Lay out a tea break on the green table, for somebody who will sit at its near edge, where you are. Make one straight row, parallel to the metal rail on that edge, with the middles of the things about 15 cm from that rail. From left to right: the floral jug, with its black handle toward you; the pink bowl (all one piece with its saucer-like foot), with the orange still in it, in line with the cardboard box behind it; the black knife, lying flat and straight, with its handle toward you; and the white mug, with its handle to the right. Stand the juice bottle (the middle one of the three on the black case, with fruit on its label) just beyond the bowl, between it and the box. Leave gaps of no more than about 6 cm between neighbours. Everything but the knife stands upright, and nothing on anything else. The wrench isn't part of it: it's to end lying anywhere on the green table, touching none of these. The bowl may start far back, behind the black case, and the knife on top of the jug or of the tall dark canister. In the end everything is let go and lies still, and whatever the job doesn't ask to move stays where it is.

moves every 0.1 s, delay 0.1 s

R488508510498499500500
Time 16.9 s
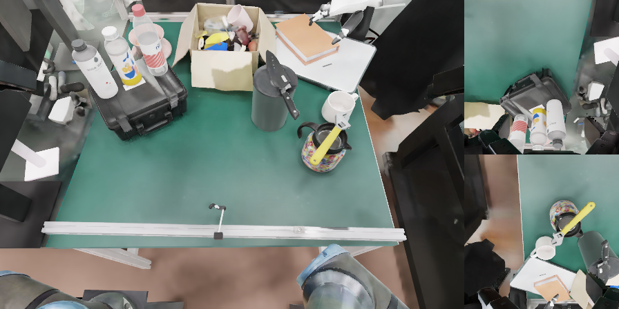C562 R589587324499587549400499501087 L409584327502588548400502502088

R476517519495497500500
R461528532491495500491
R456532536489493499491
R451534540487492499483
R451534539486491498491
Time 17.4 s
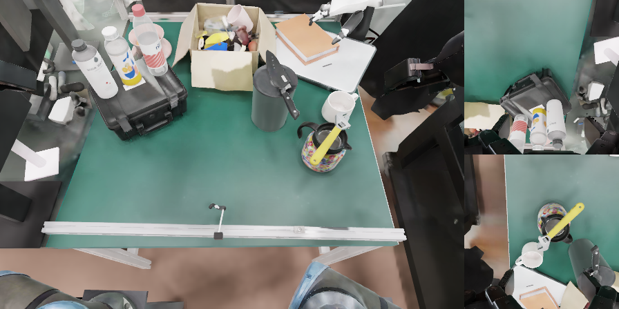C562 R575597336497592538400499494079 L409584327502588548400502502088

R452534540485491498484
R452534540485491497492
R452534540485491497484
R451534539486491497492
R453533538488492497487
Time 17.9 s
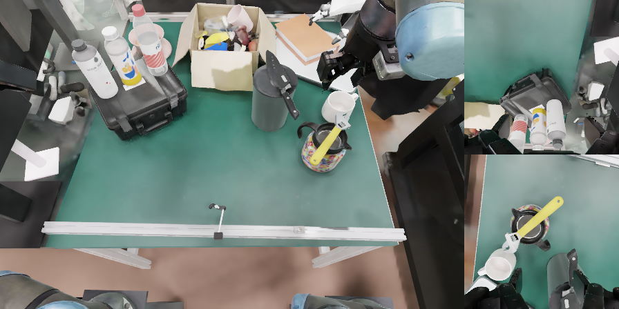C562 R553612354497599515402500480059 L409584327502588548400502502088

R455532536489493497494
R462527531492495497492
R469522526493496498500
R483512514497499499500
R493505506
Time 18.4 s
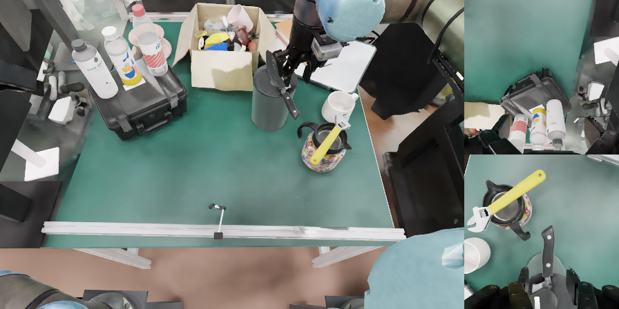C562 R536624367500600501404500471047 L409584327502588548400502502088

hold
hold
hold
R500512500
R500524500
R500536500
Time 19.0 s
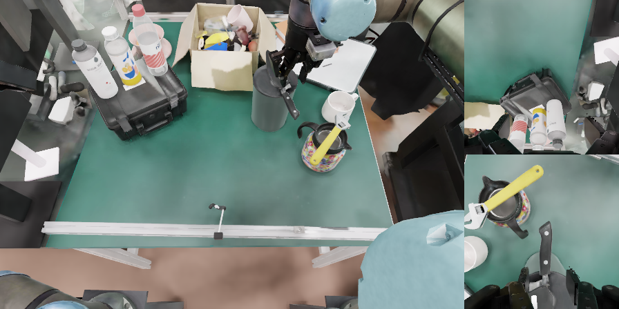C562 R535628369500600500404500471047 L409584327502588548400502502088

R500538500
R500532500
R500525500
R500515500
R500510499
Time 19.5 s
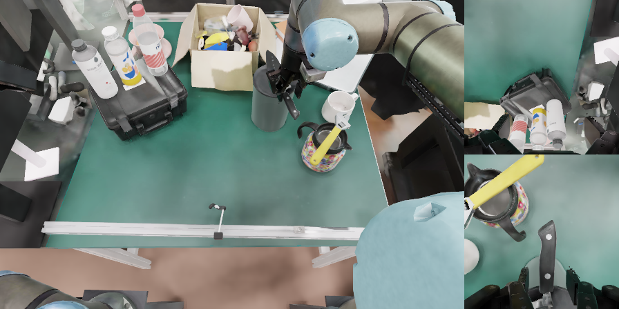C562 R535641369500600500404500471047 L409584327502588548400502502088

R500503500500499500460
R500501500500499500460
R500500500500500500460
R500500500500500500470
R500499500500500500481
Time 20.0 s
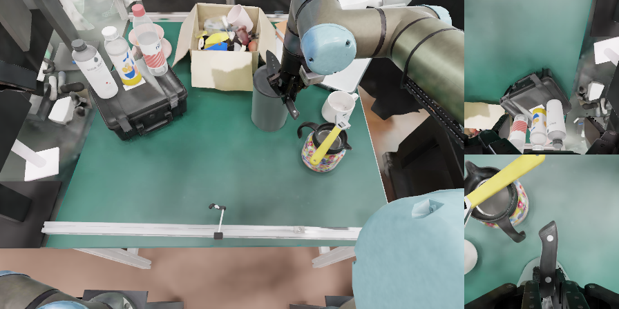C562 R535642369500600500404500471020 L409584327502588548400502502088

R500499500500500500481
R500492500500500500481
R500486500
R500477500
R500474500
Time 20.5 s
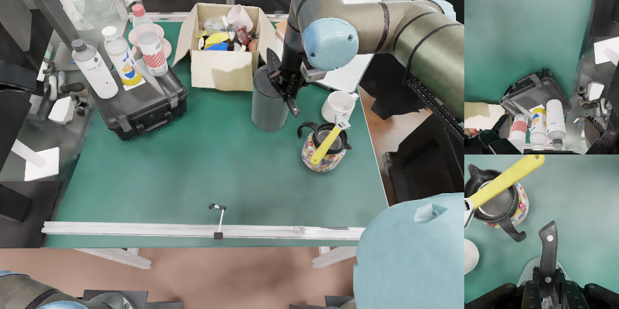C562 R535639369500600500404500471020 L409584327502588548400502502088

R500481501
R500492501
hold
hold
R506497483500501500490
R512494467500502500490
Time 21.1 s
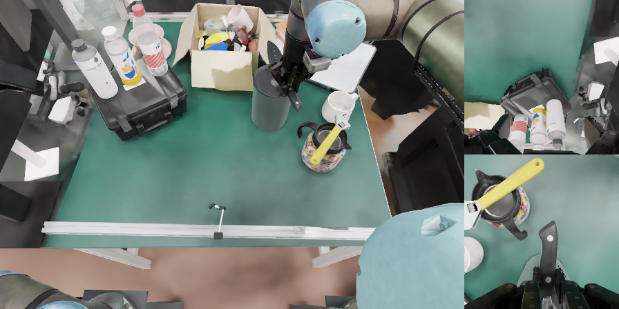C562 R535634369500600500404500471020 L409584327502588548400502502088

R516490446500504500490
R516488439500505500490
R509487431500506500490
R503487431500506500490
R485488435500507500490
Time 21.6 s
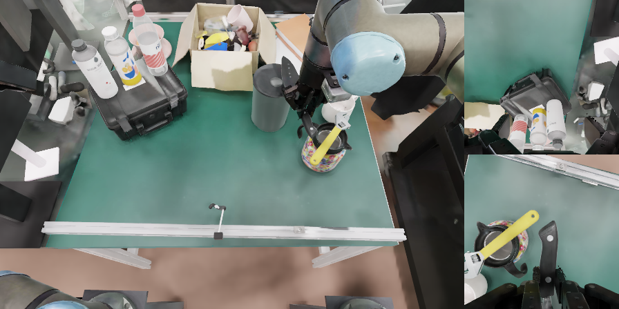C562 R540629343500600500403500477020 L409584327502588548400502502088

R473489439500507500490
R465511450500507500490
R467532459500507500490
R475555473500507500490
R482562481500507500490
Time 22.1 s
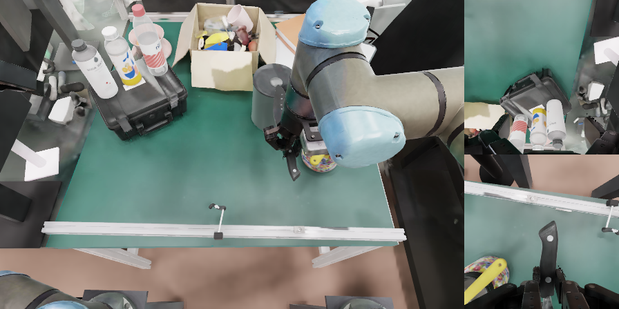C562 R528633320500600500401500488020 L409584327502588548400502502088

R490569489500507500490
R492570491499507500490
R496570494499506500490
R497571495499506500490
R498566497500504500490
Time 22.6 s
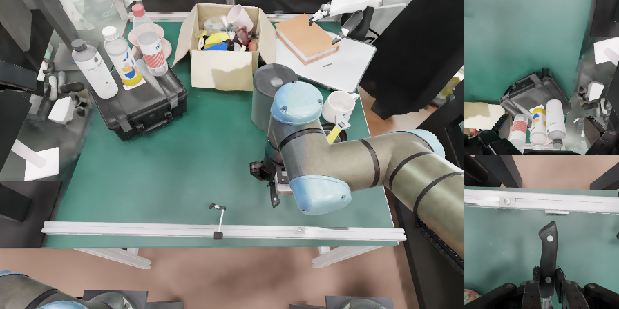C562 R523664315500600500400500498020 L409584327502588548400502502088

R498562498500504500490
R499546499
R500535499
R501518499
R501511499
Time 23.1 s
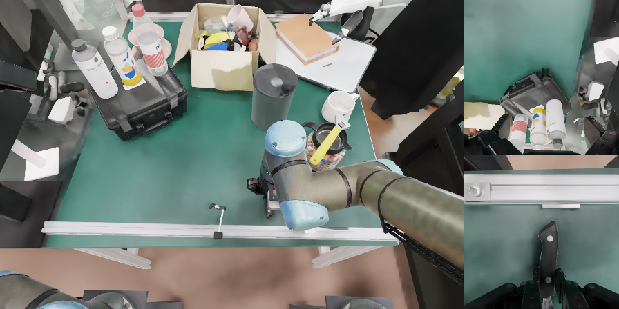C562 R523686315500600501400500503020 L409584327502588548400502502088

R500503499
R500502499
hold
hold
R500500500500500500527
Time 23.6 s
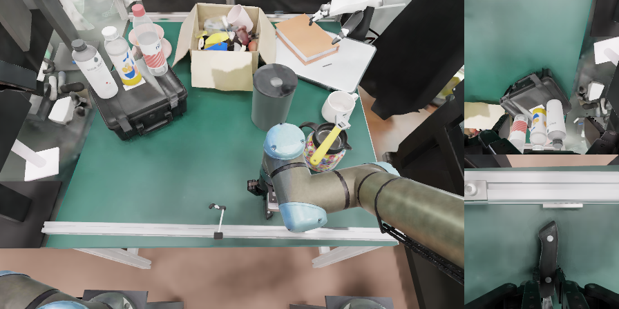C562 R523687315500600500400500503020 L409584327502588548400502502088

R500500500500500500527
R500499500500500500527
R500499500500500500518
R500483500500500500505
R500466500
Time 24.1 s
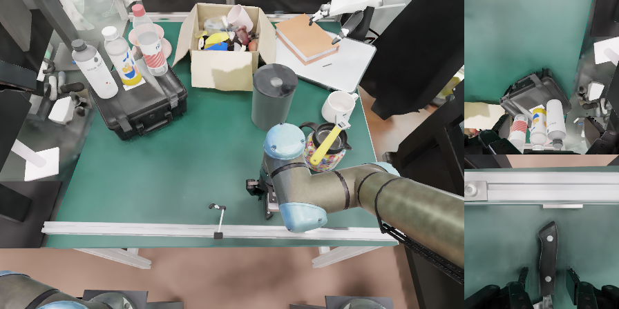C562 R523687314500600500400500503047 L409584327502588548400502502088

R501444504500504500500
R502436506500508500500
R506433518500513500500
R510437526501515500500
R516451543500517500500
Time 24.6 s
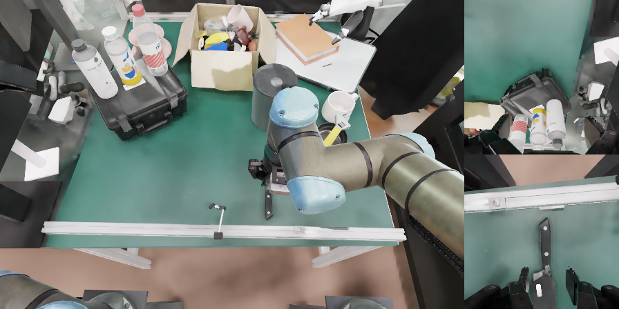C562 R524662318500600500401500513046 L409584327502588548400502502088

R520463552500518500500
R531476556500519500500
R540480551500519500500
R552482540500518500500
R558481533500517500500
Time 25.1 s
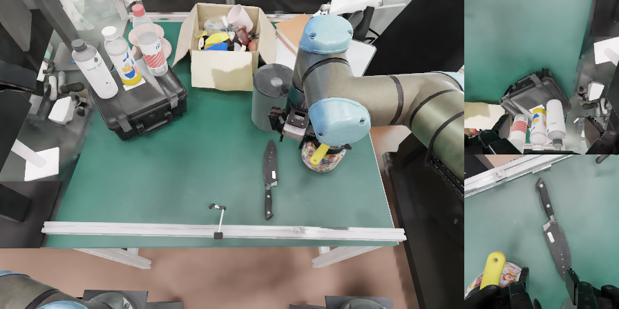C562 R537647340500600500409500541046 L409584327502588548400502502088

R561482522500516500500
R560484517500514500500
R551487509499510500500
R543489506500507500500
R523493503500504500500
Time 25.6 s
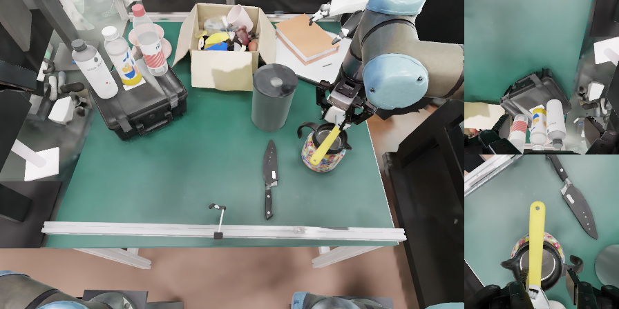C562 R563640349500600500420500560046 L409584327502588548400502502088

R510497501
hold
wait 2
R500512500
R501525500
R501537500
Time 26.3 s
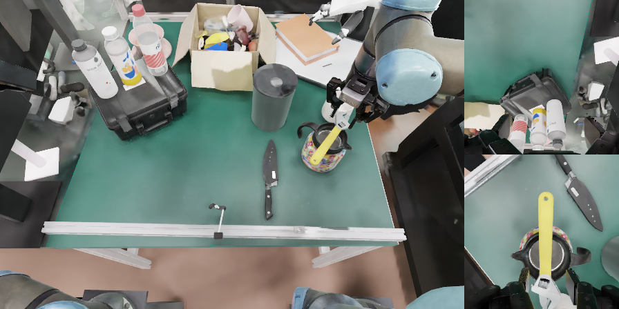C562 R567641349500600500422500562046 L409584327502588548400502502088

R501538500
R500532500
R500524500
R500514500
R500509500
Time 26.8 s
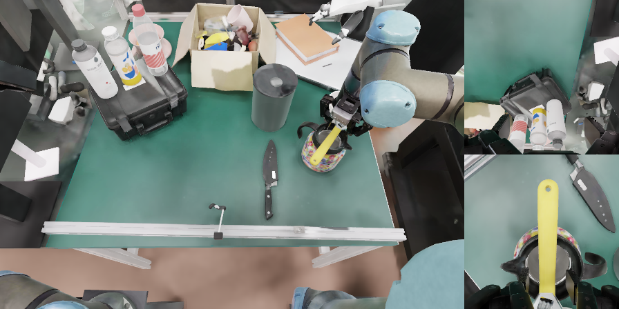C562 R567655349500600500422500562046 L409584327502588548400502502088

R500503500500500500460
R500501500500500500460
R500499500500500500460
R500499500500500500471
R500498500500500500478
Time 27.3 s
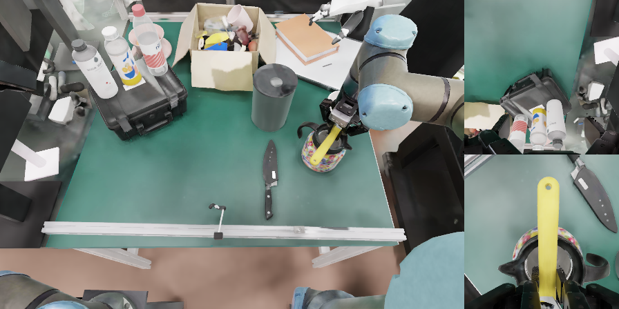C562 R567657349500600500422500562022 L409584327502588548400502502088

R500498500500500500478
R500491500500500500478
R500485500
R501477501
R500474501
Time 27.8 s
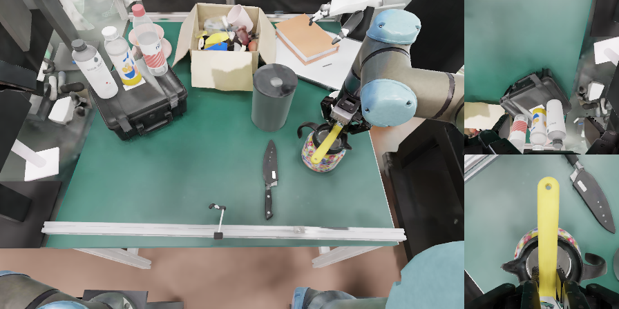C562 R567653349500600499422500562022 L409584327502588548400502502088

R500481501
R500491501
hold
hold
R503485491500503500490
R506471482500506500490
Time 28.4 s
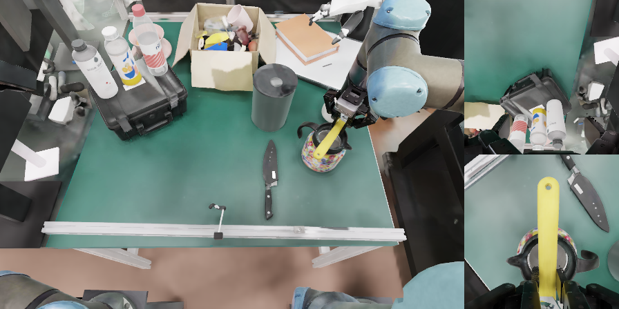C562 R567648349500600499422500562022 L409584327502588548400502502088

R513471459500511500490
R517483443500513500490
R519509435500516500490
R518525440500517500490
R514549455500518500490
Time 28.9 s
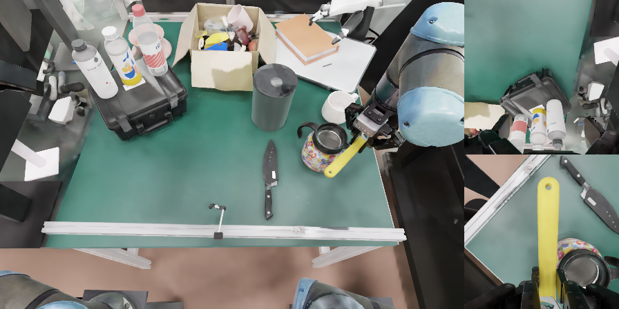C562 R573640331500600499432501574022 L409584327502588548400502502088

R511559467500518500490
R506569481500517500490
R504570486500516500490
R502568493500512500490
R501563495500509500490
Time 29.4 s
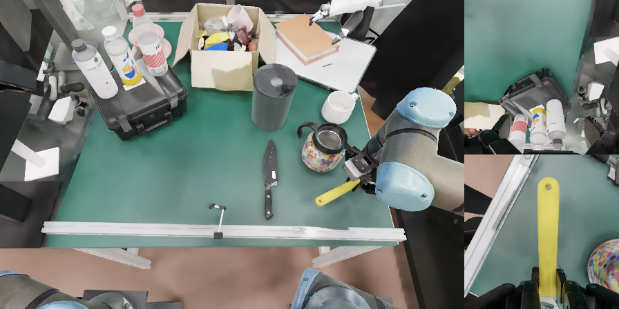C562 R577670316500600499457501590022 L409584327502588548400502502088

R501548498500505500490
R500536499
R500519500
R500511499
R500503499
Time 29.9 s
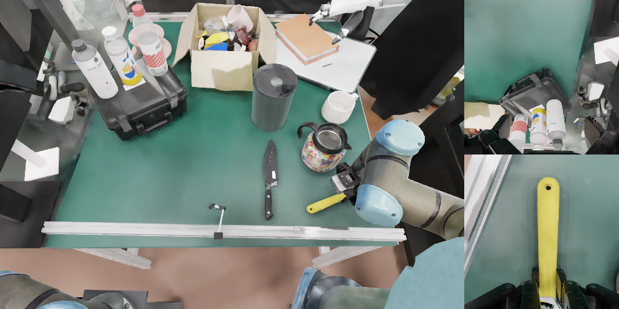C562 R577688315500600500463500593022 L409584327502588548400502502088

hold
hold
hold
R500500500500500500524
R500500500500500500524
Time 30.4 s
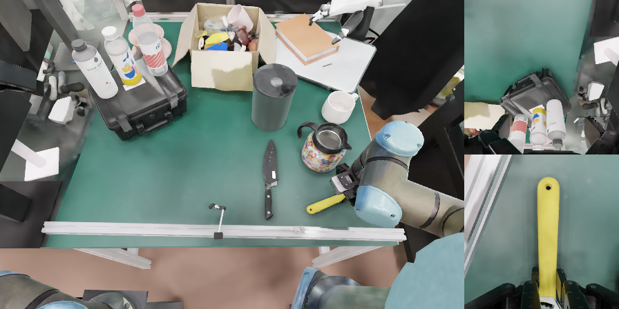C562 R577688315500600500463500593022 L409584327502588548400502502088

R500499500500500500524
R500499500500500500517
R500481500
R500463501
R497440506501513500500
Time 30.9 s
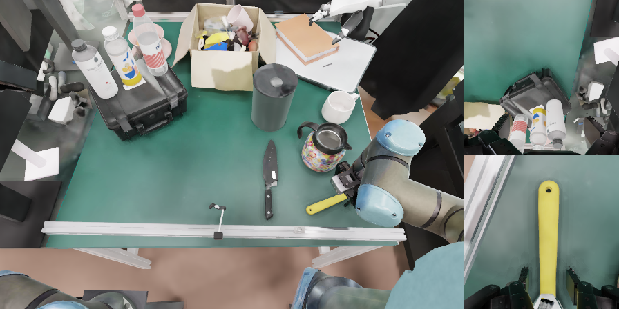C562 R577687314500600499463501593046 L409584327502588548400502502088

R494432510502525500500
R484431523503538500500
R478437532503541500500
R470450543502542500500
R468458546502539500500
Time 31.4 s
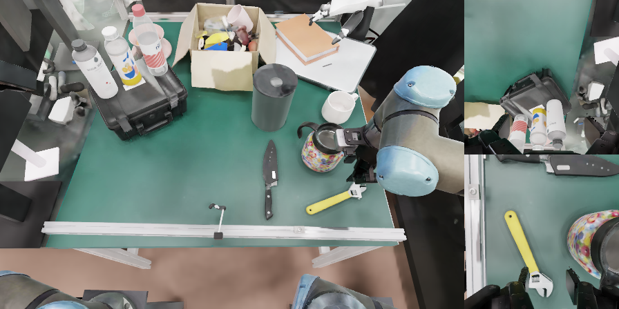C562 R573659322500600502502498600047 L409584327502588548400502502088

R470472542501529500500
R475479535501521500500
R486491519500510500500
R494496508500505499500
hold
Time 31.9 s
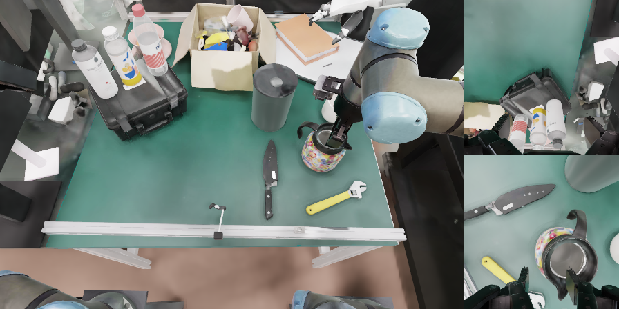C562 R561645339502600504544496590047 L409584327502588548400502502088

hold
hold
hold
R499513501
R500526502
R500538502
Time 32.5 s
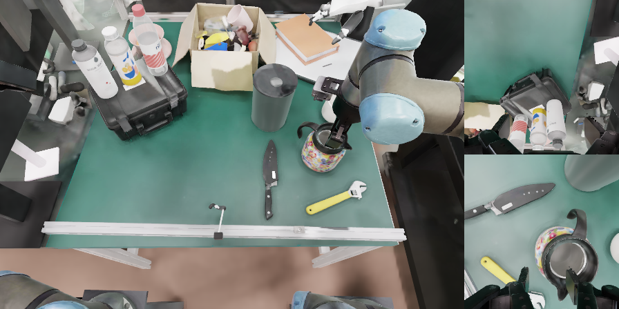C562 R561648339502600504545496589047 L409584327502588548400502502088

R501538502
R501532501
R501525501
R501514500
R501509500
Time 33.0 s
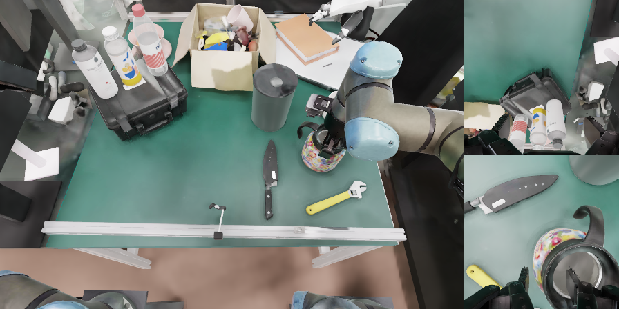C562 R561662340502600504545496589047 L409584327502588548400502502088

R500503499500500500460
R500501500500500500460
R500499499500500500460
R500498500500500500470
R500498499500500500482
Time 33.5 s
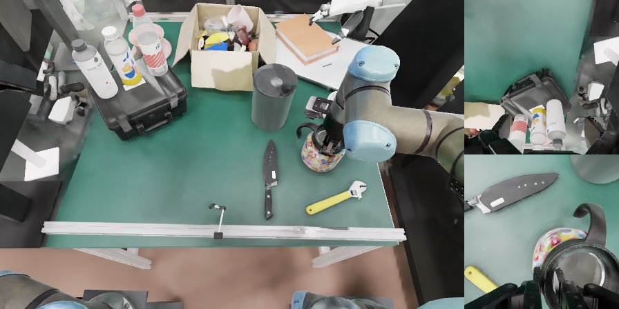C562 R561663340502600504545496589018 L409584327502588548400502502088

R500498500501500500483
R501498500501500500483
R500498501
R501492500
R500485501
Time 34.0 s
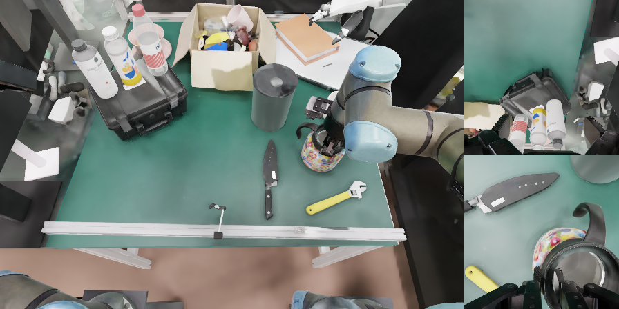C562 R561662340502600504545496589018 L409584327502588548400502502088

R500478500
R500475501
R500482500
R500492500
hold
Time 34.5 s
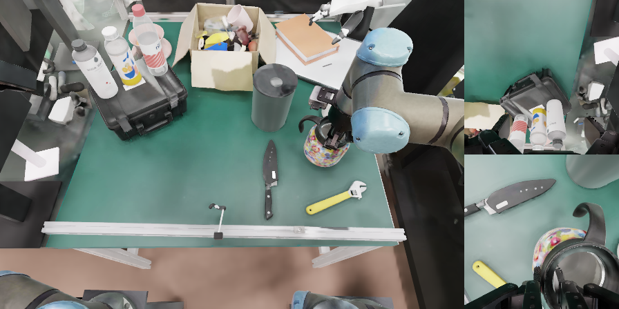C562 R561654340502600504545495589018 L409584327502588548400502502088

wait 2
R483499499500493500490
R466499498500486500490
R445498498500474500490
R438499497500468500490
R433498497500462500490
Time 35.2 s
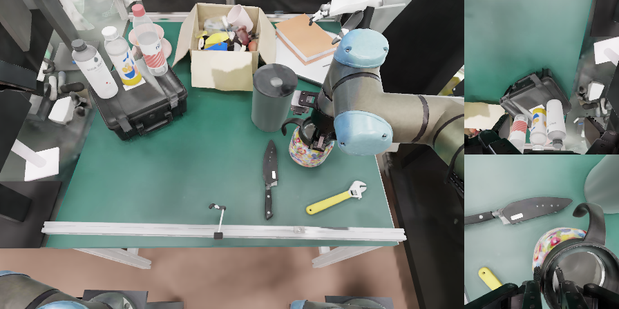C562 R548654339501600504525495597018 L409584327502588548400502502088

R435498497500460500490
R438498498500459500490
R440498497499459500490
R442499497499460500490
R443498497500460500490
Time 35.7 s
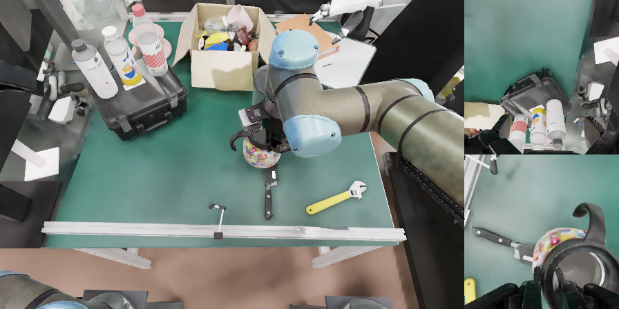C562 R519653338499600504463496593018 L409584327502588548400502502088

R444499497500460500490
R444499497500459500490
R443499498500459500490
R442499497500459500490
R439499497500460500490
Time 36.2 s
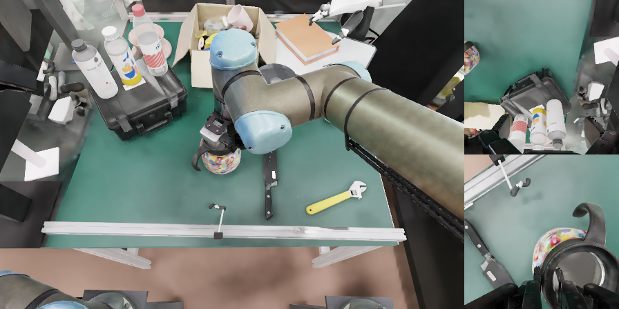C562 R494652337496600503414495551018 L409584327502588548400502502088

R437499496500460499490
R434502496500462499490
R433504496500463499490
R441513497499471500490
R450519498500478500490
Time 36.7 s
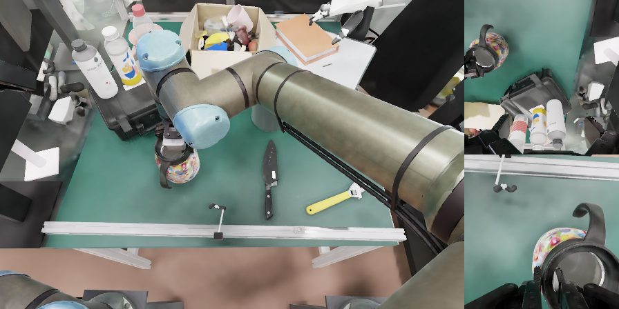C562 R464652336496600500400496493018 L409584327502588548400502502088

R472525498500489500490
R487525499500495500490
R500518500
R501511500
R501503500
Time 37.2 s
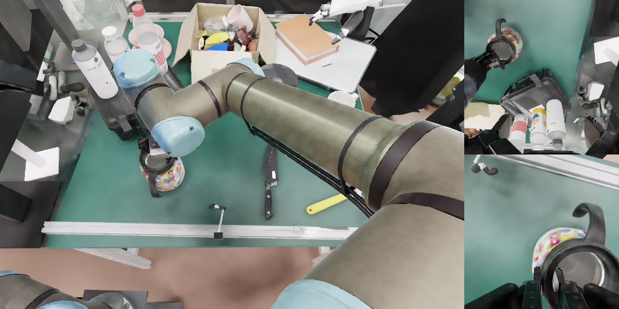C562 R454661335496600499402496479018 L409584327502588548400502502088

R501503500
hold
hold
hold
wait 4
R500499500500500500527
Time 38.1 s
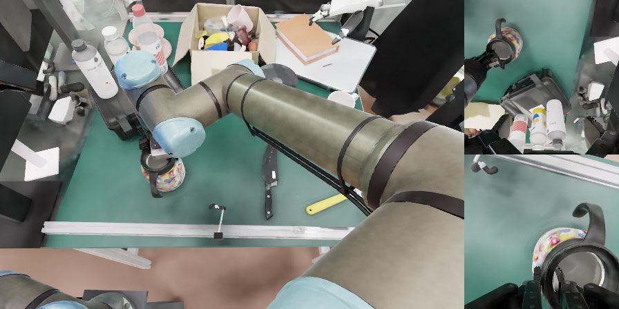C562 R455662335496600499402496479018 L409584327502588548400502502088

R500499500500500500527
R500499500500500500527
R500499500500500500518
R500481500500500500505
R501463500
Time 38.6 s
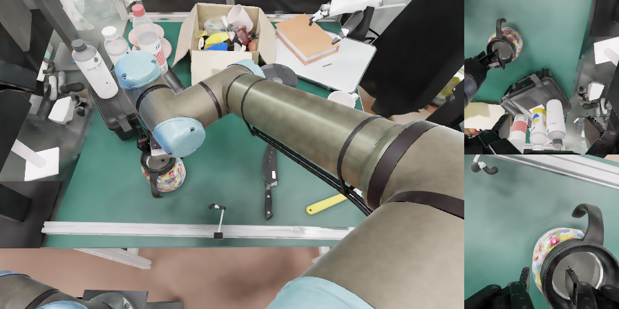C562 R455662335496600499402496479045 L409584327502588548400502502088

R524457504
R547466508500501500500
R567481511500502500500
R569489511500503500500
R572498511500503500500
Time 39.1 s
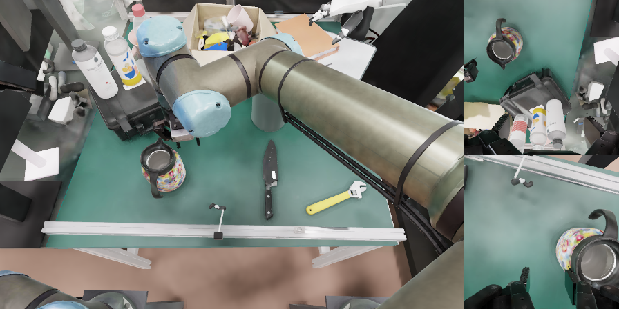C562 R468648338496600499402496480044 L409584327502588548400502502088

R572499511500503501500
R572500513500503501500
R572500515500503501500
R571500519500503500500
R570501522500503500500
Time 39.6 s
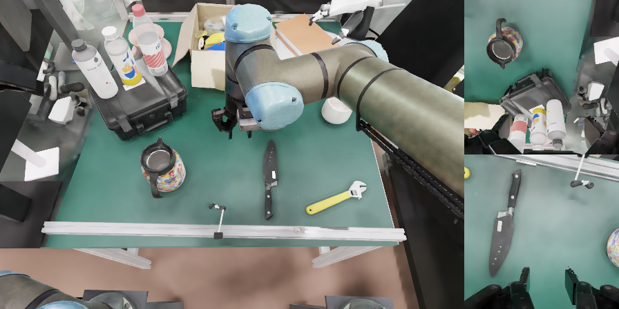C562 R505647344495600499401495485044 L409584327502588548400502502088

R567500527500503500495
R566501530500503500495
R564500535500503500495
R562501539500503500500
R559501543500503501500
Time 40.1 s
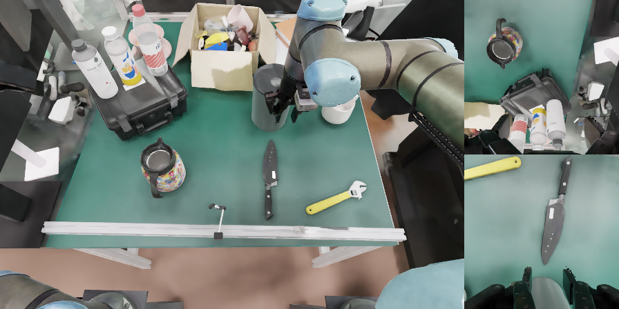C562 R535647358495600500401495490039 L409584327502588548400502502088

R558501544500503501500
R557503546500503501500
R557504546499503500500
R553511544
R551516541500502500500
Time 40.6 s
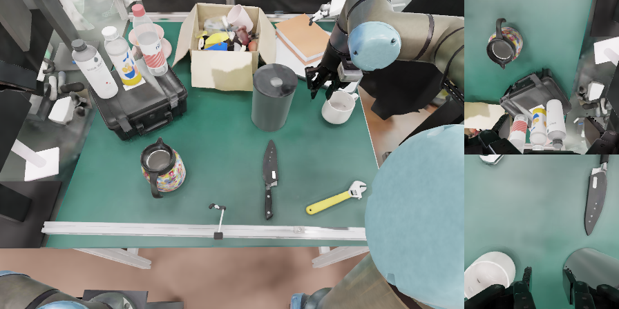C562 R559648376494600500400494494039 L409584327502588548400502502088

R537525529
R525529520500502500500
R510521508
R504510503
hold
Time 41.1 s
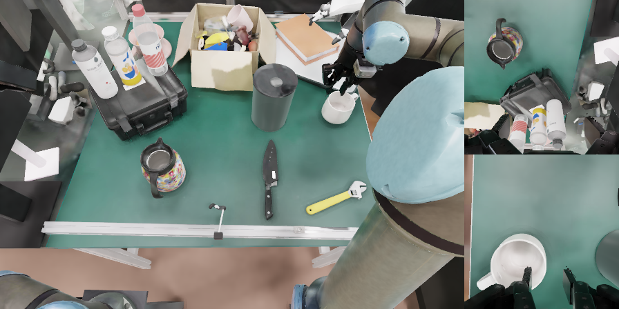C562 R575658388494600500400494497039 L409584327502588548400502502088

hold
R500513500
R499526501
R498538500
R497539500
R498533499
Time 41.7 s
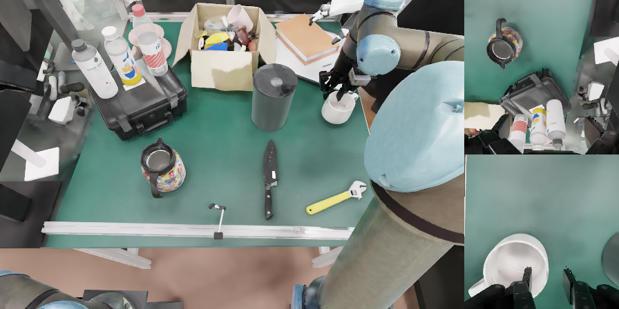C562 R575667389494600500400494497039 L409584327502588548400502502088

R498526499
R499515499
R499510499
R499504499500500500461
R499502499500500500461
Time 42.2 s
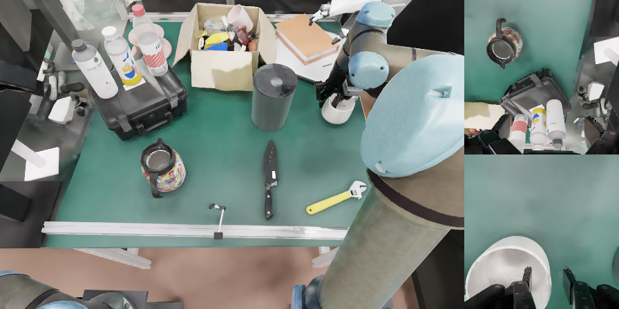C562 R574675389494600500400494497039 L409584327502588548400502502088

R499500499500500500462
R499499499500500500477
R499498499500500500493
R500498500500500500494
R500498500500500500494
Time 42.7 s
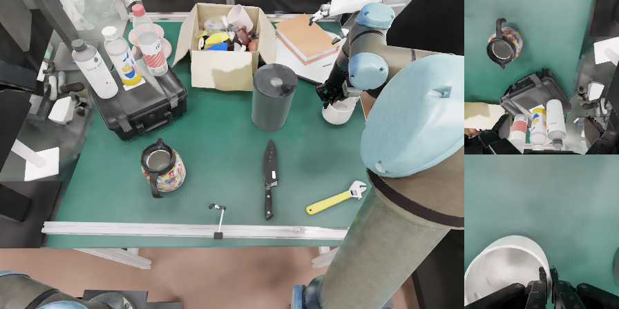C562 R574675388494600500400494497006 L409584327502588548400502502088

R500498500500500500494
R500492500
R500486500
R500477501
R500475500
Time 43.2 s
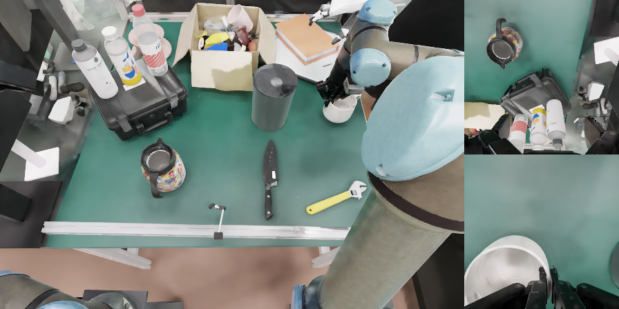C562 R574672388494600500400494497006 L409584327502588548400502502088

R500482501
R500492500
hold
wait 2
R490499483500504500494
R481498467500508500494
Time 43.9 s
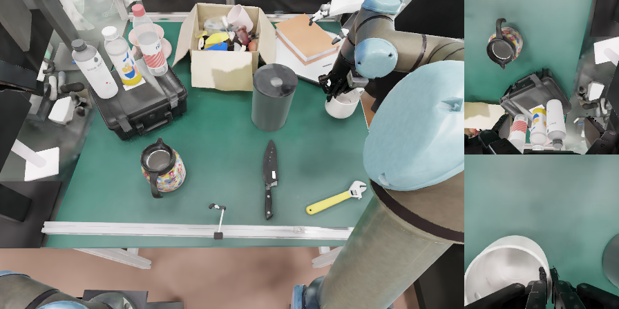C562 R574667388494600500400494498006 L409584327502588548400502502088

R470497447500515500494
R466496441500518500494
R463496434500522501494
R463497435500523501494
R464499435500523501494
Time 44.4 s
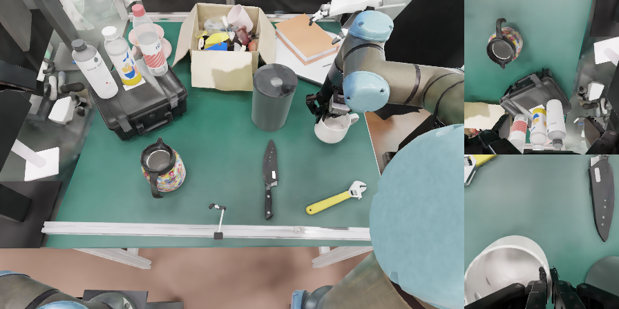C562 R560665364494600501403494523006 L409584327502588548400502502088

R463501435500522500494
R467508441501518500494
R470516446501514500494
R483524468500507500494
R492527486
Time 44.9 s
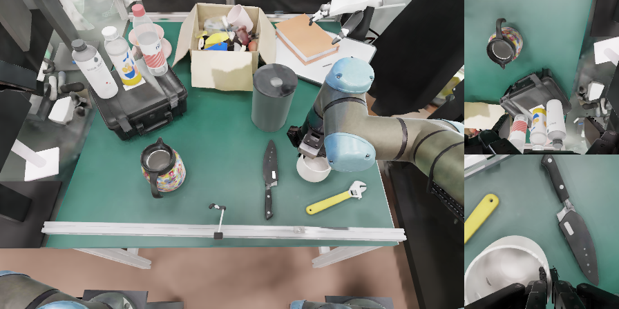C562 R546667339494600504413493549006 L409584327502588548400502502088

R500519500
R499512499
R500503499
R500503499
R500501499
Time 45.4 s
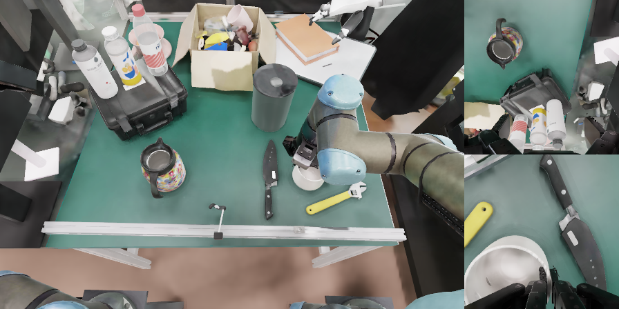C562 R544674335494600504414493551006 L409584327502588548400502502088

hold
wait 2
R500500500500500500530 L501504518498502500500
R500500500500500500531 L503508536495505500500
R500500500500500500530 L504513558491508501495
R500500500500500500519 L505515565489511501495
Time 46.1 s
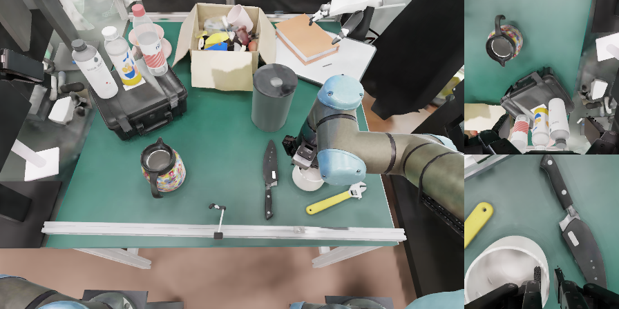C562 R544675335494600503414493551018 L409586332504589546400502505088

R501482500500500500506 L505517572487513502490
R502465499 L505517572487514502495
R511444498503497498500 L504517572486515504491
R518438495505494497500 L504517571486515504495
R527433494508490495500 L504517571485515505492
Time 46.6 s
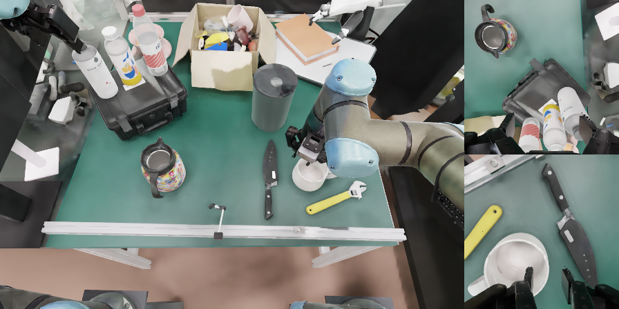C562 R546661334495600505413493549036 L412594367507597524404501527076

R530433494509489494500 L505517572486514505495
R533435493510488494500 L504517570488513506493
R533435493511489494500 L503516567490512506500
R533436493511488495500 L503514556492509504495
R533435493511488495500 L503512547494506503500
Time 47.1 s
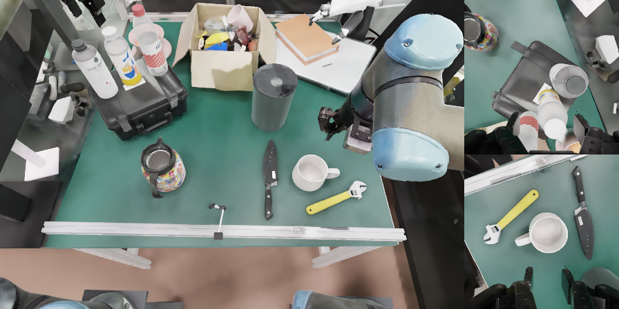C562 R560631331502598519406495533036 L414601398502600504411500546066

R532438493510489496500 L502507525497503501500
R531440493509491497500 L500503511
R526451494507493498500
R522458495505495499500
R511478497502497499500
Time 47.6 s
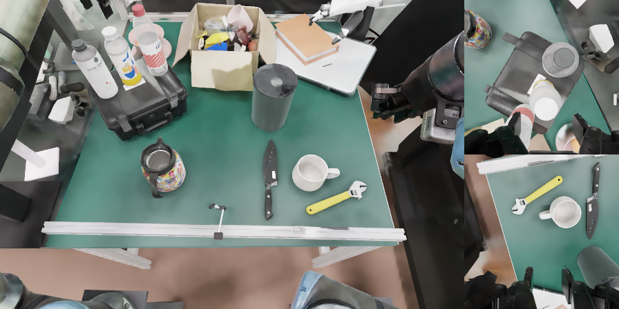C562 R573605328503594533402497518036 L415603407500600500413500550064

R505490499
hold
hold
hold
L500513500
L500526501
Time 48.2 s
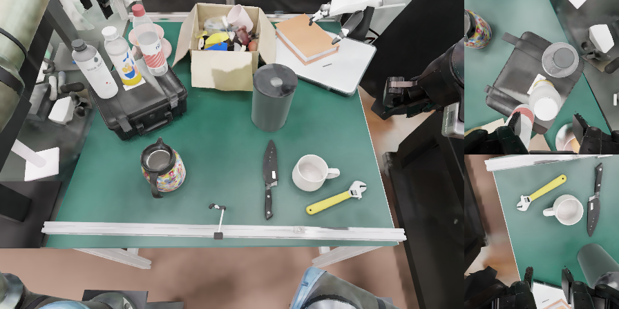C562 R575601327503594534401497516036 L415603407500600500413500550064

L500537500
L499536500
L499530499
L499523500
L500512500
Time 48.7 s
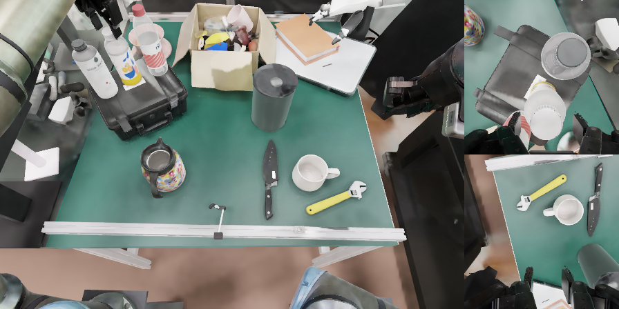C562 R575601328503594534401497516036 L415619408500600499413501550064

L500506500
L500501499500500501460
L500499499500500501460
L500498499500500501460
L501497499500500500460
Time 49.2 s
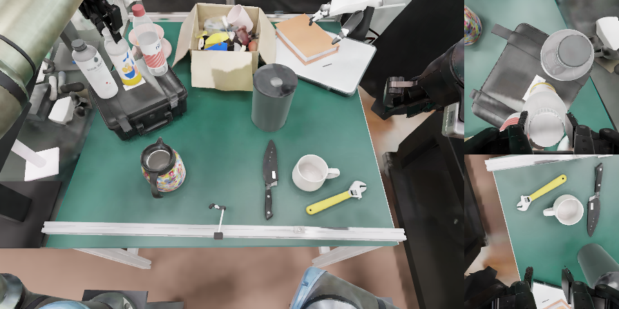C562 R575601328503594534401497516036 L414621408500600499413500550047

L501497500500500500460
L501497500501500500460
L501491500501500500460
L500486500
L500475500
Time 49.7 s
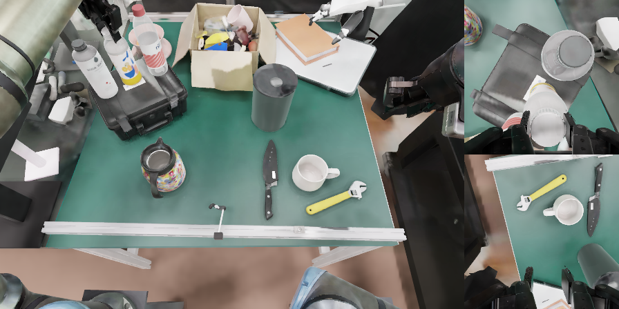C562 R575601328503594534401497516036 L415620408500600500413500550042

L500472500
L500481500
L500493501
hold
hold
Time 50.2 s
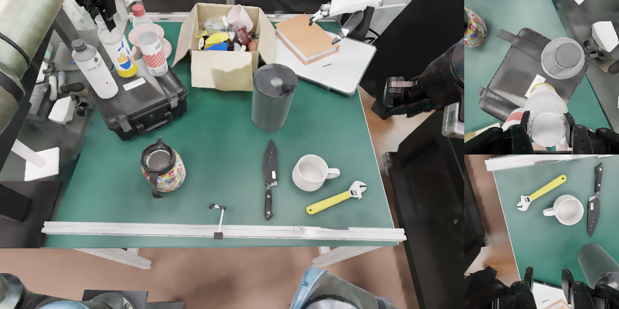C562 R575601328503594534401497516036 L415612407500600500413500550042

hold
hold
L507487492
L514475484
L528476467
L536486457
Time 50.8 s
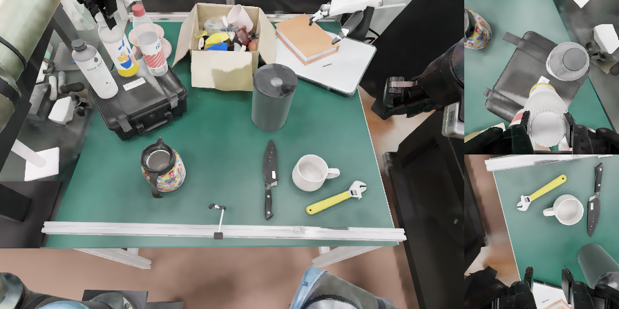C562 R575601328503594534401497516036 L418608404499600500413500550042

L543500449
L543504451
L546509454
L548510457
L553510464
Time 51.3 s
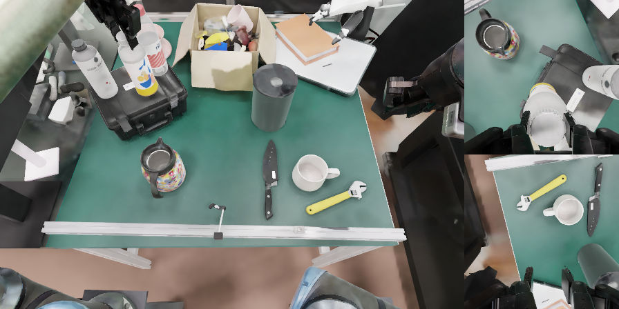C562 R575601328503594534401497516036 L437608383499600500413500550042

L555510468
L559510476
L561511480
L563513488
L562516491
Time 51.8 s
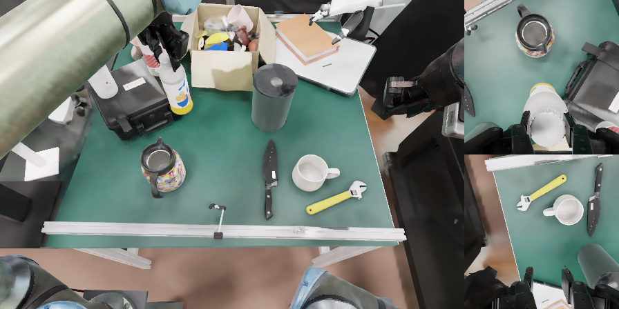C562 R575601328503594534401497516036 L463613371500600500413500550042

L557527494
L553535494
L541549495
L532555496
L517559498
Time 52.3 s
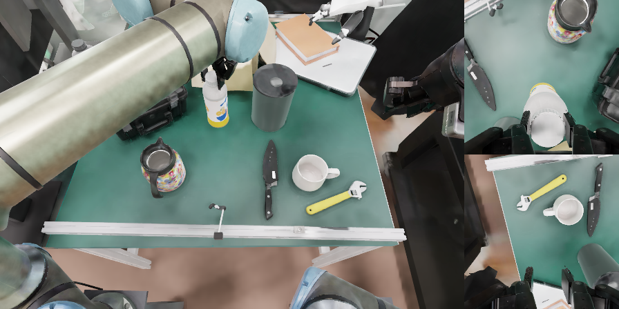C562 R575601328503594534401497516036 L487628368500600500413500550042

L511557498
L503546499
L502535499
L500518500
L500511499
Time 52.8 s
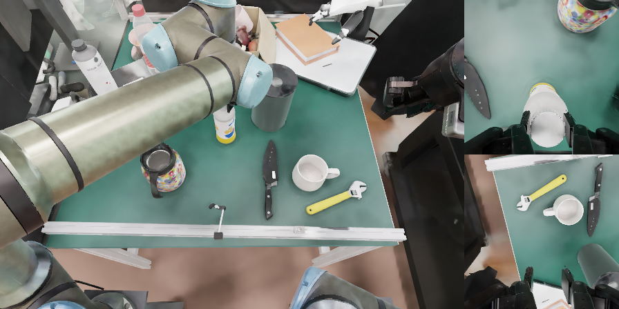C562 R575601328503594534401497516036 L491649368500600500413500550042

L499503499
L499503499
hold
hold
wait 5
L500499500500500500523
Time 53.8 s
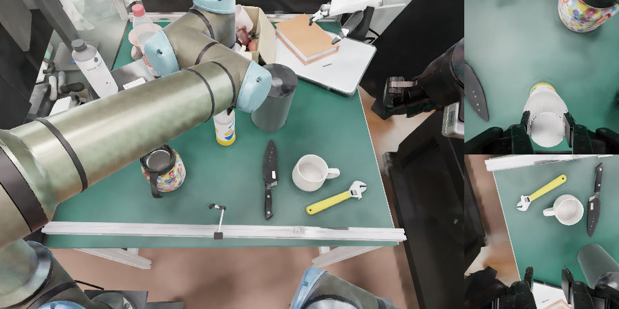C562 R575601328503594534401497516036 L491651368499600500413500550042

L500499500500500500523
L500499500500500500523
L500499500500500500517
L500483500
L501466500
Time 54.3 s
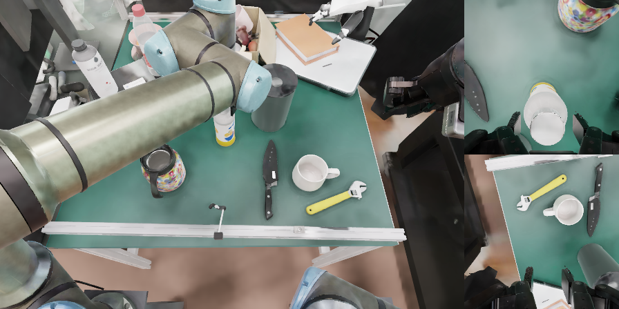C562 R575601328503594534401497516036 L491650368499600500413499550065

L495449510500500503492
L489445518499500505492
L479453533498501510482
L474466540497501512489
L470480547497502515479
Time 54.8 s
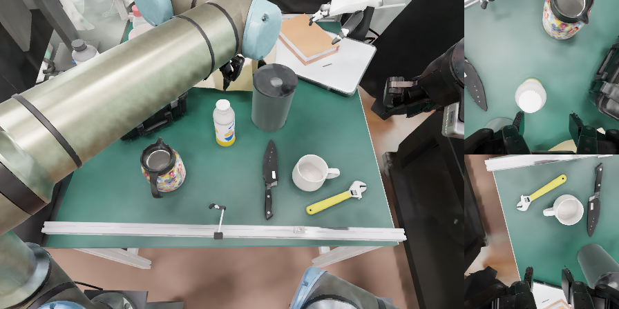C562 R575601328503594534401497516036 L486630375491600498414493550052

L469486548497502515488
L468494550496503515484
L467497552496503515494
L467503552497504515495
L467506552497505515500
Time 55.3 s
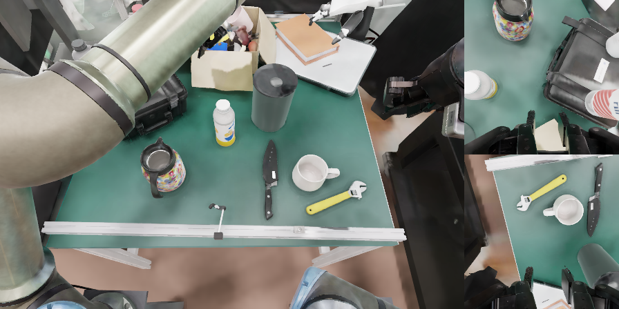C562 R575601328503594534401497516036 L472624398468595494420476554030

L465511552498506515500
L464514554498507514500
L462519553499509513500
L462522553499511512500
L461526551500512512500
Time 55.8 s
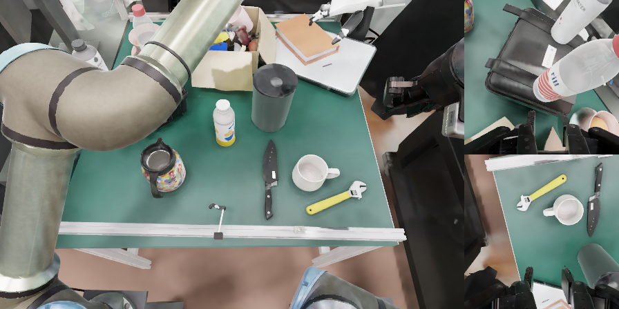C562 R575601328503594534401497516036 L455630422447585497433461563030

L461528551500512511500
L460532549500511509500
L460535549500510508500
L463538544500508507500
L465540541500507507500
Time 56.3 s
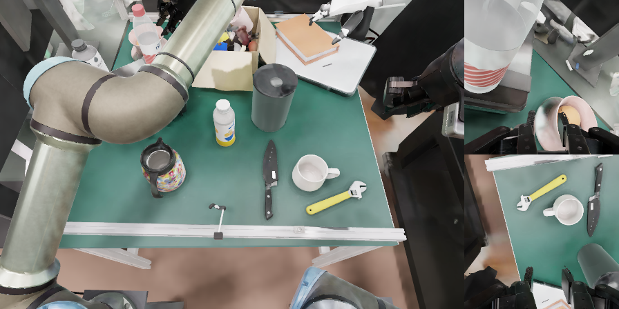C562 R575601328503594534401497516036 L438643445435576508452452573030

L471537530500505505500
L476534523500504503500
L487520511
L494510505
hold
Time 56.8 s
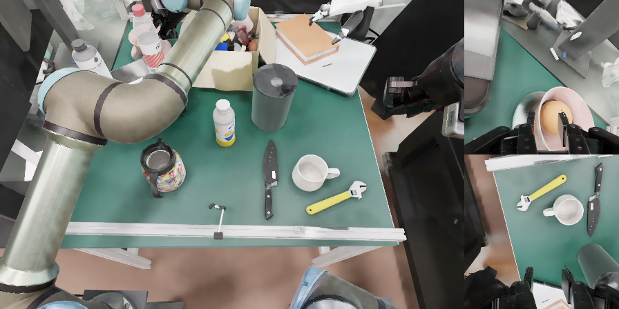C562 R575601328503594534401497516036 L427657457432572512460449576030

hold
hold
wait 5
L495510503499499500500
L490519506499498501500
L486530507499497501500
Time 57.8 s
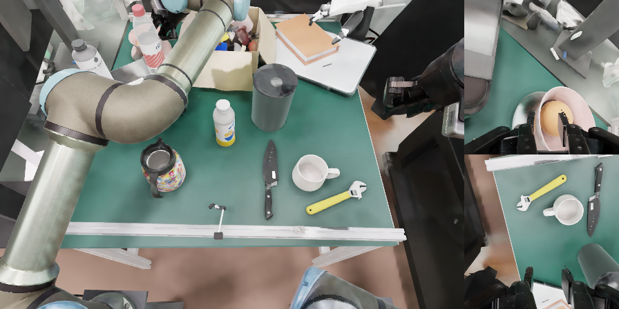C562 R575601328503594534401497516036 L426659457431572511460450576030

L486533505
L487531503
L489527502
L493515501
L496508501
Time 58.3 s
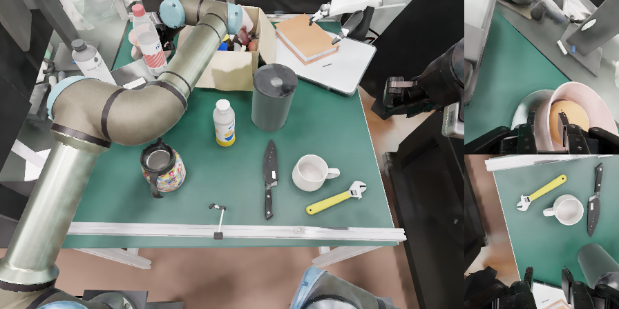C562 R575601328503594534401497516036 L420672459431571509458450576030

L499503500500499500470
L500501500500499500470
L500499500500500500471
L500499499500500499488
L500498500500500500492
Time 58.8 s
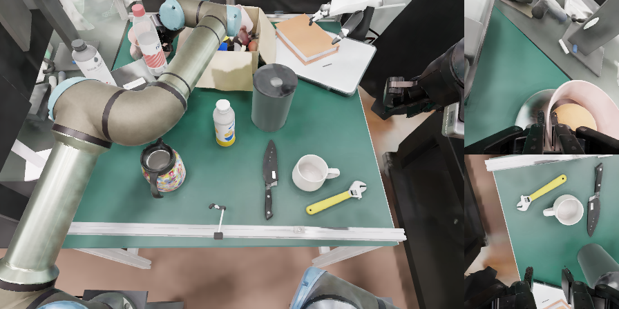C562 R575601328503594534401497516036 L419673459431571509458450575008

L501494499500500499492
L501495499500500499492
L501496499
L500488501
L501483501
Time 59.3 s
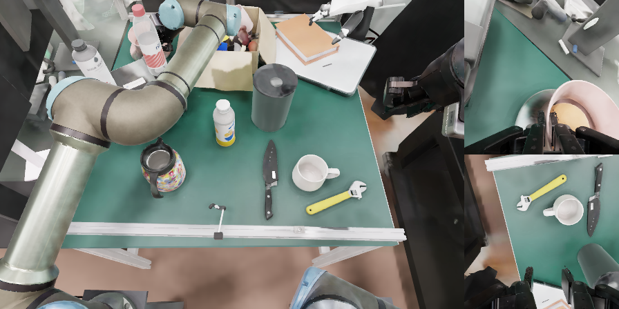C562 R575601328503594534401497516036 L420672459431572509458450576008

L501474499501501500492
L501470497501503499492
L503464495500504499492
L505464495500504499492
L505476496
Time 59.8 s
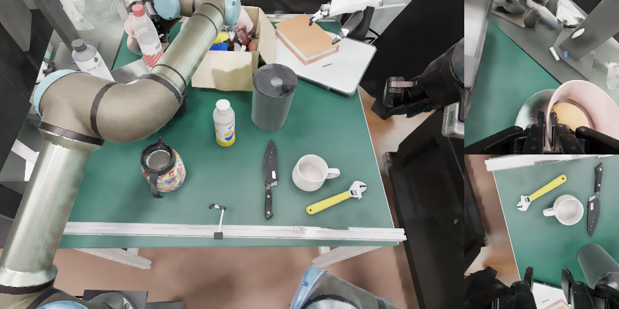C562 R575601328503594534401497516036 L420661458432572511460451577008

L503488498
L501497500
L501497500
L501496500
L501496500
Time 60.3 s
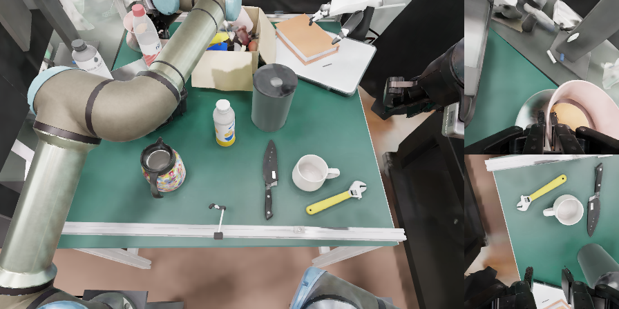C562 R575601328503594534401497516036 L421658457432572512461451578008

L501497500
hold
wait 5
L508486496499502499493
L515472492498504498493
L527458486498507498493
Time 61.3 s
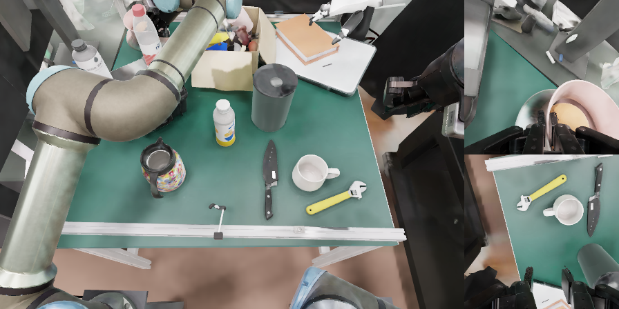C562 R575601328503594534401497516036 L422654457433573513462451578008

L532456483498509498493
L538459479498510498493
L539464478499510498493
L543472472499510498493
L546475467500512498493
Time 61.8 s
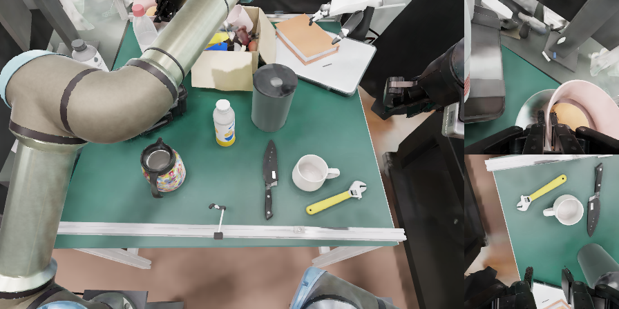C562 R575601328503594534401497516036 L438635448437575520472454584008

L548480461499512499493
L548483459500512499493
L546486455499510499493
L544488452500510499493
L539490448499508500493
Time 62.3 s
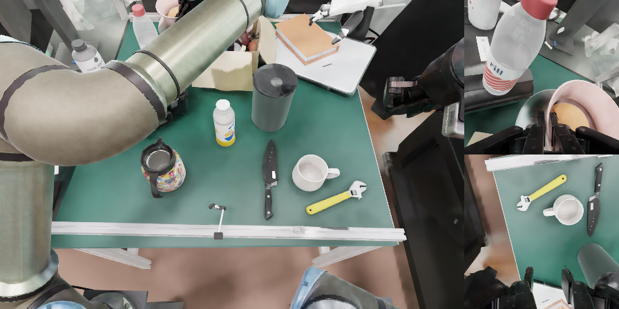C562 R575601328503594534401497516036 L459626430443577531486455588008

L535491445500506500493
L528491441
L524492438
L519493436500499501493
L517493435
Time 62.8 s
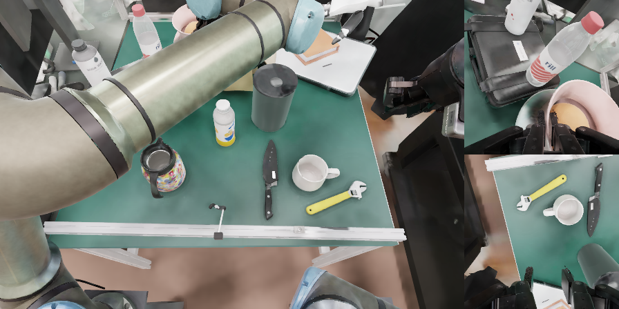C562 R575601328503594534401497516036 L473621403446577534492455589008

L514494434500497501493
L512494434500497500493
L511496434500496500493
L510496434500496501493
L510499433500496501493
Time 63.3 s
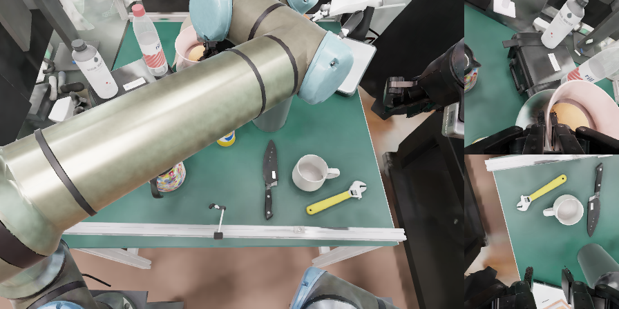C562 R575601328503594534401497516036 L479618373444576532489454588008

L509500433500496501493
L509503433500497500493
L509505434500496501493
L510512434500497501493
L511517436500497501493
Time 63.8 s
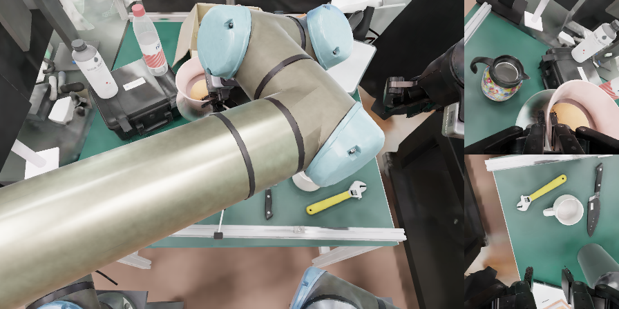C562 R575601328503594534401497516036 L483618343441575529484454587008

L510524445499498500493
L510529453499497500493
L510539464498497500493
L510547470497497501493
L509557481496497501493
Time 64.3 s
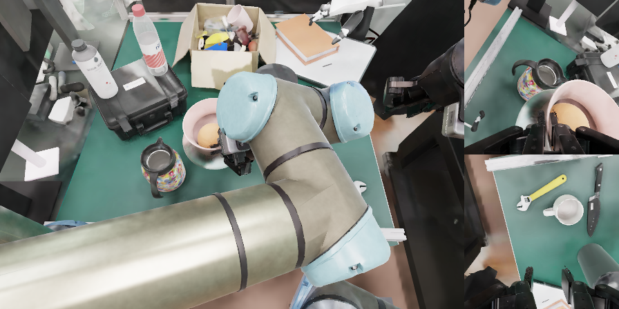C562 R575601328503594534401497516036 L488631321440576526480455587008

L509564487496497501493
L507563494497498501493
L505559497498498501493
L502550499
L500545499
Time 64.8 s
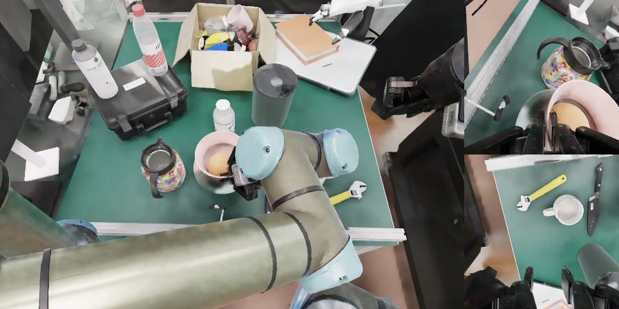C562 R575601328503594534401497516036 L492657316439576520477458588008

L498536499
L498531499
L499520499
L499513500
L499505500
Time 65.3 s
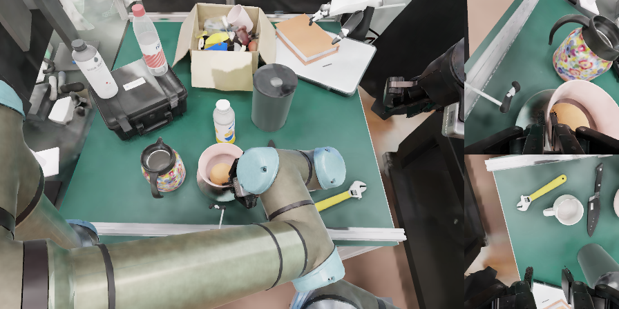C562 R575601328503594534401497516036 L492670316439576520477458588008

L498504499
L498502499
L498502499
L499502500
L499502500
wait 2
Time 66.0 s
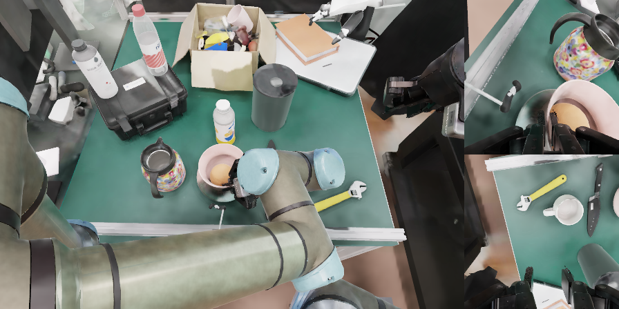C562 R575601328503594534401497516036 L492671316438576520477459588008

hold
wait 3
L500499499500500500523
L501498499500500500523
L501498499500500500523
L501498500500500500511
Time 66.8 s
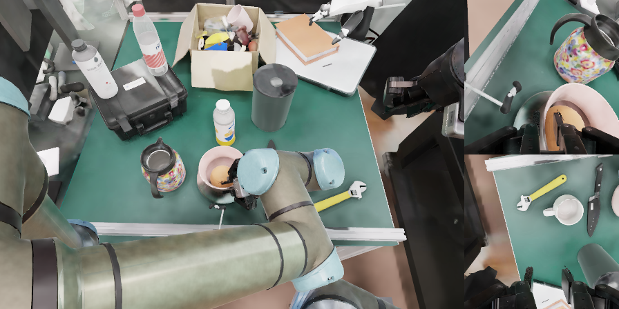C562 R575601328503594534401497516036 L492671316438576520477459588025

L511486497
L522474494
L512456497501496496505
L494447502501491493505
L470443510501485489512
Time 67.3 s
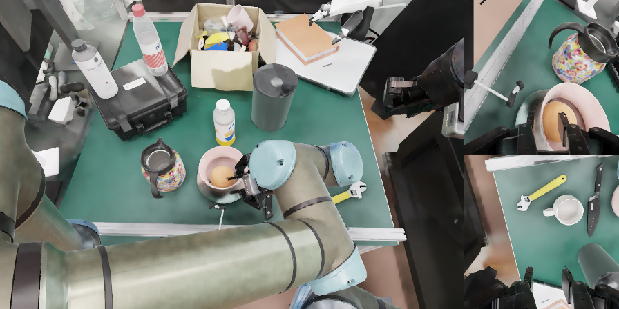C562 R575601328503594534401497516036 L496661315439577518474459587033

L462447513501483487507
L453451516502482486514
L453453516503482486508
L451455516504482486514
L451455516504482486508
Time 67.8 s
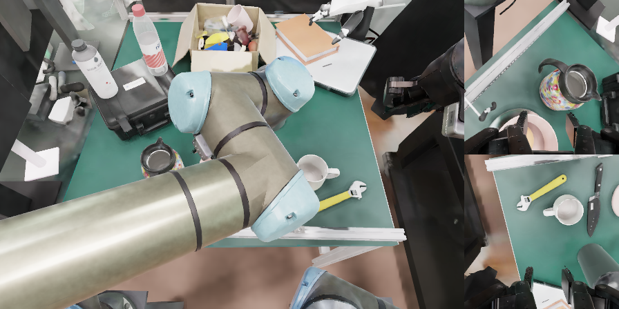C562 R575601328503594534401497516036 L477637321453588506444465575049

L453456516504484487512
L456458515504486489506
L463465513504490492508
L469470510503492494500
L483483506501496497500
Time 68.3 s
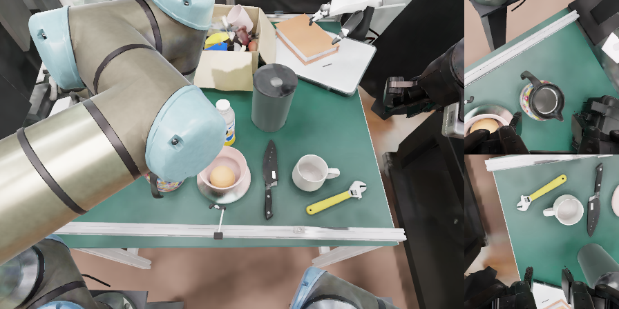C562 R575601328503594534401497516036 L458619328468595502424472558063

L493492502
hold
hold
hold
hold
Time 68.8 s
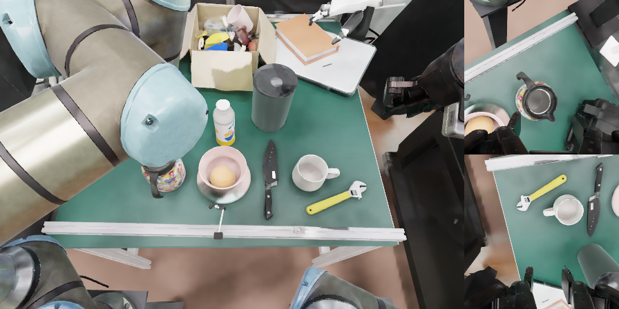C562 R575601328503594534401497516036 L455616329469595502422474556065

hold
hold
hold
hold
hold
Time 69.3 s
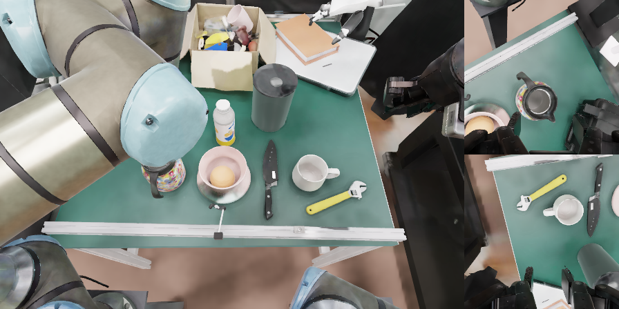C562 R575601328503594534401497516036 L455616329469595502422474556065

hold
hold
hold
hold
hold
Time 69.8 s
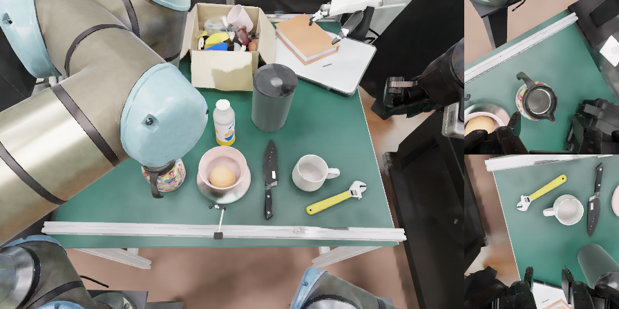C562 R575601328503594534401497516036 L455616329469595502422474556065

done
